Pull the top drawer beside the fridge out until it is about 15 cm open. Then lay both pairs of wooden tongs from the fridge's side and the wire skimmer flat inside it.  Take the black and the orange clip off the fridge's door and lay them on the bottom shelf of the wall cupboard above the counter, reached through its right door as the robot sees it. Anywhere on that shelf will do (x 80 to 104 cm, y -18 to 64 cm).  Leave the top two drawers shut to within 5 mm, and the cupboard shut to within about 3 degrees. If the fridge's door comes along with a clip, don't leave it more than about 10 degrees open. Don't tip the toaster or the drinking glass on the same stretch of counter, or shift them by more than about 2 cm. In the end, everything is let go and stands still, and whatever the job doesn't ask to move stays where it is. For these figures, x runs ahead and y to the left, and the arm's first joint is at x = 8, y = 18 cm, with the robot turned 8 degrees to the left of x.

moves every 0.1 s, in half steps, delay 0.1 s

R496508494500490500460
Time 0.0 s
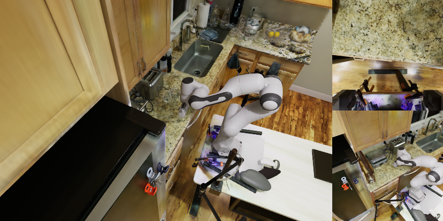C551 R526785482502600498538501592079e632696441

R493516485502478500460
R481542466504448498460
R472568446506422496460
R464600427508394495482
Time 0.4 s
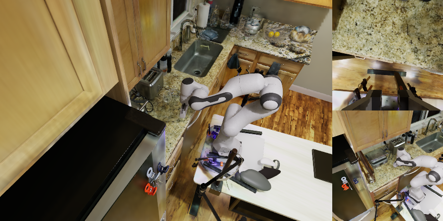C551 R525786480501600499525501597009e631696442

R457620414511376491500
R455632410513364489500
R453636410513360487500
R457638412513360483500
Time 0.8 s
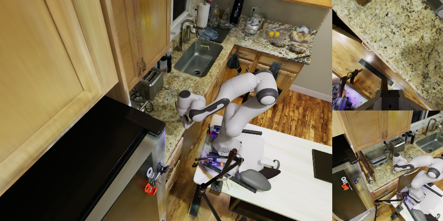C551 R519797469500600504473496596000e626693448

R459640414514360481500
R465642417516360475500
R466642419516360473500
R466644419519362469500
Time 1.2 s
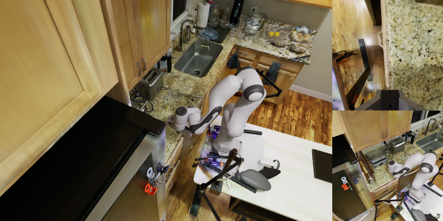C551 R514817454500599514411493545000e602690452

R466644419521362468500
R466648419521364464500
R468652419523366462500
R470654421523368462500
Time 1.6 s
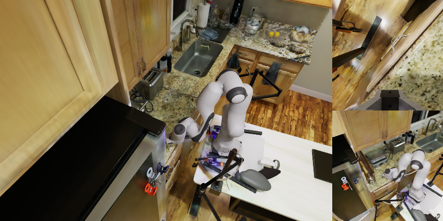C551 R512835443499596526403506475000e578694450

R470658421525370464500
R473662436525392468500
R476668452526412474500
R478664476523444484500
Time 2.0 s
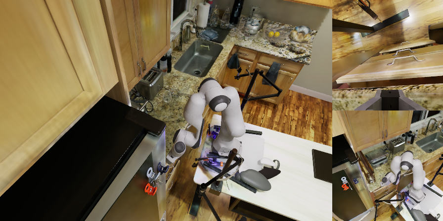C551 R510855432495593536438525426000e555706444

R479658492523466490500
R482628503516484495500
R484598505514492499500
R486560503510496503500
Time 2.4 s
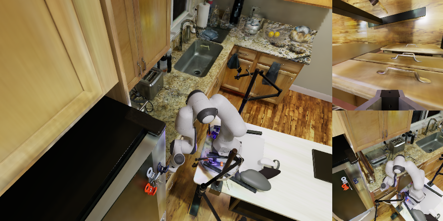C551 R508874430494590543455536418000e540720437

R490534503506496504500
R492516501504498504500
R496510502
R498510502
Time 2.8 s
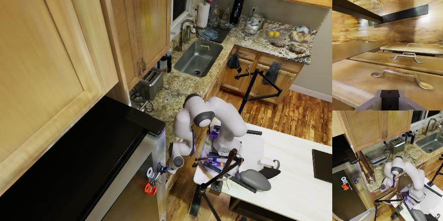C551 R507879430493589544455537419000e537725435

R498510502
R498510502
R500510500
R500510500
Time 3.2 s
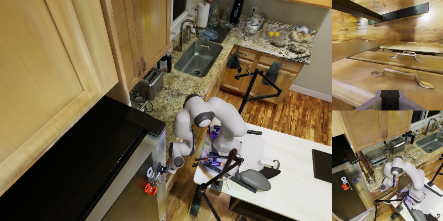C551 R507879431492589545455537419000e537726435

R500508500
R500506500
hold
hold
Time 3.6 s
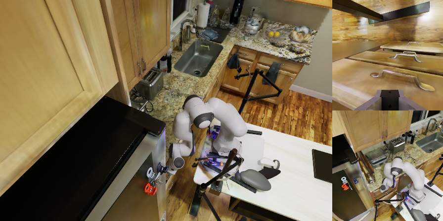C551 R507880430492589546455538419000e536727434

hold
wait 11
R496524504
R491552507
R489564511
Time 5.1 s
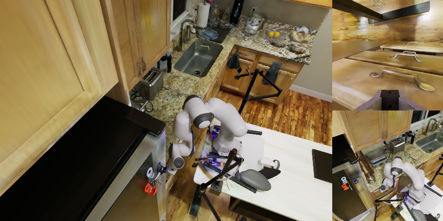C551 R507881431491589546455537419000e536728434

R487572513
R489564507
R490550501
R492536497
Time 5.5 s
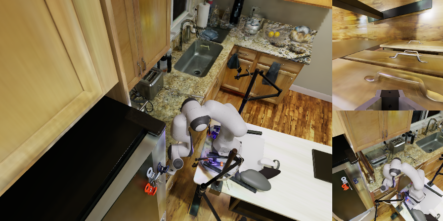C551 R506888433492588547455538419000e533733434

R492526495
R494522496
R494522498
R498524498
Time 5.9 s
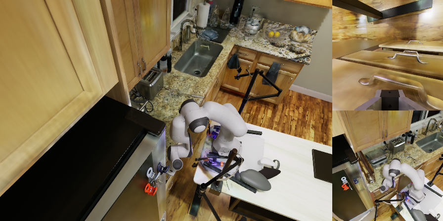C551 R505890433492588547455538419000e531736433

R498528496
R509528491
R517528485
R526522480
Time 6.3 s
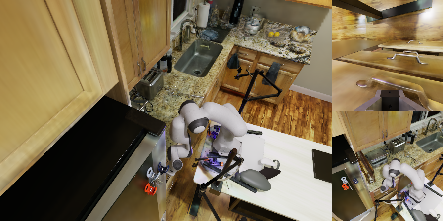C551 R505891433492588546455538419000e531737433

R500500500500500500500
hold
R500498500
hold
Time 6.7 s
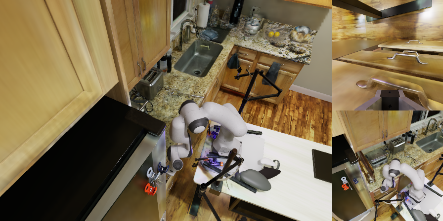C551 R505892433491588546455538419000e531737433

R500508498
R500516496498498496500
R509518491
R517520485
R528520480
R540520475
R561520463498500494500
R584520451497502492500
R603518440497502490500
R616518433495502490500
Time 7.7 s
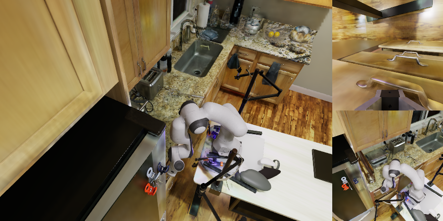C551 R508891431491588547454538420000e531737432

R620518431495502488500
R618516431495502488500
R607516436495502490500
R597516444497504490500
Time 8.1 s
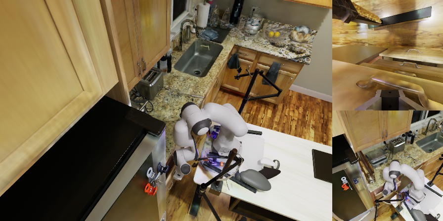C551 R521891424493588547455539419000e533736428

R578516454497504490500
R561516465497504492500
R542516473497504492500
R530516480498504494500
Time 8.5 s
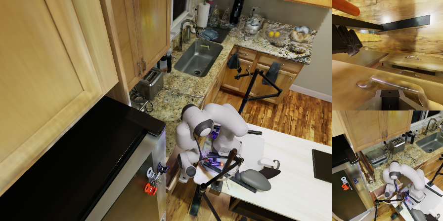C551 R529891420494589546456539419000e534735425

R525516484498504494500
R523516484498504494500
R523516484498504494500
R523516484498504494500
R523516484498504494500
R523516484498504494500
R519504485498504494500
R517494485498504494500
R510458481497506492500
R502422474493506491500
R495368461491510491500
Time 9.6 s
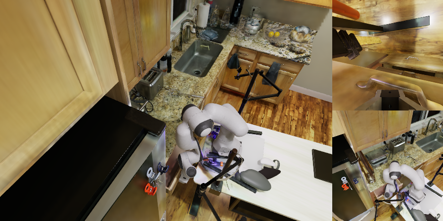C551 R530891418495589545456539419000e536733425

R489322461489514493500
R484286469492520497500
R486266479496522500500
R489264485498526502500
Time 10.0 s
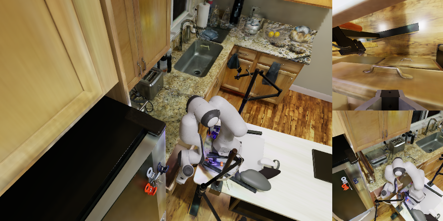C551 R525871409500591540449535421000e545719431

R493270487498528504500
R489286491490534505500
R482300495481540507500
R472318500467548509500
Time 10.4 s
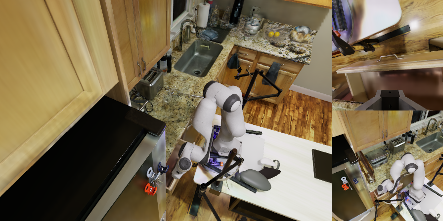C551 R520838403504593537435530430000e568699439

R462332503457556513500
R451348508443566515500
R443358509432572517500
R435364509424578520500
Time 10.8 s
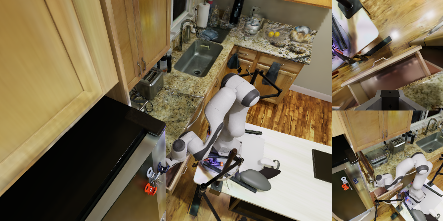C551 R512812399506599513414511450000e591691442

R429368508422580524500
R430368500420576522500
R435366489418570521500
R438358473414560519500
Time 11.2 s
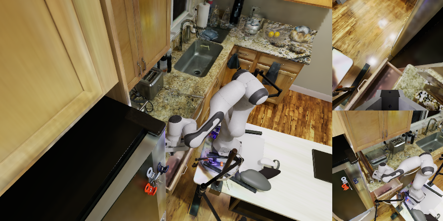C551 R499791399492596473401490491000e603690446

R437348461412554519500
R436336451412544519500
R434330445410536519500
R435326437410528519500
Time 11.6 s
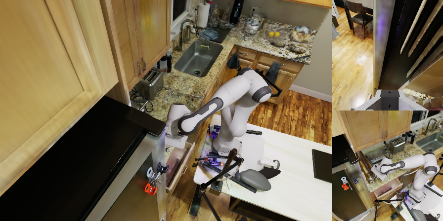C551 R489768393472574439405486526000e609690450

R435324433408522521500
R441334437414518519500
R445348441422516518500
R453388458441512513500
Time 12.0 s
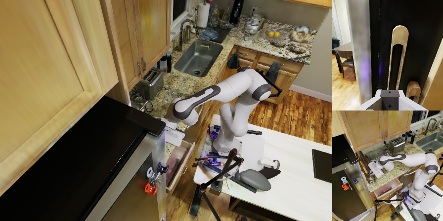C551 R480742384458537417410495543000e609690452

R460422469457508511500
R467462481475506508500
R473486490485504507500
R478498494492504505500
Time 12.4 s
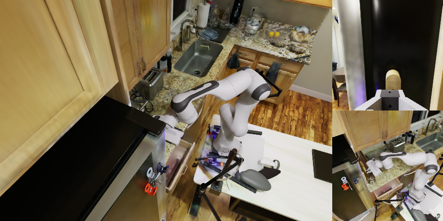C551 R477730379454518413411501547000e608690453

R480500496494504505500
R482498497496504506500
R484498499496504506500
R486498499496502506500
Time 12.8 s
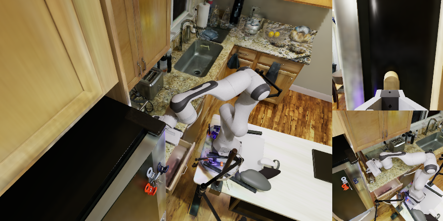C551 R476729379454516413412502547000e607690452

R490500499
R494500500
hold
hold
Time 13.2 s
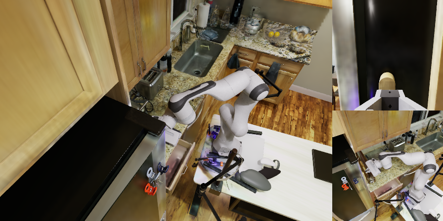C551 R474730379453514413412501548000e605690452

hold
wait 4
R500502498500500500540
R498506494500500500540
R495512484502500500540
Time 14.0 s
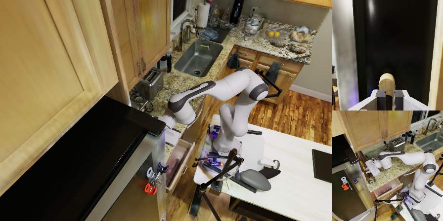C551 R474729379453514413412501548020e605690452

R490520473502500500536
R485520463502502500520
R479516456502502500508
R479512462
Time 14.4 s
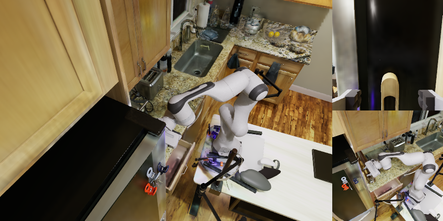C551 R474731376453513413412500547067e603689451

R480506468
R484504481
R487504489
R491504493
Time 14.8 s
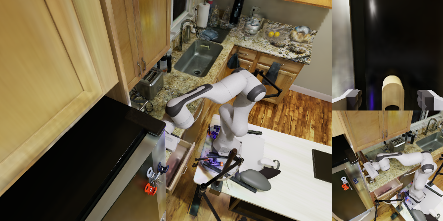C551 R472732372454513412412500547066e600690450

R494504496
R494504496
R494504496
R494502496
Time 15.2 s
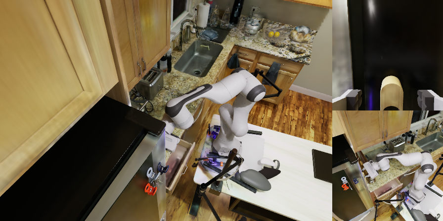C551 R472732372453513413412500547066e600690450

R496502498
R496502500
hold
hold
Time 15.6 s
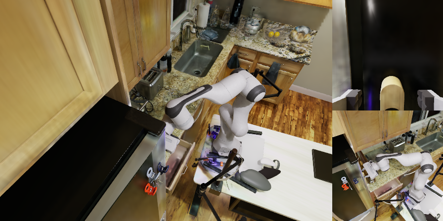C551 R471732371452514413412500548066e599690449

hold
hold
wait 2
R500498502500500500460
R500498502500500500460
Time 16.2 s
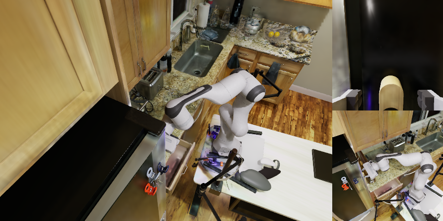C551 R471732371452514413412500548058e599690449

R502498502500500500460
R502500500500500500472
R502500500500500500477
R502500500500500500477
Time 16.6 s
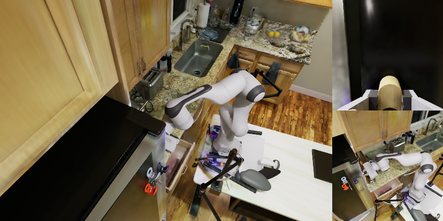C551 R471732371452514413412500548024e599690449

R502500500500500500477
R505500506
R509500513
R524506532500498500490
R538510549500496500490
R575548570504484502490
R612580583509472507490
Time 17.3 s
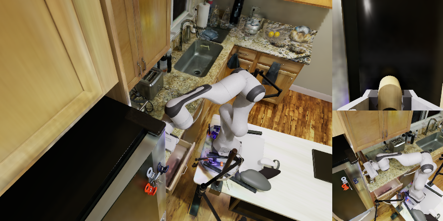C551 R471733373452514413413500548024e600690450

R632620583517456509490
R641642574523444510490
R638658559527432508490
R627666548530426506490
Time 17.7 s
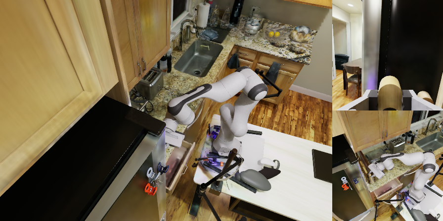C551 R485750384470520407405492529024e604690453

R617670542530422504490
R605676537530420504490
R597682536530420502490
R593686536532418503490
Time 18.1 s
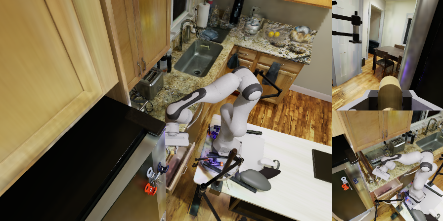C551 R502774390504535406402485491024e598690452

R591684537532420503490
R585680537530420502490
R575674538528426502490
R565672539528432504490
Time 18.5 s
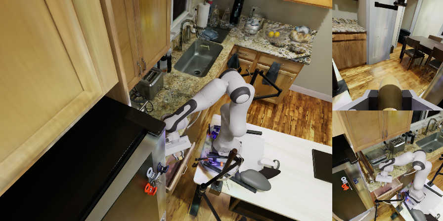C551 R515801396535550421413487453024e582692449

R547672542526444506490
R535674545523452510490
R520672548521462512490
R510670551519468512490
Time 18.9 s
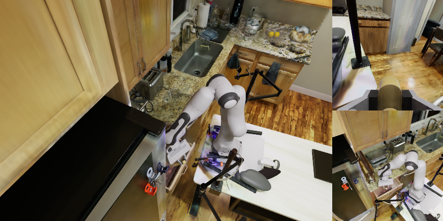C551 R522826402549561438428489432024e566698445

R494666550520472520490
R480660547524474526490
R461652539529474538490
R447644530532472549490
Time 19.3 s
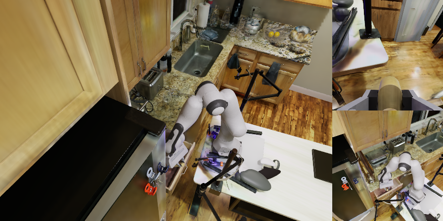C551 R520850409546573449436487424024e552708441

R440636521536474553490
R439632515540478553490
R443628511544486548490
R449626512549492544490
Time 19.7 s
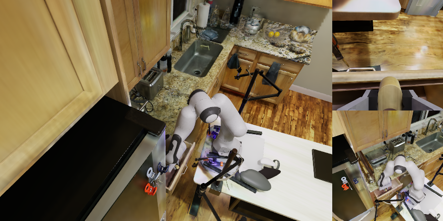C551 R511870414526591469448486416024e543719435

R461624507545496538490
R470622502541498535490
R480614498532500529490
R484608495524502524490
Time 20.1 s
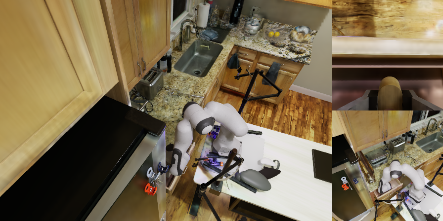C551 R506886415507599491452495412024e536733426

R486594497519502518490
R484582497513502513490
R482560499509502511490
R482544497507502509490
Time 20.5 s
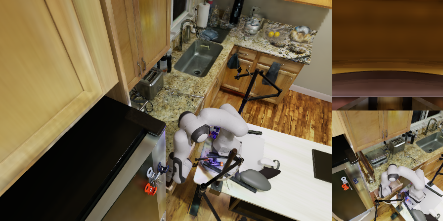C551 R505900414499600500452499412024e531748422

R488528495504500504490
R492518495
R494512496
R494510496
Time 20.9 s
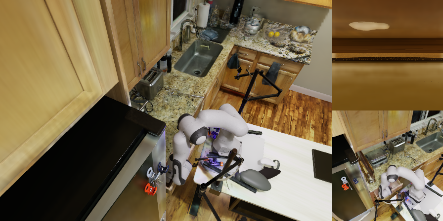C551 R504903414497600501451499413024e530752421

R496510496
R496510498
R498508498
R498506500
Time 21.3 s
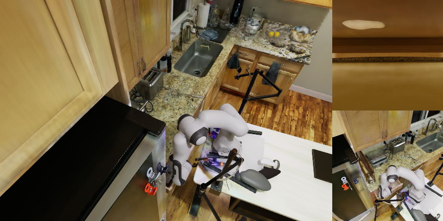C551 R504903414496600501451499413024e530753421

hold
hold
hold
hold
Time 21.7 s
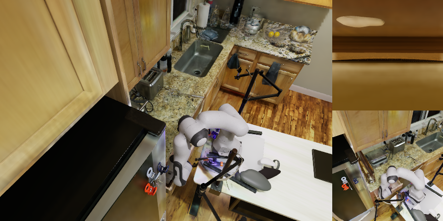C551 R504904414496600502452500412024e530754419

hold
R502484502498502500531
R504472502498502498531
R508436503494502496529
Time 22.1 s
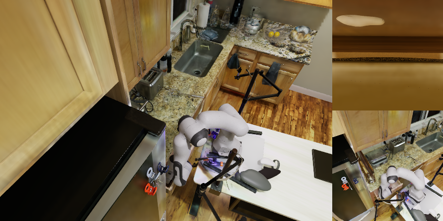C551 R504904414496600502452500412036e530753419

R514398503492500495508
R518348503489502493500
R526310506485504491500
R526280502479514490500
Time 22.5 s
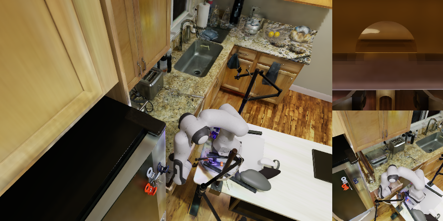C551 R503899413497600500452498412055e531748420

R524266500473522490500
R522260496469530491500
R520264496467534491500
R516270497464536495500
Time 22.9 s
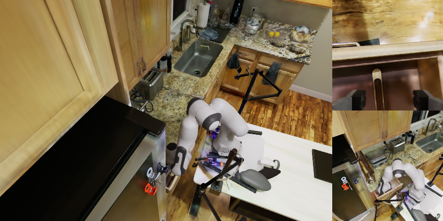C551 R501868408500599485441488420055e545720427

R512276497464536499500
R506284496463536505500
R503288490463536509500
R497294486461536515500
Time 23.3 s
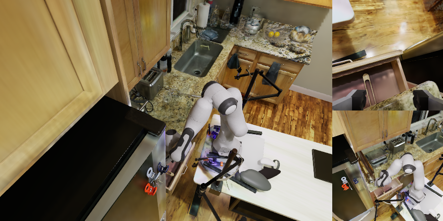C551 R497837405496595468428475435055e565700438

R491298481460536521500
R487308481456538519500
R484316479453540516500
R482332478443544505500
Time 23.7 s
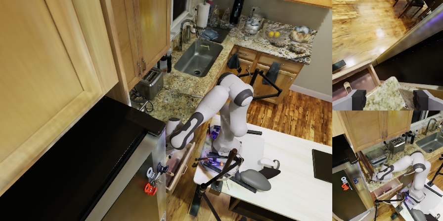C551 R491808400481585451421457456055e585692445

R474342478434546497500
R464356475423546486500
R456366474414548477500
R450376472406550468500
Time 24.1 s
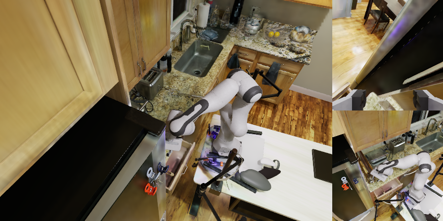C551 R485785395470567432413452491055e596690448

R446384472403550464500
R446386470401550462500
R442390469399550460500
R445426461430536472500
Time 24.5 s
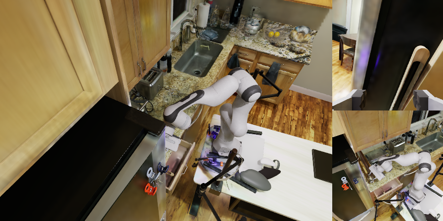C551 R477767389460534415409476533055e596690450

R448460452459520485500
R454488448482510495500
R458498442490506497500
R466502447494506500500
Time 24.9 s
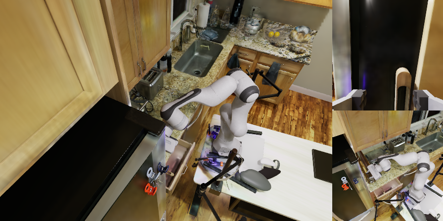C551 R471759384454519413411494545055e592690449

R471502456496508500500
R480500468498508500500
R486498475498508502500
R497496482498508502500
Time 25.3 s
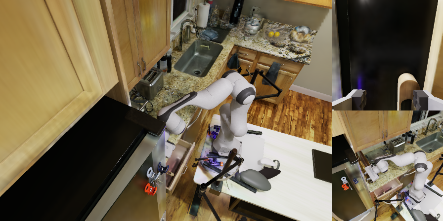C551 R467760377455519413411495545055e587691447

R508494481498508502500
R520494474498508502500
R533494467498506504500
R547494462498504504500
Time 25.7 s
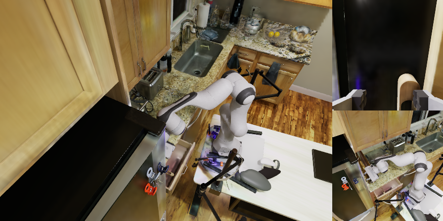C551 R467760377453519414412496547055e587691446

R560494455
R570494451
R576490450500498506500
R566488455500498506500
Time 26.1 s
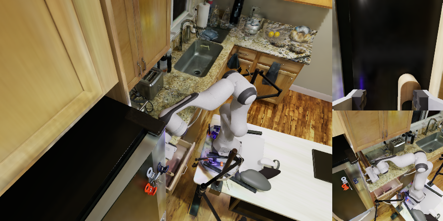C551 R470761375452519414413498549055e589691446

R553486460499498508500
R543486467499498508500
R536486471499498508500
R532486473497500508500
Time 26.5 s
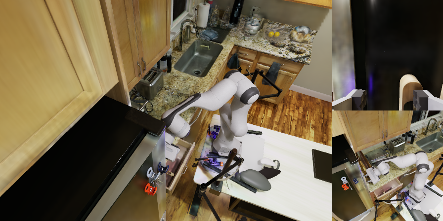C551 R473761374452520414412498548055e591691446

R532486473497500508500
R532486473499500508500
R532486473499498508500
R531488484499498508500
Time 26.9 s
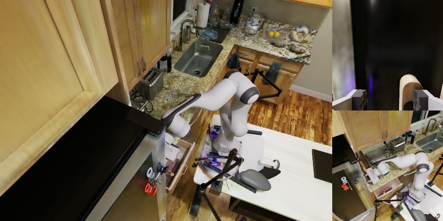C551 R473761374452520414413498548055e591691446

R530492496499498508500
R525496516499498508500
R517500537499498508500
R498502548499498508500
R477506556499500508500
R469504534500502506500
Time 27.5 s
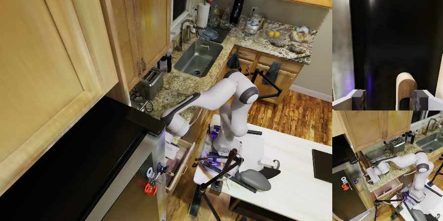C551 R472761376453518414412497547055e591691447

R467508505
R472506478
R475504462
R481504464
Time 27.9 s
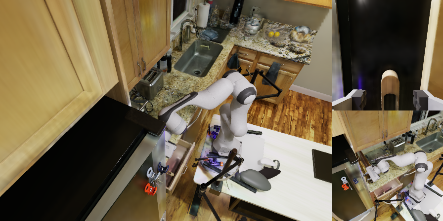C551 R469762379452518414412497548055e588691447

R486502471
R489502483504502504500
R495500492504504504500
R496498496504504504500
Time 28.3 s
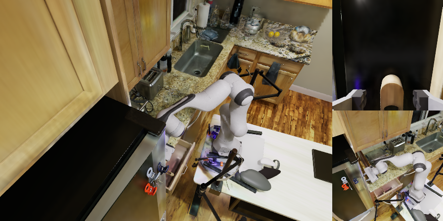C551 R466762374454517413411497546055e585692445

R500498498504504504500
R500500498504504504500
R500500498504504504500
R500498498502504504500
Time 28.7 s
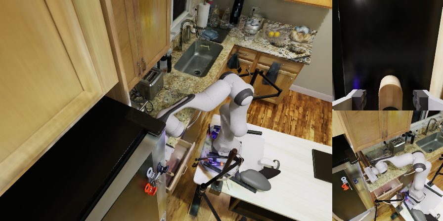C551 R466762374454518413412497547055e584692445

hold
hold
hold
hold
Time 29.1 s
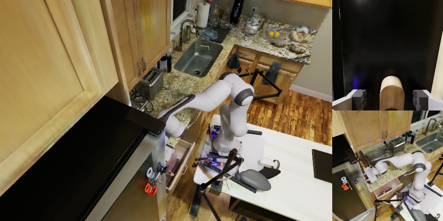C551 R466762374453518414412495547055e584692445

hold
R502500502500500500460
R502500502500500500460
R504500502500500500461
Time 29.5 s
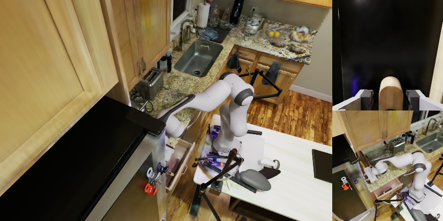C551 R466762374452518414412495548031e584692445

R504500502500500500476
R504500502500500500477
R504500502500500500477
R507500509
R511500515
R529504532
R548506552502500500490
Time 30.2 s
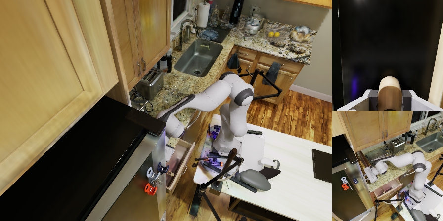C551 R466762374452518414412495548024e585692445

R594526576508502499490
R637538591514502497490
R663558593518488501490
R673570588522472506490
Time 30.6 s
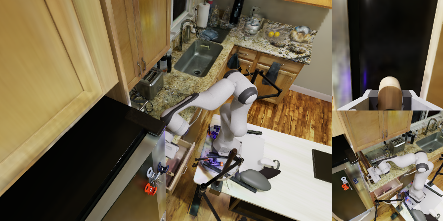C551 R475768382451523416413494549024e591691447

R662588577523444512490
R645602570521422516490
R627616562521408518490
R614626557521402516490
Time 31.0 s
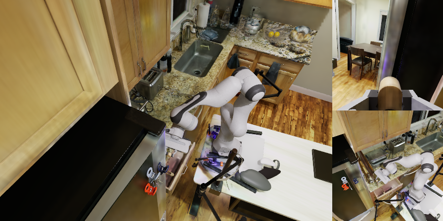C551 R498781392473532409404482522024e601690451

R606636551523398516490
R601644544523396514490
R589648543523400512490
R577648544523404510490
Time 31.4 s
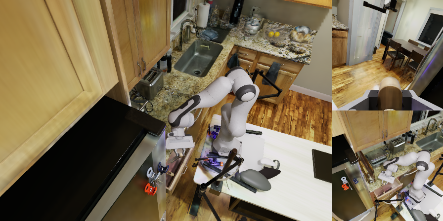C551 R516800400514544411409471471024e591691451

R558652549525420508490
R546656550525432508490
R526666552527450508490
R514674553530464506490
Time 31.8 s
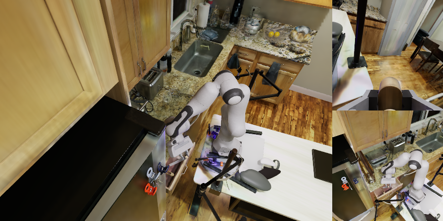C551 R526821408540557428429471436024e574695449

R498676552533474509490
R488678553537478511490
R468670550544480522490
R454664546552478530490
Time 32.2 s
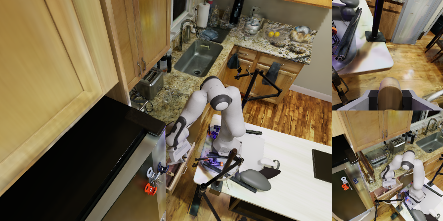C551 R526846416541572443438477425024e558703445

R442654542557478537490
R437648535559480541490
R438642527557484541490
R442642523555490541490
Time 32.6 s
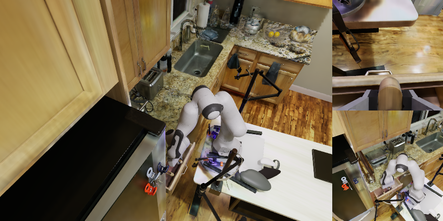C551 R518867423526592471448488415024e546714438

R453640514547496536490
R463638509540500531490
R476632500530502525490
R480626496522502520490
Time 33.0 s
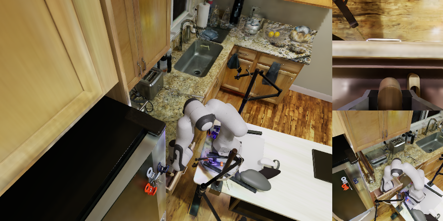C551 R512884426508600496453500412024e536730430

R482612495515504513490
R482600495511506511490
R480576496507506507490
R480556496505506506490
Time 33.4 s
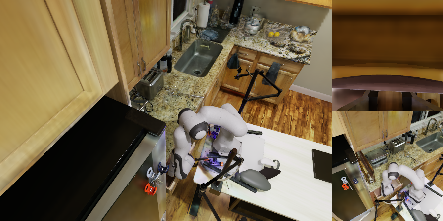C551 R512898426501600505453505412024e529746426

R485538493502504504490
R489526493
R493522493
R493520493
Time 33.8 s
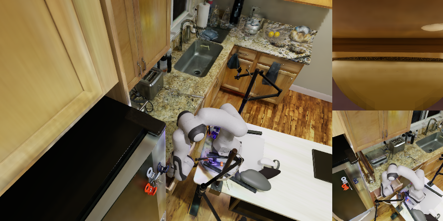C551 R510902426499600507452505412024e528751426

R495520494
R495520494
R495518494
R498516496
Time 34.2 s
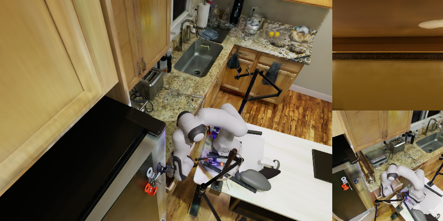C551 R510902425498600507451505413024e528751426

R498512498
R500508500
hold
hold
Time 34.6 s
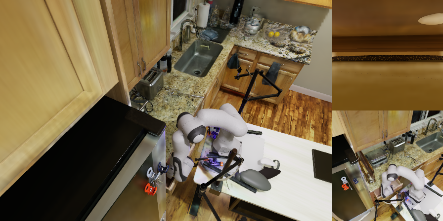C551 R510904425498600507451505413024e528753425

R498496500
R500496502
R500496502
R500496502
R500484500498500500514
R502470500496502500508
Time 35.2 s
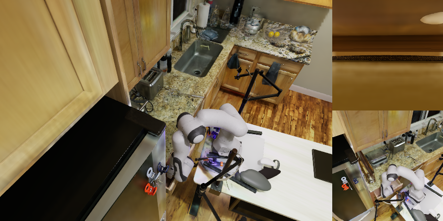C551 R510905425498600507452505413024e528753425

R504434496488502497507
R508398495482502497500
R516350497472506496500
R522314504466510495500
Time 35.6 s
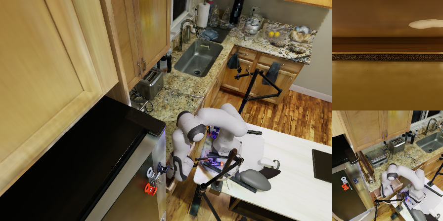C551 R509901423498600503451502413031e528749429

R526290526458524493500
R530278549453536490500
R536280575453548488500
R541288594455554488500
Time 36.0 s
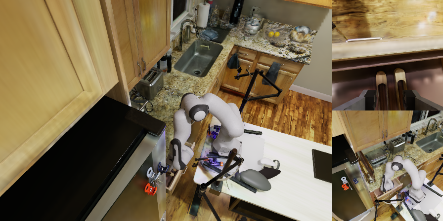C551 R509877422501598482439486422031e535728449

R555318619465562485500
R565344634477566482500
R582382655492572475500
R591408666504576472500
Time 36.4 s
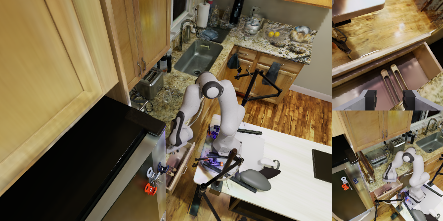C551 R510854435500592461419477446031e554707469

R596426676513578469500
R598438682515578467500
R599444687515578465500
R599450689513580465500
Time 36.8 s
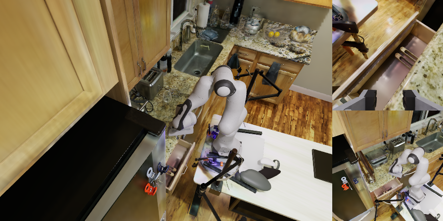C551 R521842464500593463401495487031e574696466

R597456684513580469500
R598462680512580471500
R596468674510578475500
R590472672510578479500
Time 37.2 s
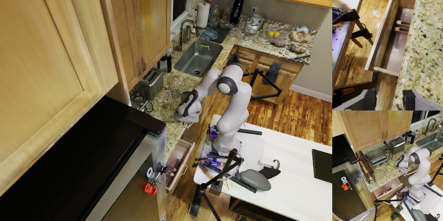C551 R534838493502595469405512528031e583693467

R586478672509578483500
R584484671509576485500
R587496670509576489500
R587510670509574491500
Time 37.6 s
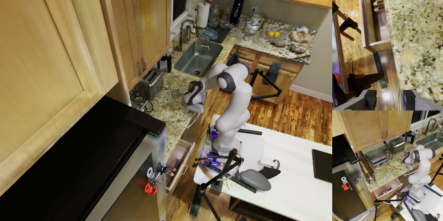C551 R546834517501597474423517561031e588693472

R588524672511574493500
R588534674512572495500
R590542676514572497500
R590544676514572499500
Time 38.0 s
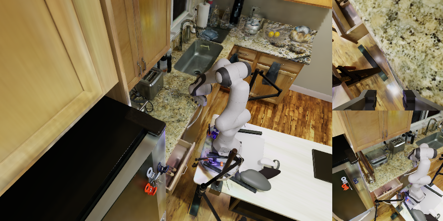C551 R562835546495598483457514589031e590696483

R590546678514572501500
R588544680516574503500
R579540667516570505500
R570536656516564505500
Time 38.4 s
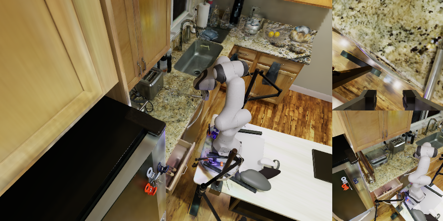C551 R577839572493600493493506600031e590704497

R549530618511548507500
R531522589509536507500
R512514553505522506500
R502506528505514506500
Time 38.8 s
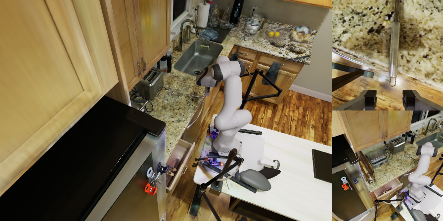C551 R586844589493600500516501599031e591711506

R497500514504508506500
R495496508503506508500
R495496508504506506500
R495496508504506506500
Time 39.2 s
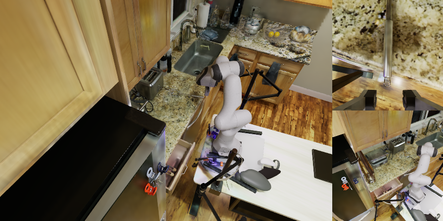C551 R587845591493600500518501598031e591712508

R498496506504504506500
R498498504
hold
hold
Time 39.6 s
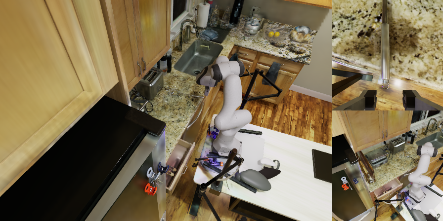C551 R586844592490600502522500598031e591712508

hold
hold
hold
hold
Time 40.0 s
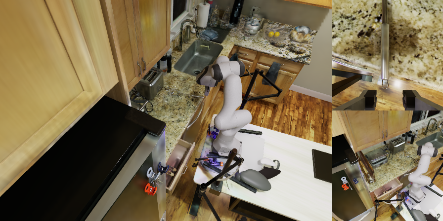C551 R586844592490599502521500598031e591712508

hold
R496508498500500500524
R492516497500500500524
R484538495500498500513
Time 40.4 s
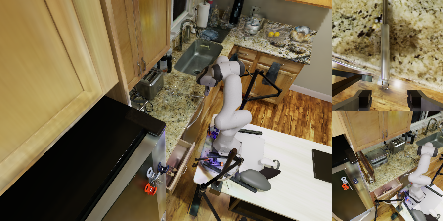C551 R586844592489599502521500598049e591713509

R476560494
R476578494
R480588496
R490582503
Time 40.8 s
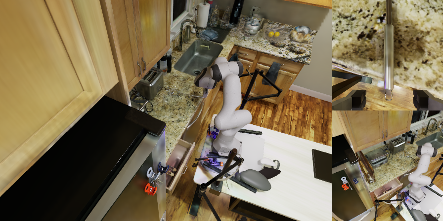C551 R582851590489599502520500598055e590716511

R495572508
R501552512
R501534512
R501518512
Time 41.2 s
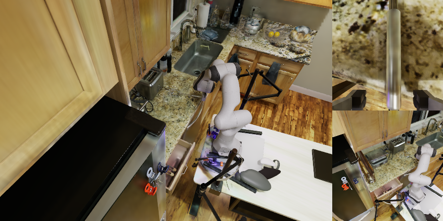C551 R581861590489599502520500598055e589722516

R499508510
R497504508
R498504506
R500504504
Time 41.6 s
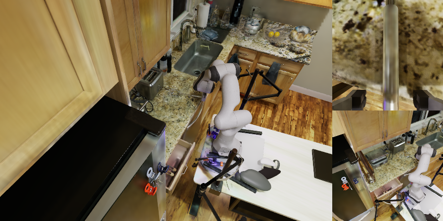C551 R581862591489599502520500598055e589723517

R500504502
R500504502
R500504502
hold
hold
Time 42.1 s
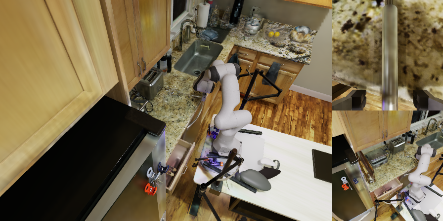C551 R581862591489599502520500598055e589724518

hold
hold
hold
R500498498500500500460
R500498498500500500460
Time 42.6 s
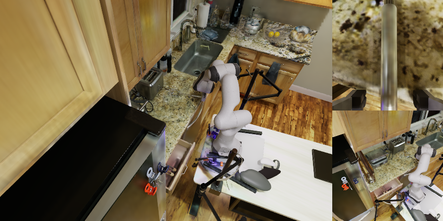C551 R581862591489599502520500598047e589724518

R500498498500500500462
R500498498500500500483
R500498498500500500483
R500498498500500500483
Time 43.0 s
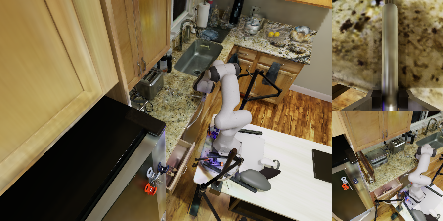C551 R581862591489599502520500598018e589724518

R504490498
R508480499500504500490
R516450497500508500490
R526420498502512500490
R528378482505528490490
R525344460508542481490
R507328418508552473490
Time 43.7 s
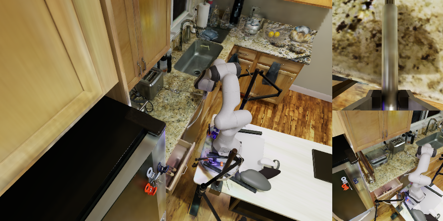C551 R585855594492599506527497596018e589719514

R485326384507556468490
R459346342502554478490
R445368315495550488490
R442388299490546497490
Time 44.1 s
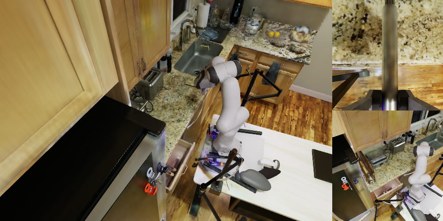C551 R584832585510599510550486585018e583704495

R446396293490546501490
R448396293490546503490
R448394295490544505490
R448392299492544505490
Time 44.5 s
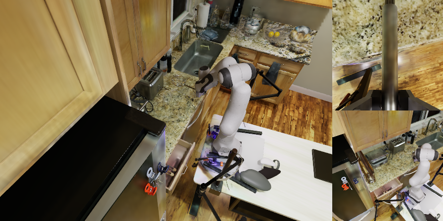C551 R575819559516599502569488572018e596693473

R446392303494542504490
R449396307496542502490
R455400312498542498490
R459406314496542498490
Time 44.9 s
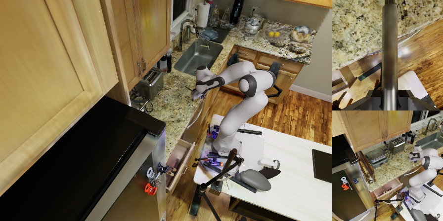C551 R565803533514599493583492556018e618691453

R457410314494542498490
R463422312492536495490
R467430315491530493490
R477446314487520487490
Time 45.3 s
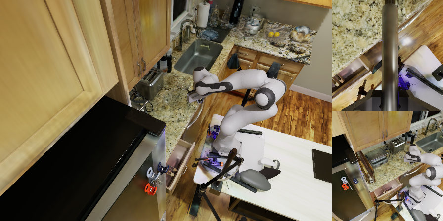C551 R557789507515598484591493540018e632696439

R485458314483512485490
R497474315478500480490
R503486318474492476490
R513500318468480473490
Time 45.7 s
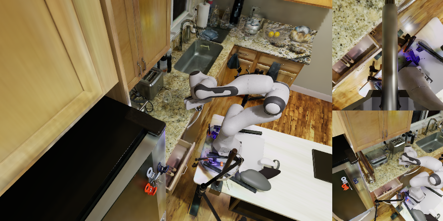C551 R551782480521594472592491538018e640701436

R519510319466472469490
R527522318461462467490
R533534318459454463490
R533542320455446458490
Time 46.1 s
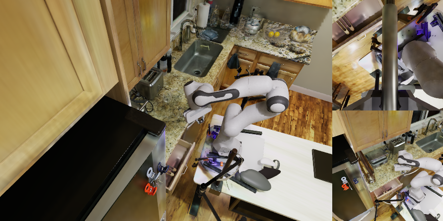C551 R551781451536583458583492555018e641700442

R532548324451438456490
R529546340455440456490
R526542356459444459490
R515528395471456466490
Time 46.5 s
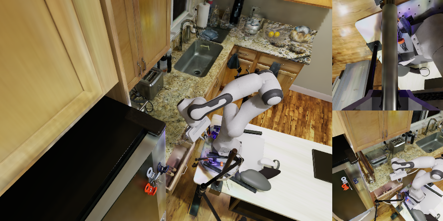C551 R556787423560565453563498578018e629694450

R506518426480468472490
R501506464490480479490
R503498486495490486490
R506494498501494490490
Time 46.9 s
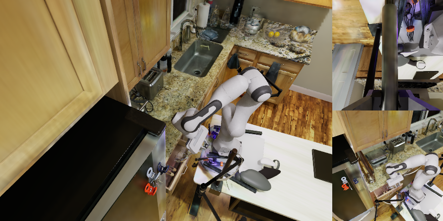C551 R556791411573553456550502587018e611690451

R510492501503496492490
R512492503503498492490
R512494503503498492490
R510496503504498494490
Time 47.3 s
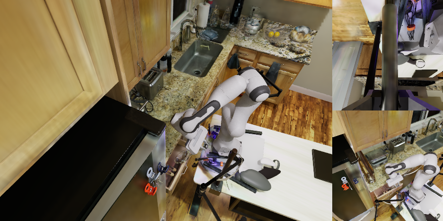C551 R556791411574551457549503587018e609690451

R506498502
R504500502
R502500504
R502500504
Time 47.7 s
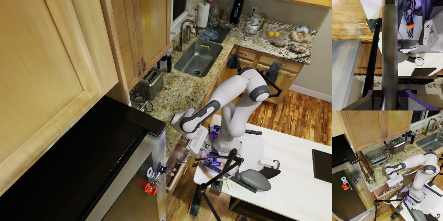C551 R557790411575550457549501587018e609690451

R500500506
R500502506
R500502506
R500502504
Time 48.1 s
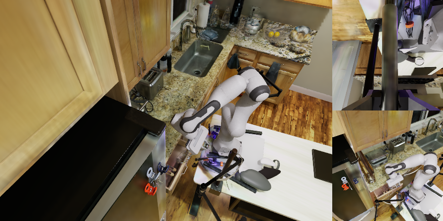C551 R557790411576550457549500587018e609690451

hold
hold
hold
hold
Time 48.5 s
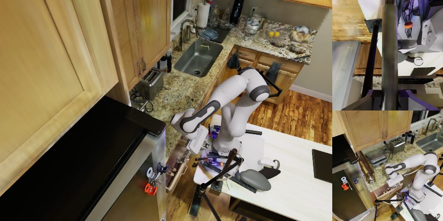C551 R557790411576550458548500588018e609690451

R498510502
R496520502
R490550505502500504490
R483580509504500506490
R479612510503500510490
R481634513503498512490
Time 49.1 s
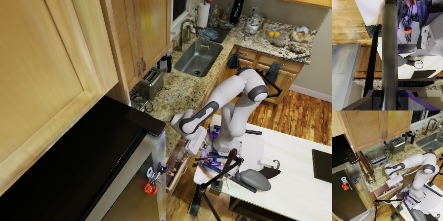C551 R555795412574553459549499587018e605690451

R483648515505496514490
R485650515507496517490
R483648517509496519490
R481644516508496521490
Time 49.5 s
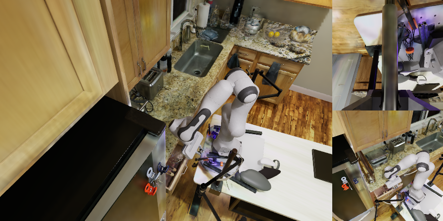C551 R550815414569561461550499587018e591691449

R476642518510496525490
R474640520510496527490
R468636524512496529490
R464634525514498529490
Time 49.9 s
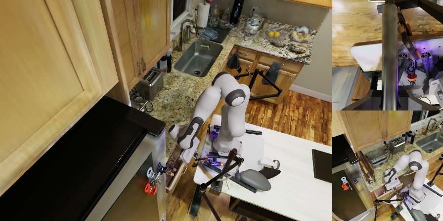C551 R545836418560573467549499587018e574695446

R456628527514498531490
R446626526513498533490
R435622529513500533490
R429618530515500533490
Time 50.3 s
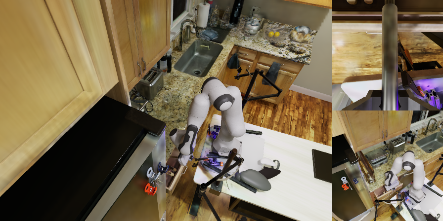C551 R539852422549583474548499588018e561701444

R423610534514502531490
R419604540514502531490
R418590544514506529490
R418580546514510529490
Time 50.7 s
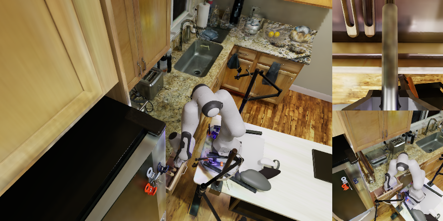C551 R527869428533593483548499588018e546713442

R429574540516510529490
R439570537518510530490
R458576529522506532490
R470582524524504532490
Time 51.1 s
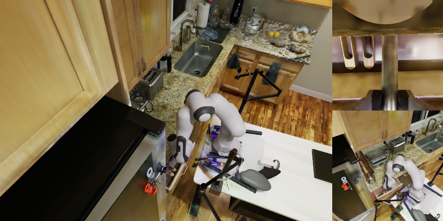C551 R516879434519598490551499586018e537724441

R487592513524502528490
R496598506524502524490
R500596502519504518490
R500590502515506513490
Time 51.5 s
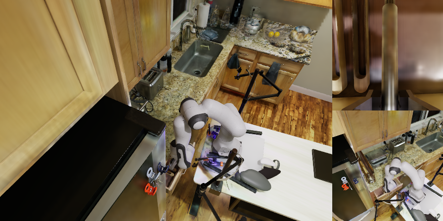C551 R514892435506600501550496586018e530737437

R496568506509506509490
R493546507505506506490
R493524509504506504490
R495508510504506504490
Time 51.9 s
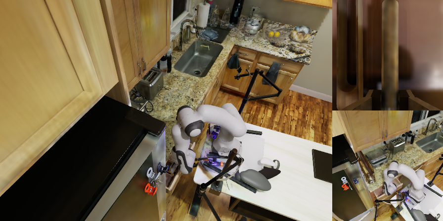C551 R514902435503600505550494586018e526749434

R497500510504506504490
R499496510504506504490
R499496510504506504490
R499496510504506504490
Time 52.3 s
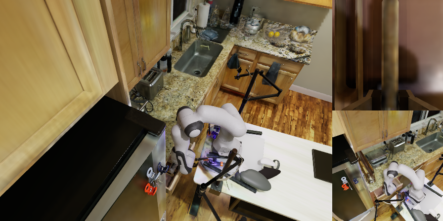C551 R513903435503600505551494586018e526750434

R499498508502504502490
R500498506
hold
hold
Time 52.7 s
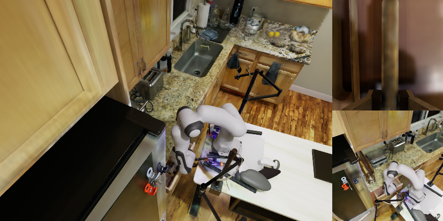C551 R513903436502600506553494585018e526750434

hold
hold
hold
hold
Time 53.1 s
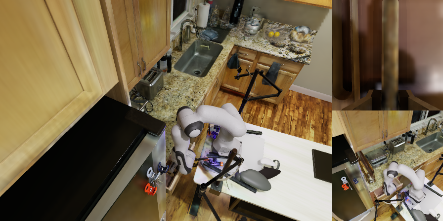C551 R513903436502600506552494585018e526750434

hold
hold
hold
hold
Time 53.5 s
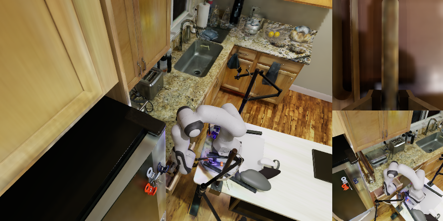C551 R513903436502600506552494585018e526750434

hold
hold
hold
R502484496498500500518
R502468494494498498518
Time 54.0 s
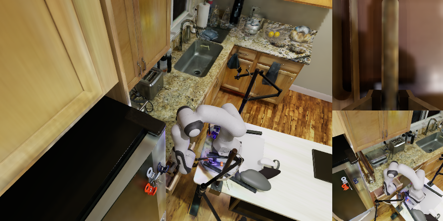C551 R513903436502600506552494585018e526750435

R507426487487496493517
R513384483479494488500
R524340476469484481500
R530310472464472479500
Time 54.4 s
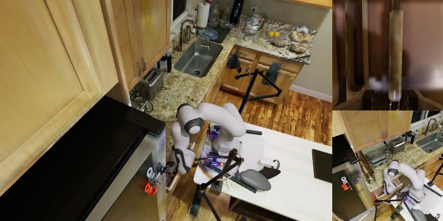C551 R512898433503600500551498586035e527744439

R539290463455446480500
R547284460451426484500
R554304458455406484500
R559330463465394485500
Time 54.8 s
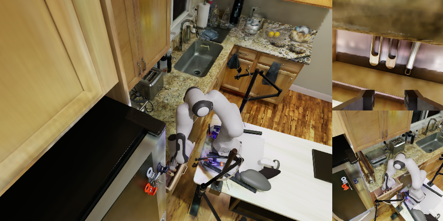C551 R512871424514596478528518594035e539720450

R559380467483380487500
R559422463499372490500
R557462460511364491500
R550484456519358493500
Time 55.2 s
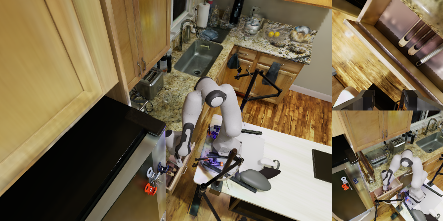C551 R516853417531593480471530591035e554706452

R540496457523356494500
R529498462524356496500
R523502466524356496500
R519504469526356496500
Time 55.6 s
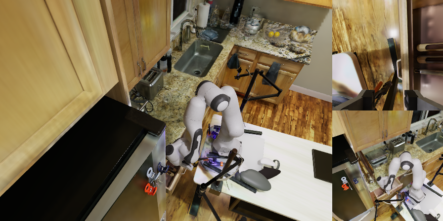C551 R522851407534593512416525548035e555705443

R510524471524362496500
R504540472524366496500
R494578471521378492500
R486612471519390489500
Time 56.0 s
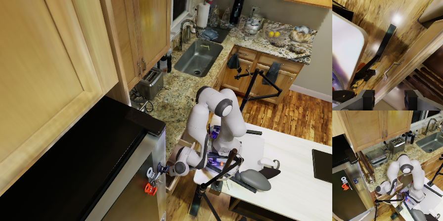C551 R524852399514591538404523481035e555708434

R476646470517400485500
R469670467517406483500
R465682463515408483500
R461688459513408485500
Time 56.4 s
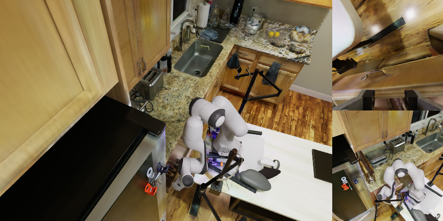C551 R523869393499589545429531437035e545721424

R458654477511436493500
R452618496510462501500
R447566514508480505500
R442528521505488508500
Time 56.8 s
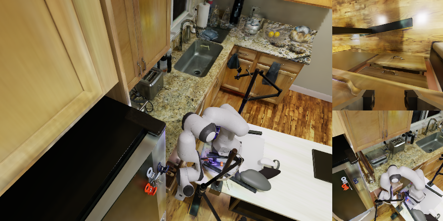C551 R520891388492588546453537420035e537740416

R444506526505490508500
R448496528505492510500
R439496539507488519500
R426498548506486529500
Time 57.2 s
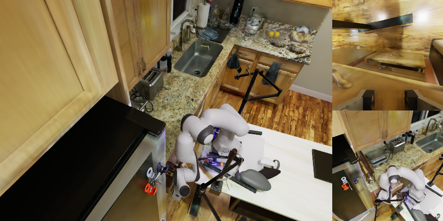C551 R513894390490588546454537419035e535744415

R401498564509484543500
R375496576509482557500
R361494585513482563500
R357492587513484565500
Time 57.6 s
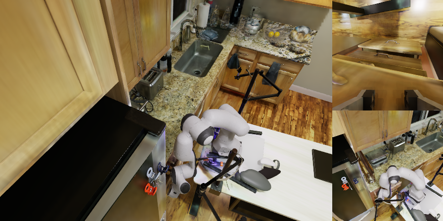C551 R503894396473585545455530416035e535744415

R371492578513488557500
R386494567512490549500
R412494549509492535500
R431494537506494525500
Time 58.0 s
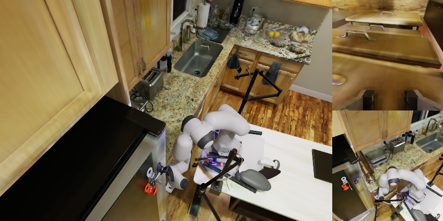C551 R487894405453575546453523415035e536746412

R446494528505496518500
R452494524505496516500
R456494523503496514500
R456494523503496514500
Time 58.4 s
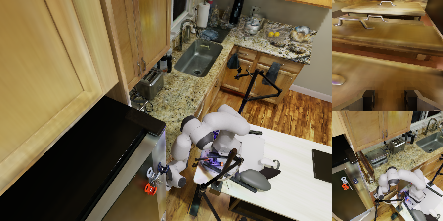C551 R482894408450573547453523415035e536748412

R458494521503496514500
R463494517503496512500
R467494515501496512500
R469494516501496512500
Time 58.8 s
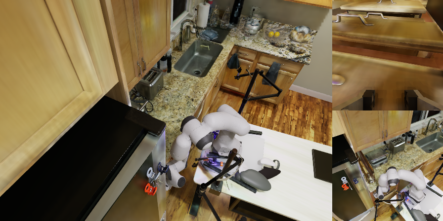C551 R480894409449572547453523415035e535748412

R469494514501496512500
R469494514501496512500
R473494512501498510500
R500500500500500500500
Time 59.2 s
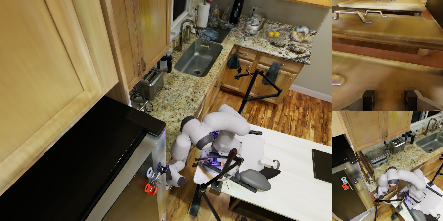C551 R479894409448572547453522414035e535749412

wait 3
R517494487502500504500
R534490475503498508500
R549528466503498508500
R563568463503498508500
R565618469504498506500
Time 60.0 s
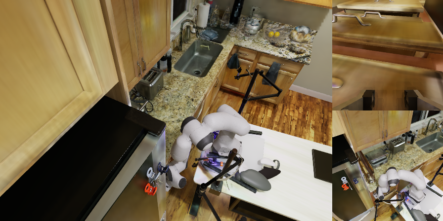C551 R482895407447571547453521414035e536751411

R552654476504498504500
R532658482502498506500
R513648487502498506500
R495604494502498506500
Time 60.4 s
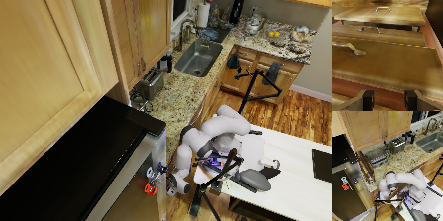C551 R490914404448571548452522415035e536765406

R478562496502498506500
R468522497500498506500
R462496503500498506500
R459486511
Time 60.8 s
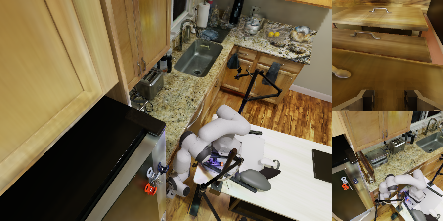C551 R489926405447570548452521415035e536778406

R459486517
R458486519
R452486522
R450486524
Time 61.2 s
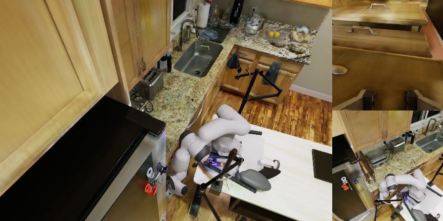C551 R485925406447570547451520415035e535778408

R452488522
R458488519
R465490515
R471492512
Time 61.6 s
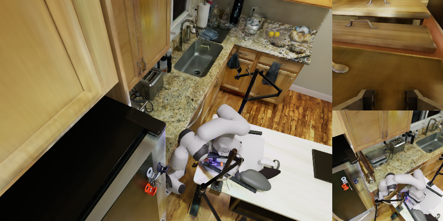C551 R480924409446570548451520415035e533778410

R473494510
R473494510
R469494512
R469494512
R469494512
R469494512
R469494512
R469494512
R469494512
R469494512
R469494512
R488488503
R507482493
R542462479502496498500
R575442464500496496500
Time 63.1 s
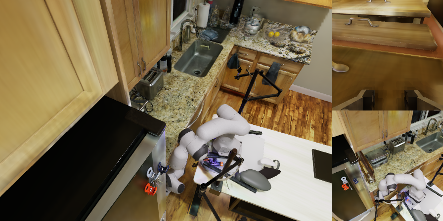C551 R480924409447570547451520415035e533777410

R587386467493500483500
R586332477488504471500
R577286496483510463500
R571262516481514458500
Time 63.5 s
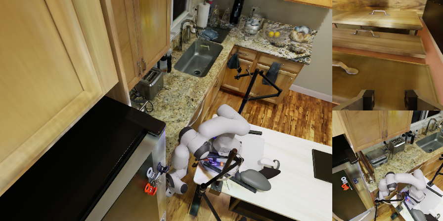C551 R487916403452576544453520414035e534767410

R571254536477526462500
R578258550475534466500
R581266561474544474500
R585274565474550480500
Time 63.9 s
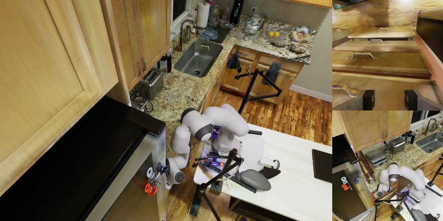C551 R491884405471588538445517418035e536736422

R583278569473554488500
R581282571473556492500
R574286578476556498500
R567292584478554504500
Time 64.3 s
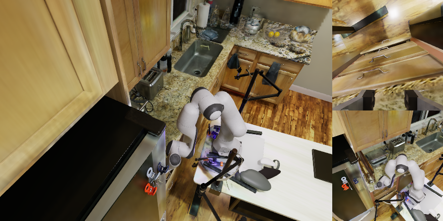C551 R495854413486595530424509436035e551711438

R559298593483552513500
R552306599487552517500
R546312606490550523500
R539320612494550528500
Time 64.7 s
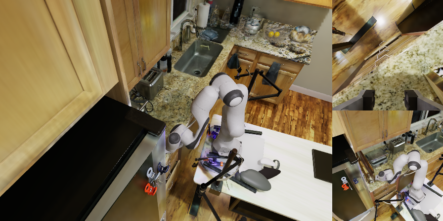C551 R494824425487597522408496460035e577694447

R535326613495550532500
R531332615495552532500
R527336613495552532500
R523340610493554534500
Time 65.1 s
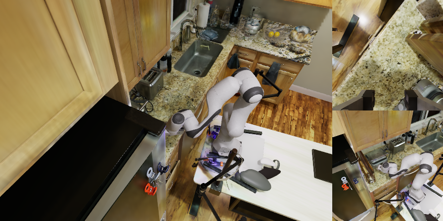C551 R491796442475594524404478485035e603690449

R520346606489558535500
R514350601485562535500
R504358599479566534500
R498364598475570536500
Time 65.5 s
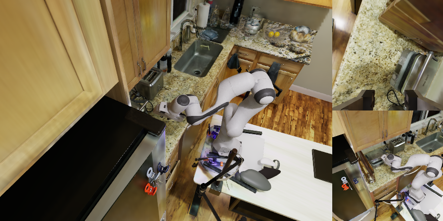C551 R489770460463588529410458513035e620691448

R490374598467574537500
R484380595461578539500
R480388595452582542500
R476394594446586546500
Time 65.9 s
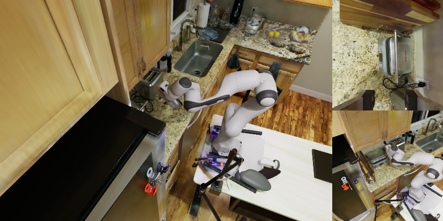C551 R484748478454583531434445551035e624693446

R468404594440588547500
R458412593436590551500
R446418594431592555500
R438422597427594554500
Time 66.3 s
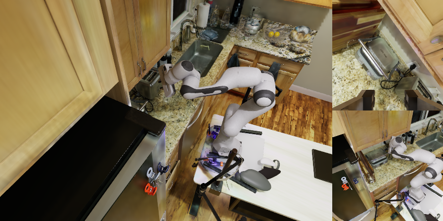C551 R481729494446578532482452586035e621692445

R434426597429592554500
R432426597430590553500
R430448577447564538500
R429470556464540525500
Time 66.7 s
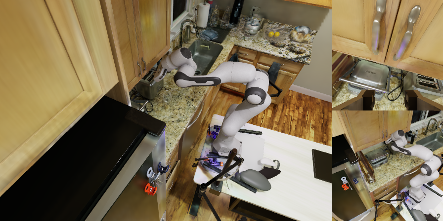C551 R473715512439571535535485592035e612690447

R439494529477520512500
R451506510485510507500
R468510495488504503500
R483510489492500501500
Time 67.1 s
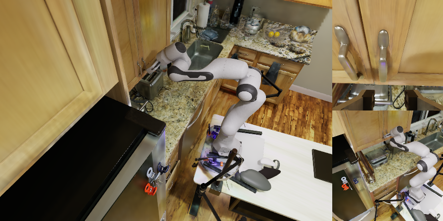C551 R466711520438570536548497588035e603689451

R493508483492500501500
R497508482492500501500
R497510482492500501500
R497510482492500499500
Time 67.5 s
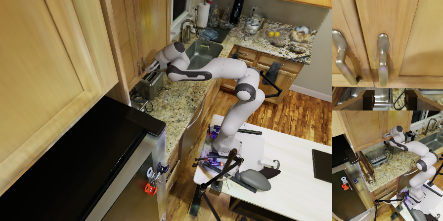C551 R464711520438570536548498588035e602689451

R499510484
R501510488
R502508494
R504506498
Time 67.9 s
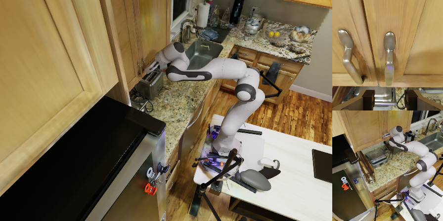C551 R464712518438571534548500588035e601689451

R504504500
R504504500
hold
hold
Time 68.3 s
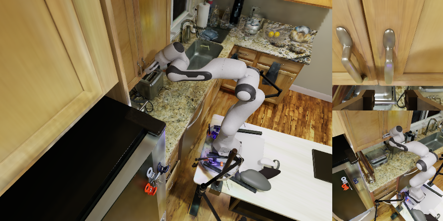C551 R464712518438571534548500588035e601689451

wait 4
R496500500
R492502503
R479506508
R469510516
R458508521
R450504526
R452496524
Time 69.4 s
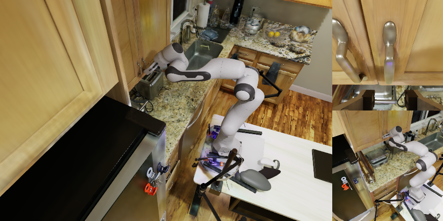C551 R463715519439572533548500588035e600690452

R456492523
R465490517
R473488514
R479488510
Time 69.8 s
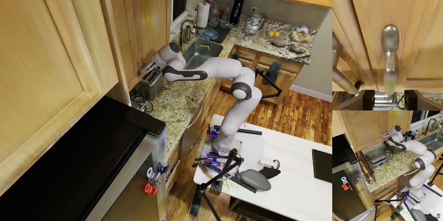C551 R459715521439572533548501588035e596690454

R483488509
R483490509
R485492509
R487496509
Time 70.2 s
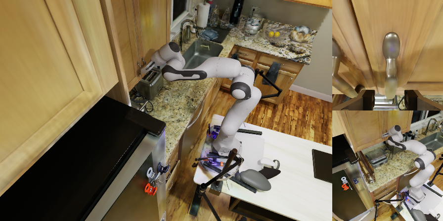C551 R458714521438572533548501588035e595690455

R491498507
R496500504
hold
hold
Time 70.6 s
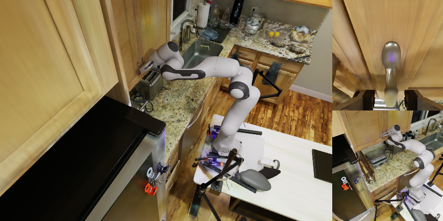C551 R456714522438571533548501588035e594690456

R504498498
R506498498
R506500498
R506500498
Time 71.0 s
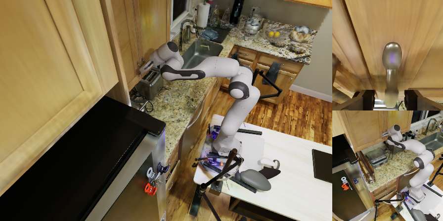C551 R456714522438571534548500588035e594690456

R506500498
R504500498
R504500498
R504500498
R504500498
R504500498
R504500498
R504500498
R504500498
R504500498
R504500498
R504502498
R504502498
R504504498
R504504498
R502504500500500500495
R502502502502500502495
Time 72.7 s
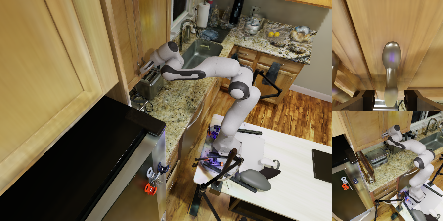C551 R456714522438571534548500588033e594690455

R500500502502500502494
R500498502502500502494
R500498502500500500495
R498498502500500500494
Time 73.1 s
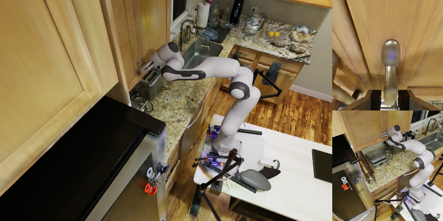C551 R457714522438571534548500588019e594690455

R508500499500498500494
R517500493500496500495
R543500483500492500495
R568500473498488498495
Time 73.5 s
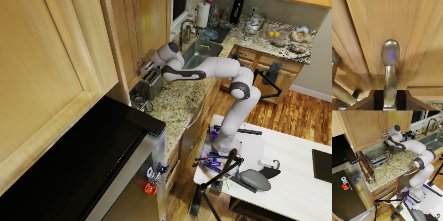C551 R457714522438571534548500588014e596690455

R603500464498482498495
R632500458496478498507
R658500459496476498500
R674502462496474496500
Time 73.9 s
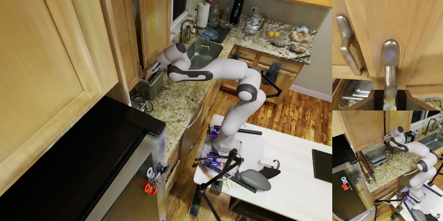C551 R468714518437571530542499591014e606690450

R683502471496474498500
R684502481496472498500
R681502493496472500500
R676502502496472500500
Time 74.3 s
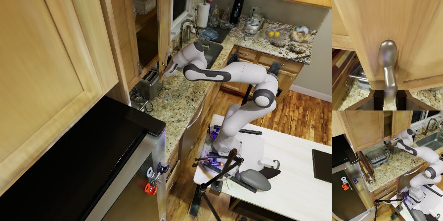C551 R493714513436574523532498595014e627694443

R669502514496472500500
R663502521496470502500
R656502533496470502500
R649502538496470502500
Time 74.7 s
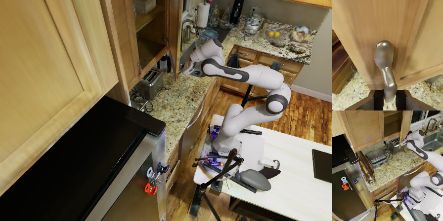C551 R520714515436575515522499598014e646704438

R641502545498470500500
R634502549500472498500
R620502552500474496500
R608502551500474494500
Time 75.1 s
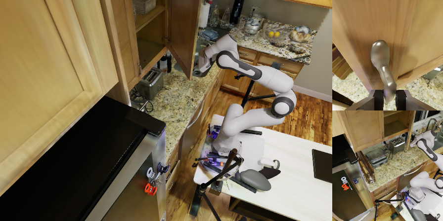C551 R542714523434574507511500599014e657712438

R585500543498476494500
R568500534498478494500
R546500522498482494500
R531500511498484494500
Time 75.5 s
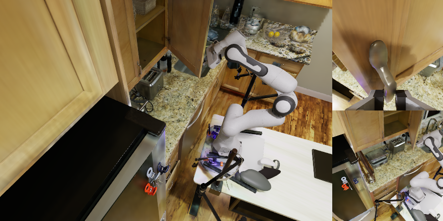C551 R555714531433574503505499600013e660715439

R516500501498484494500
R508500495498486494500
R505500492498486494500
R503500492498486494500
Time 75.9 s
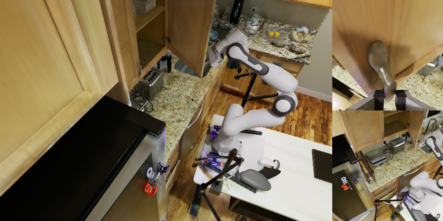C551 R558714533433575503504499600013e660715439

R503500492498486494500
R503500492498486494500
R503500492498486494500
R503500492498486494500
R513496493498486494514
R521492494498486494511
R546476498498486496506
R568458505500490500500
R572442474494502502500
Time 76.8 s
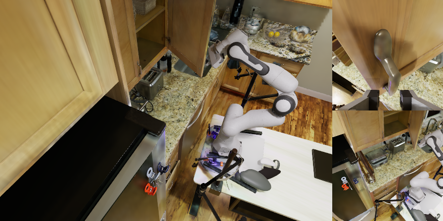C551 R560715532436577500501501600023e661716439

R567436437488516501500
R537434385478530498500
R509432342472538494500
R468434319471522482500
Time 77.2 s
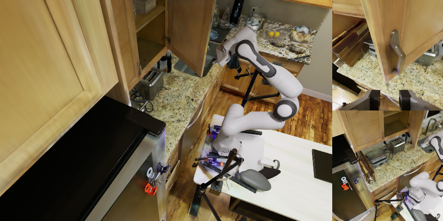C551 R569708524437578502513508599022e662719432

R441440317472506470500
R414442325473484456500
R397434337472468448500
R384422346471458441500
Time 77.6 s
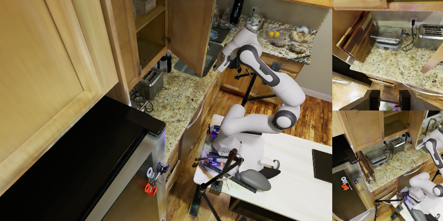C551 R564702495452588497522515596022e658718424

R370412351469452435500
R363410353471452435500
R362410348471452435500
R368418343479458440500
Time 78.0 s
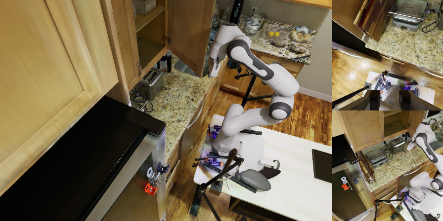C551 R550694471483597482511520597022e646705433

R379426336484462447500
R393438329492470455500
R408446322499474464500
R423458315508480473500
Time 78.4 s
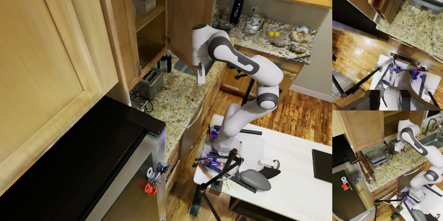C551 R534688447513597478506522598022e625693441

R435466310514484481500
R446478305521490490500
R454488304529494494500
R457500308536500503500
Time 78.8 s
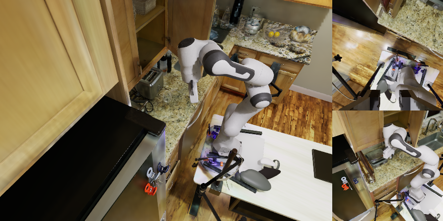C551 R526687419521597491506508599022e611691442

R455508308539502511500
R453514312536504521500
R451516315532504529500
R446518325523502538500
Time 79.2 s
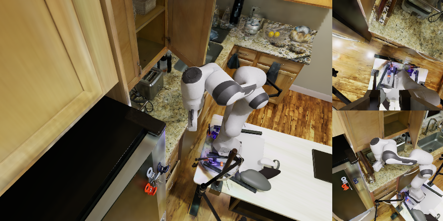C551 R523690395514598514513484598022e601691439

R444522329517502543500
R441528337510498553500
R442536343507496561500
R444542353504492575500
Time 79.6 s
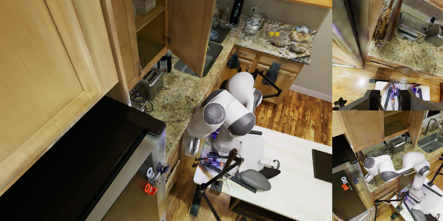C551 R515694368481592533526472592022e588693435

R449544363505490585500
R454548376506488595500
R461550386508488601500
R468548403508490597500
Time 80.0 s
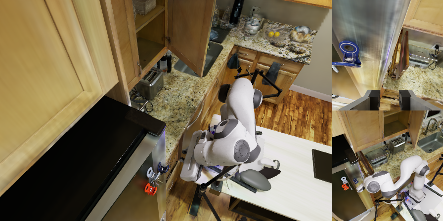C551 R506698346438571534534486593022e587694432

R473544416509492589500
R479536438507494565500
R480530450503496542500
R480522468501498518500
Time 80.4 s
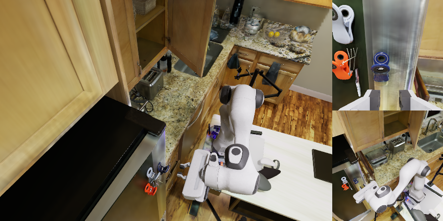C551 R503703335411532533534498594022e588694430

R482516480
R485512489
R487512491
R489512489498500494500
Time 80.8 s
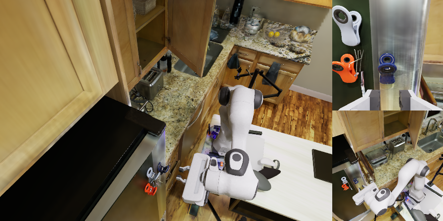C551 R502704333409525532533500594022e587694429

R491512489498500494500
R491508489
R493504491
R496500496
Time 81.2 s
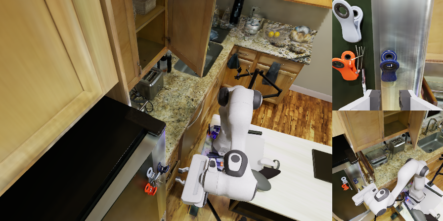C551 R501706332409526532533500594022e586695429

hold
R502496502
R504496504
R504498502
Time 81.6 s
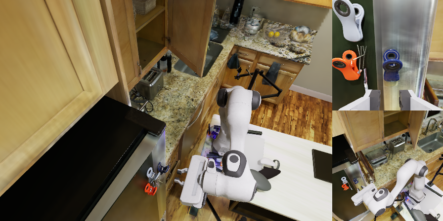C551 R500706331409528532533501594022e584695428

R504498502
hold
hold
hold
R496498506502500500540
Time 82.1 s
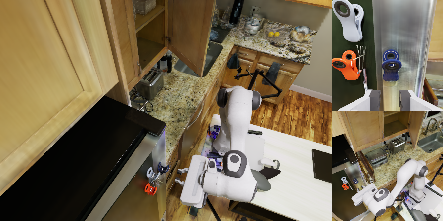C551 R501706331409528532534501594022e584695428

R489498507502500500540
R473496514502500500526
R456494523
R440492527
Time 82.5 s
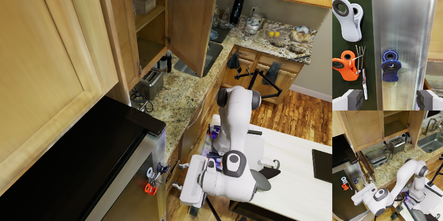C551 R500706332410528533534500594063e584695428

R429492528
R434496527
R440498521
R457500515
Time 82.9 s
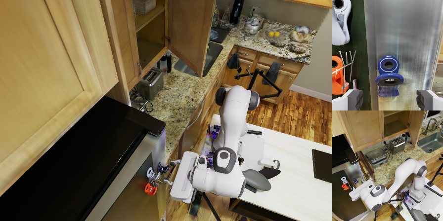C551 R491705336410528534535500594063e583696429

R469500508
R482500503
R488500499
R490500499
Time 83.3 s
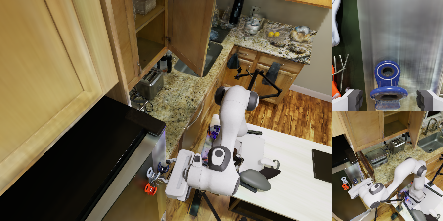C551 R487705338410528534535500594063e582696430

R490500499
R490500499
R492500501
R494500502
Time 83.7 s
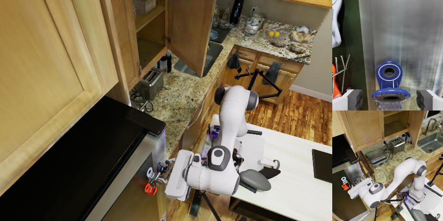C551 R486705337410528533534500594063e582696430

hold
hold
R504502500
R504502500
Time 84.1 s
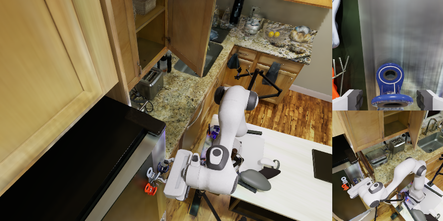C551 R485705337410528532534500594063e581696430

R504502500
hold
hold
hold
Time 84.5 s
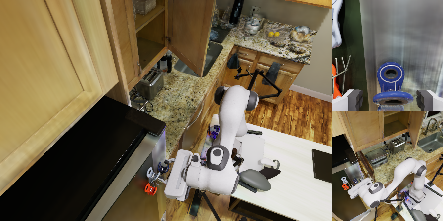C551 R486705337409528532533500594063e581696430

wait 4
R502498502498500500460
R502496504498500500460
R510496501498500500460
R516494499500500500472
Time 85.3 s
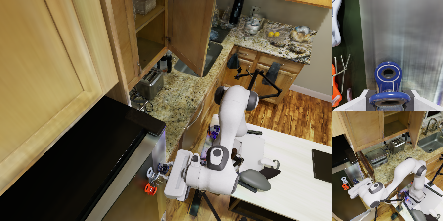C551 R485705337409528532533500594029e581696430

R539490495500502498472
R561486491500502498472
R600478528500506480490
R633470569501512464490
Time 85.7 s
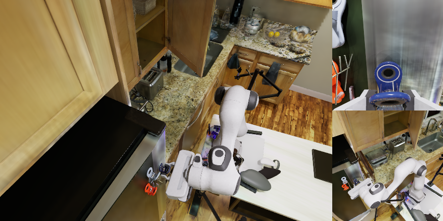C551 R489705336410528532533499594029e584695430

R637462621500516452490
R628454659500518452490
R583460691496518455490
R541472710489518457490
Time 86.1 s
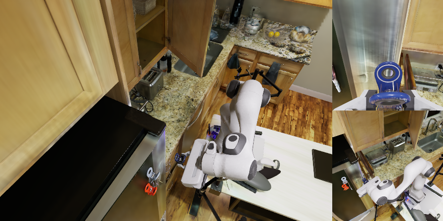C551 R506701350422550538538491592029e600692436

R505486717483518459490
R486496718479516458490
R481500711475514458490
R482500703473512458490
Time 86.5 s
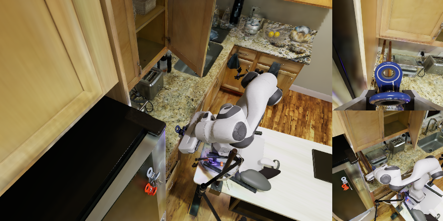C551 R507697383439566543546485587029e619692445

R486500698473512462490
R488500694473510464490
R491504692475510468490
R493506690476508472490
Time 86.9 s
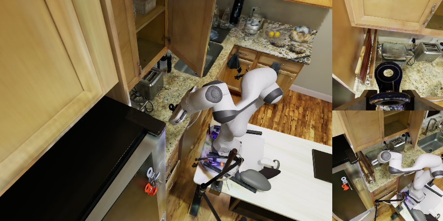C551 R502697416457580541551484584029e623692450

R491510688478508478490
R491512686480508480490
R487516684481506486490
R483518681483504493490
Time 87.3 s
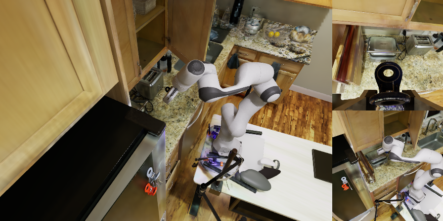C551 R498698448470587539556483581029e624692453

R477522681484502501490
R473526680486502505490
R471530682489502509490
R467534684491502513490
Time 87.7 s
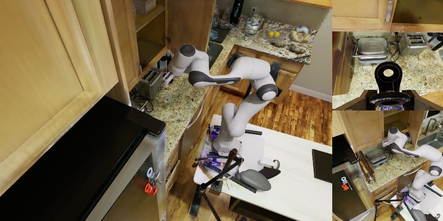C551 R495701479472589537559486579029e624692455

R461534685495502516490
R455536689497504516490
R449536690499504514490
R444536692499504514490
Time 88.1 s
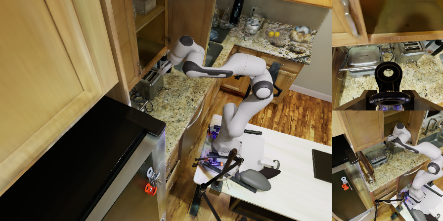C551 R492706509466587536562492578029e622692458

R433534685497502514490
R421530680497500514490
R406524673497496512490
R392522670497494510490
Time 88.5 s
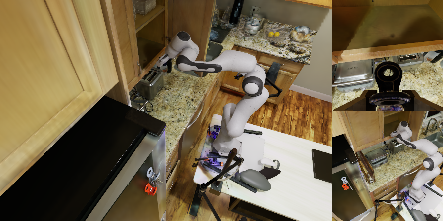C551 R488713533461585537563495577029e613691461

R375522660499492508490
R361522655502490506490
R354524649504488504490
R350524646506486504490
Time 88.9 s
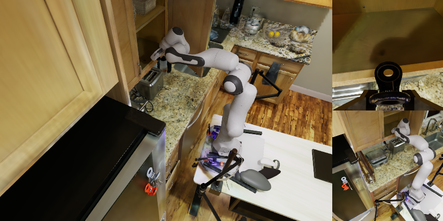C551 R475720559455584531559502581029e589692466

R366528622506490502490
R382530595506490500490
R403526556504492502490
R422518528502494504490
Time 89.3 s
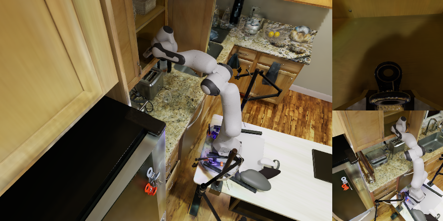C551 R460728577454583532556499583029e565702474

R441504509500494504490
R456502500498494504490
R464502497496494504490
R468502495496494504490
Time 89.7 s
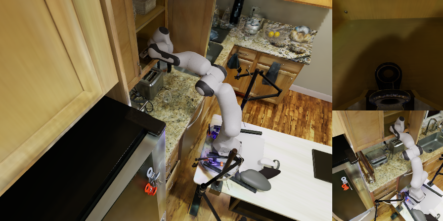C551 R454730581454582533556498583029e559706477

R470502496498494504490
R470502496498494504490
R470502496498494504490
R470502496498496504490
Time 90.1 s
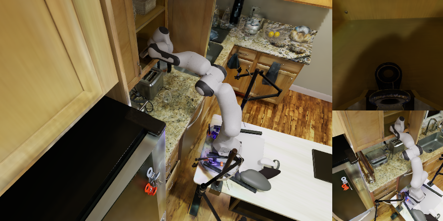C551 R454730581453582532556499583029e559707477

R474502496
R476502496
R478502496
R482502497
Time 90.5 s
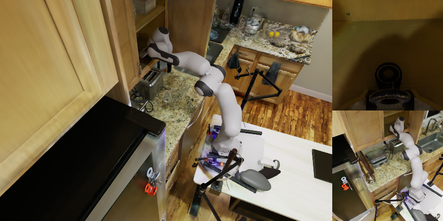C551 R453730581452582532555500583029e558707478

R488502499
R494502500
hold
R504502500
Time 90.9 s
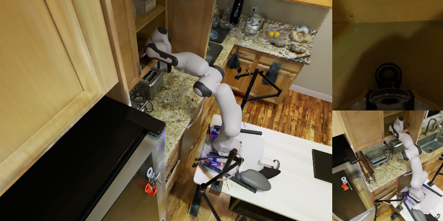C551 R450730580451582531554500584029e556709478

R504502500
R504502500
R510494497500500498534
R517484491500500498534
R536458477500500498532
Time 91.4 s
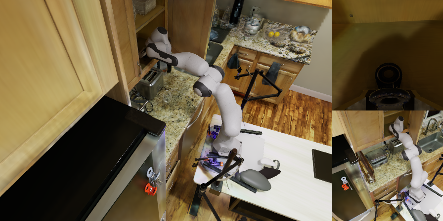C551 R450730580452582530554501584040e557709478

R555428462502500500511
R576412408498496494500
R594408355495492488500
R606422304489490483500
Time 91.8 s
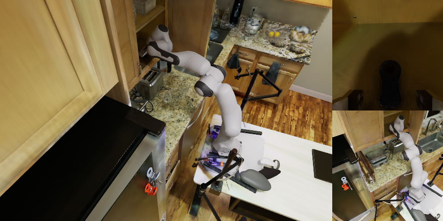C551 R454724576454583530553499585062e560706476

R613438274485488483500
R607456262484484481500
R602466261486482479500
R585470262490478477500
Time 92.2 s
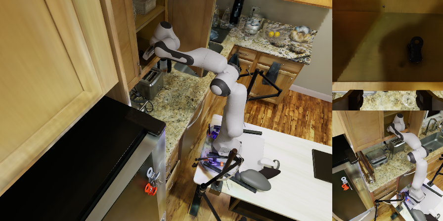C551 R464713547462590523547498588062e577695466

R571468267494476475500
R555466270498474472500
R544464275504472470500
R538462280506472470500
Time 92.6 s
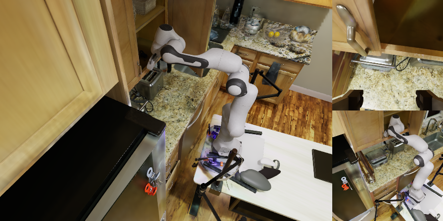C551 R471708512474596511534498594062e591691461

R533456286510472473500
R535450294512474475500
R538446298516478477500
R546446305518480481500
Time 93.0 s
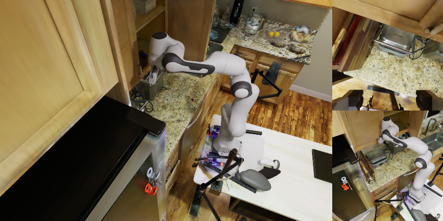C551 R473705480487599507517496598062e593690457

R547448309519482485500
R553452312523486490500
R557454314525488494500
R567456317526490500500
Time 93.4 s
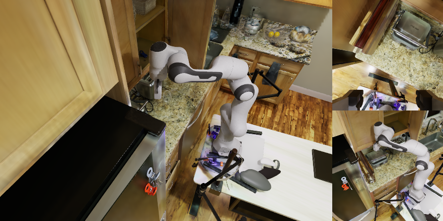C551 R481699444498600509502491600062e591690452

R575458317528492504500
R587460320529494510500
R595460321531496515500
R597462321530496521500
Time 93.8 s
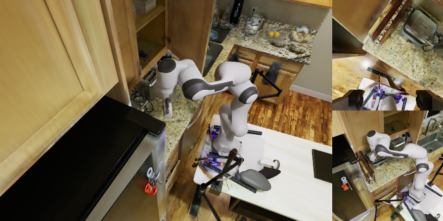C551 R493696413500598519494481598062e590691446

R595464321530498525500
R577470322527500532500
R561476320523504540500
R535486320518506554500
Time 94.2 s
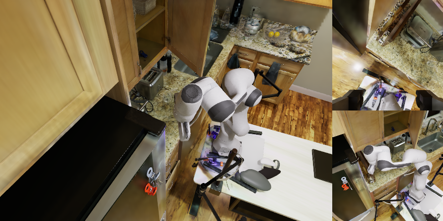C551 R507694385491595531492469595062e589692439

R515492319513508561500
R491500319508510575500
R473504317503510587500
R453510318498510598500
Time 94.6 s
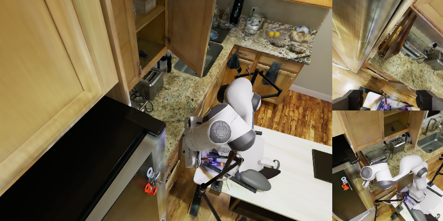C551 R509696358467586539504460592062e584696427

R440514319493510608500
R434514318491510614500
R434514318491508616500
R448504343492504602500
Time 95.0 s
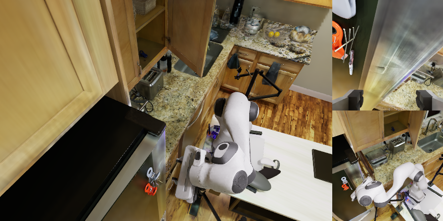C551 R497704333433560543528467590062e580703414

R463494365491502586500
R462472405489498557500
R457454434489496537500
R452444472490494525500
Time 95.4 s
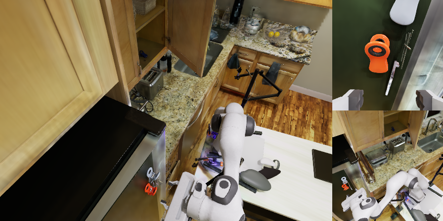C551 R488712316418534546541479589062e575715400

R450442498490492519500
R459446507495490516500
R467450509497490514500
R484452503497490514500
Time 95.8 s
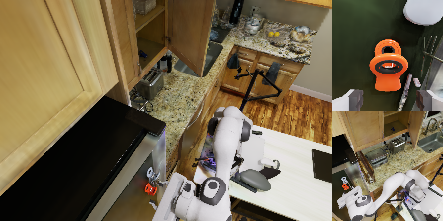C551 R477712317418532547544483588062e572719398

R496454496499488514500
R511456487499488512500
R521456484499488512500
R524456482499488512500
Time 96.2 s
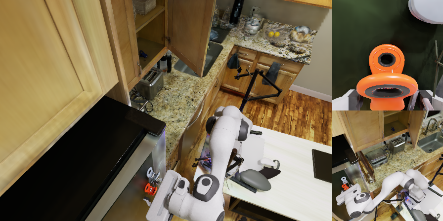C551 R473712319418532547544484588062e570719399

R524456482499488512500
R524456482499488512500
R523456484501488512500
R523458488501490512500
R523464494501494510500
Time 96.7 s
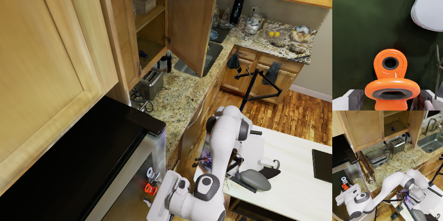C551 R473710318416531544542486590062e570719399

R518478497501496508500
R510492501
hold
R496508502
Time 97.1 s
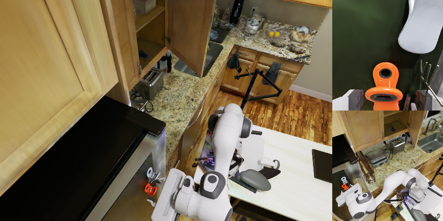C551 R476706317414528542539486591062e572716401

R492508499
R492504501
R492500501
R494498500
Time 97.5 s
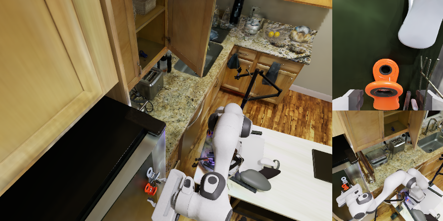C551 R476707317413527542540487591062e572715401

R496498500
hold
hold
hold
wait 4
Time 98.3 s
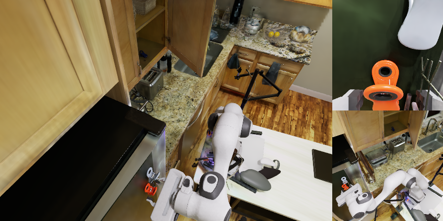C551 R476706318413527542540487591062e572715401

hold
R500502496
R500504496
R500504496
R497504492500500498460
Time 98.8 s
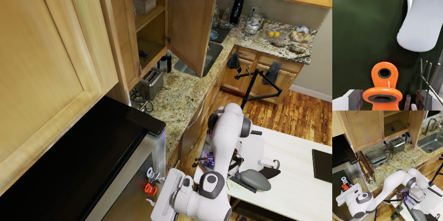C551 R476706318413527542540487591062e572715401

R495506486500500498460
R503504482502500498460
R511504483502502498472
R538502479504502496472
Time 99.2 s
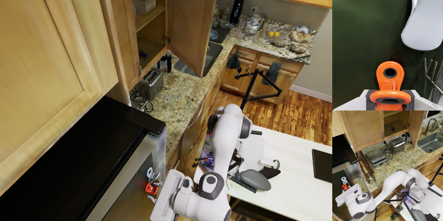C551 R475707317413528541540488591029e572717400

R564500477504500496472
R594494506505496468490
R613488537503490442490
R621480586501484408490
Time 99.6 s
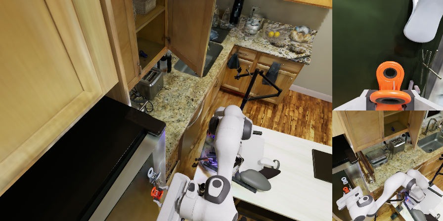C551 R482708313415533541538485591029e574716400

R625466622503478388490
R625460646504474380490
R626466653504472378490
R612476654501472390490
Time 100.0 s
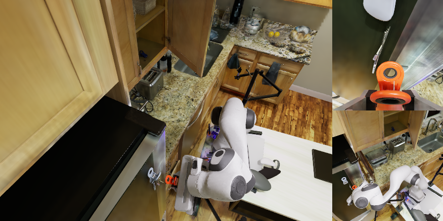C551 R499705328443575533517471594029e576707409

R596484650496472397490
R565486660490474419490
R544486676485478435490
R518488700481482458490
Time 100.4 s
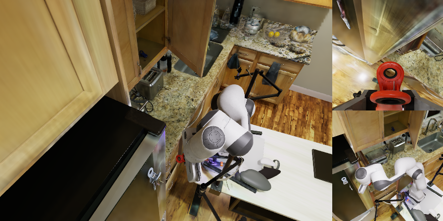C551 R510700349484596523489475596029e578699423

R506490721478486476490
R497494733475490488490
R497500737471492492490
R497506733470494494490
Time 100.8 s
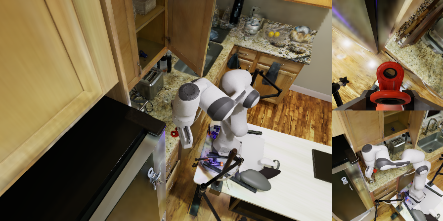C551 R505694380496599509478490597029e588692440

R494512726468496495490
R493518716470500500490
R489522710472504502490
R489526706475510506490
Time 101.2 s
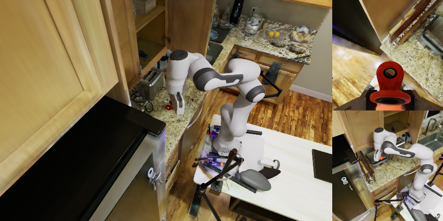C551 R499691416495600496477503597029e602690450

R488528702479514508490
R490534700485520513490
R490538700489524517490
R492544700494532522490
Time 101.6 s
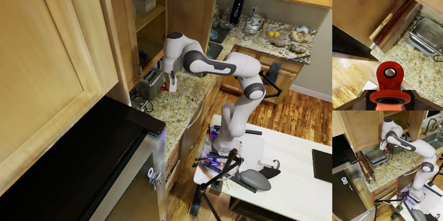C551 R492693450489599491486508599029e606690454

R494550702500538524490
R496558704508544527490
R497564706514550529490
R500570705518554532490
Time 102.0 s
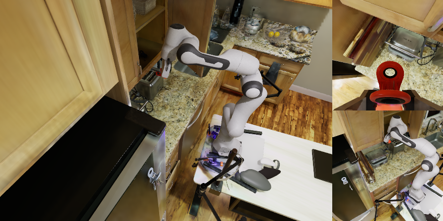C551 R485697483473596497507505600029e608690457

R502574703518558532490
R496574694516556529490
R487574688514552529490
R462572675510542525490
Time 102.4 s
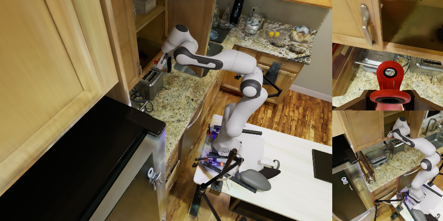C551 R481704517457589517533498594029e608690458

R438574670509532519490
R407572653503518512490
R382568643499506508490
R361558635496492506490
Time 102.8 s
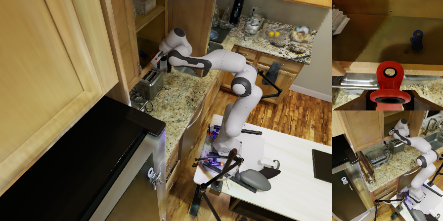C551 R473713541451582529547497588029e597691461

R349550634496484504490
R364550617496486502490
R384552599496490500490
R420548570494494500490
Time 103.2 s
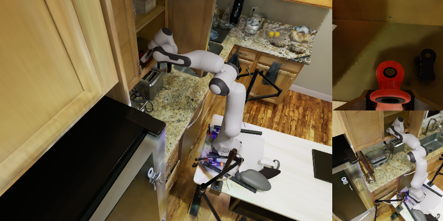C551 R452722557448581525541498591029e572697469

R446540546494496500490
R474524528494498502490
R492512519492498503490
R505502512492498503490
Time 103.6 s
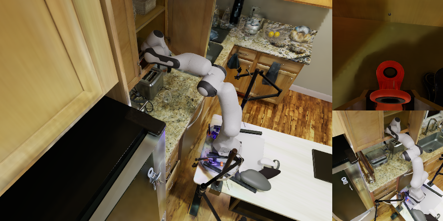C551 R442729564449582525539496592029e560705475

R511498511492498503490
R511500509492500503490
R511500509490500503490
R511502509490500503490
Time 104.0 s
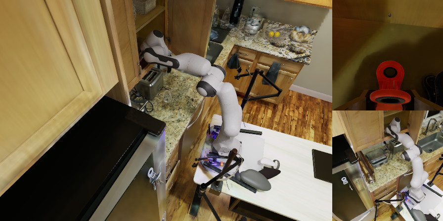C551 R441729564448582525539496592029e559706476

R511502509490500503490
R511502509494500502490
R507500507
hold
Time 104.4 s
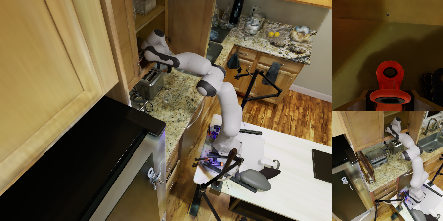C551 R443729566448582523539499592029e559706476

R498500496
R498500496
hold
hold
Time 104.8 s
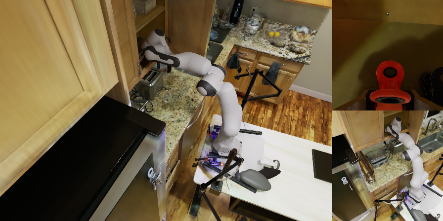C551 R443729565447582522539500592029e560706477

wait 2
R508492497500500500519
R515482491500500500519
R538458475500498500518
R562436459
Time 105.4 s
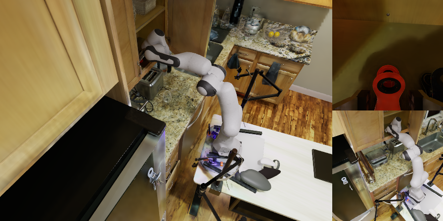C551 R443728565447582522539500592047e561705476

R601426416500492504500
R636428377502484506500
R665442341501478508500
R683456318503476510500
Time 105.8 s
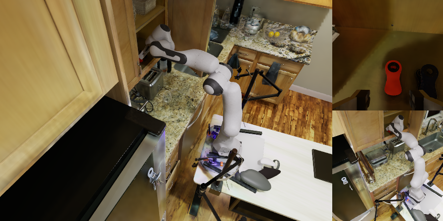C551 R451716558443580520535502594046e571699471

R696472311507480507500
R700484313510486503500
R705492324514498497500
R708494338518508495500
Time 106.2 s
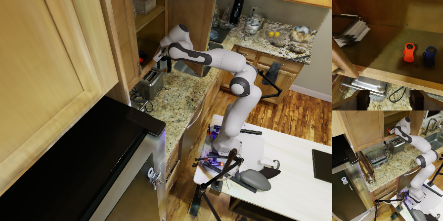C551 R475705535439577516526500597046e602690458

R711496350523518490500
R716498361525524486500
R717498369527528484500
R715496375529530484500
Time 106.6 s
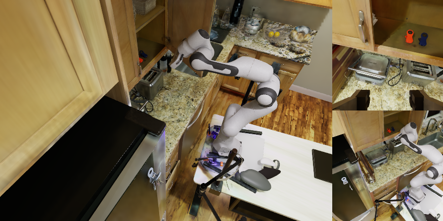C551 R503699514444578527531490595046e631696443

R712498385529530486500
R709498394529528488500
R696500438521520494500
R684502477512512501500
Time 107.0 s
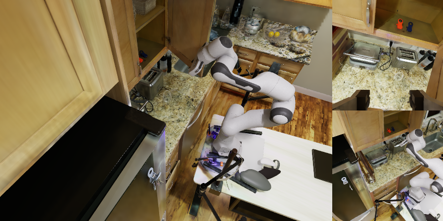C551 R532694495453578541539477589046e650711426

R663506545497496510500
R645510596487480515500
R629514637478468518500
R614514650472460522500
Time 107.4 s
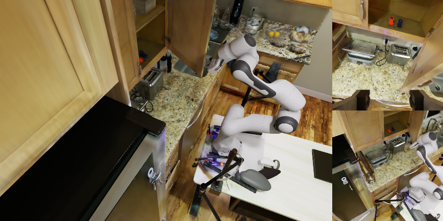C551 R558690500448576540539480590046e662724423

R581506643472456522500
R552498633474454524500
R491494618480458522500
R439494609488464521500
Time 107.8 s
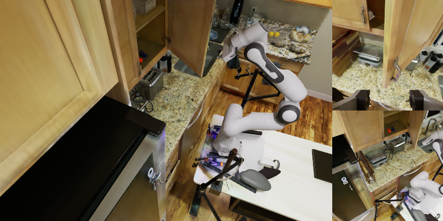C551 R574690523432571518522495598046e669726438

R406496599495470516500
R392498592499476514500
R410502571499482508500
R434502553500488506500
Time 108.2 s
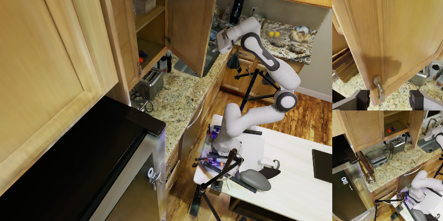C551 R564689537423564505506500600046e668723456

R461504531500492502500
R479504516
R487506509
R488508505
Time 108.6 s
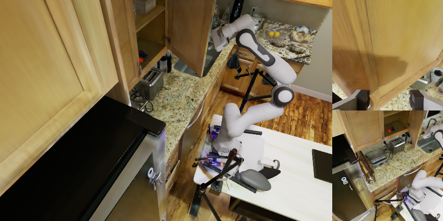C551 R560688542422563502503499600046e665720461

R486512505
R486512505
R486512503
R490508501
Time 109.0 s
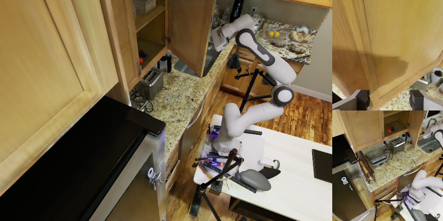C551 R559689542422563502502500600046e665720462

R494504500
hold
hold
hold
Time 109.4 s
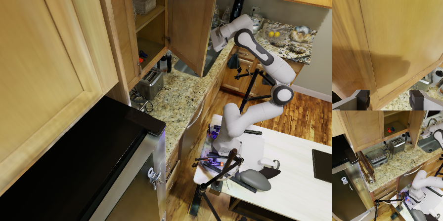C551 R558689542422563501501500600046e665719463

hold
R493502491500502502500
R483502485
R468504473500506502500
R457504464500508502500
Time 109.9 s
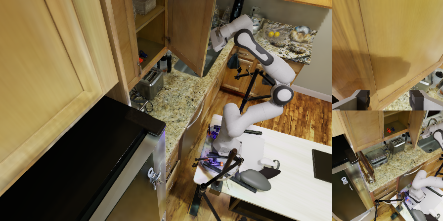C551 R556689542422562501501500600046e665719463

R438504453498512502500
R424504446498516502500
R403504440498518502500
R387506439498520502500
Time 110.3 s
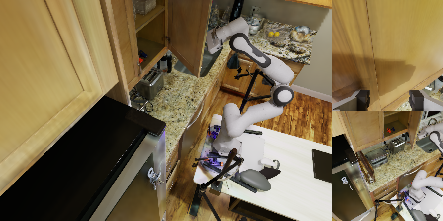C551 R547689536420560504504499600046e664718462

R372508444498524502500
R362508451498524502500
R355508460498526502500
R350508470498526500500
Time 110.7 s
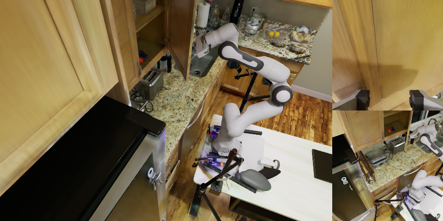C551 R528689527418557511513500599046e658712460

R349506482498526500500
R348506492500524502500
R353502504500524502500
R357494513500524502500
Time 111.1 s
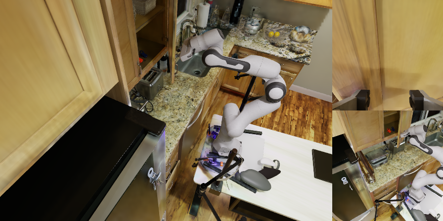C551 R505691523418555519522500597046e645702459

R362486521500522502500
R366482525502522504500
R373480530502520504500
R379480532502518504500
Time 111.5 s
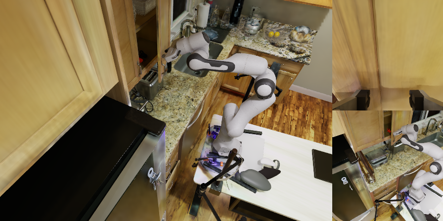C551 R486692525420553526531500595046e627694460

R391480533500518504500
R399478534500516504500
R411478531500514504500
R420476528502512506500
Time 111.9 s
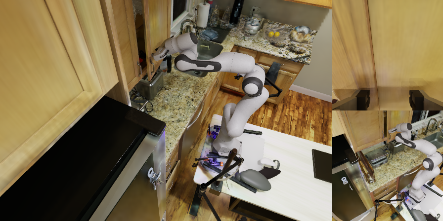C551 R471693530421552532538499593046e612690460

R432476525502512506500
R442478521500510506500
R465478511500508504500
R482478503498506504500
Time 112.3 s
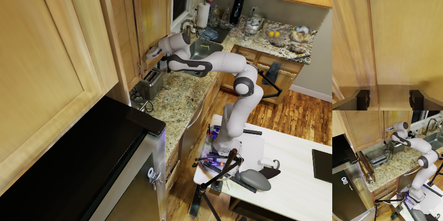C551 R462693534422551536541499591046e602690461

R515476485
R543476469
R572478452
R602482434
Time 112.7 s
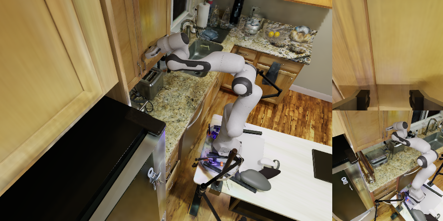C551 R462692535422551537543500590046e601690461

R604486432
R598490434
R572496448
R547500462
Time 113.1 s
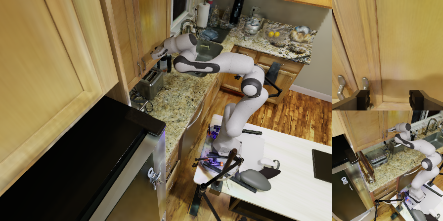C551 R472690529421549537543501590046e612690458

R528500474
R518500479
R515496483
R515494483
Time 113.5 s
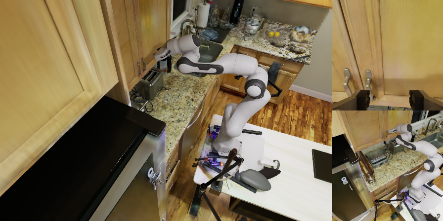C551 R475690527421550537543501590046e616691457

R515494487
R513496493
R508498499
hold
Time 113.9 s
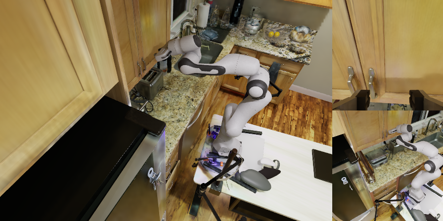C551 R477690525422550537543501590046e618691456

R498502502
R496502502
R494502502
R496500502
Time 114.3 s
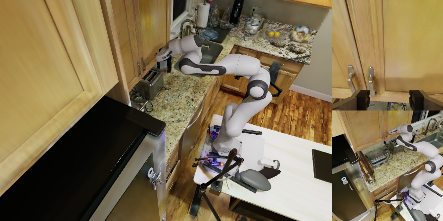C551 R478690524422550537543501590046e619691456

R496500502
R496498502
R496500502
R496500502
R496500502
R496500502
R496498502
R496498502
R496498502
R496498502
R496498502
R496498502
R496498502
R496498502
R496498502
R496498502
R496496502
R498496502
hold
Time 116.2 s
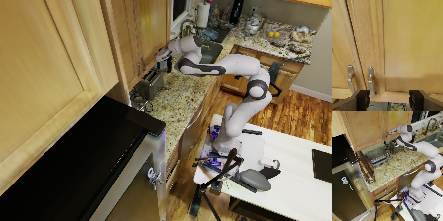C551 R477690525422550537543501590046e618691456

hold
hold
hold
hold
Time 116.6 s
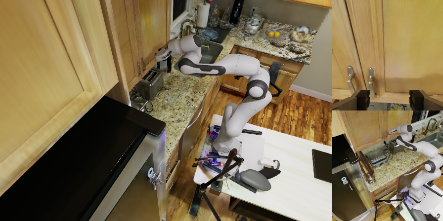C551 R477690525422550537543500590046e618691456

done
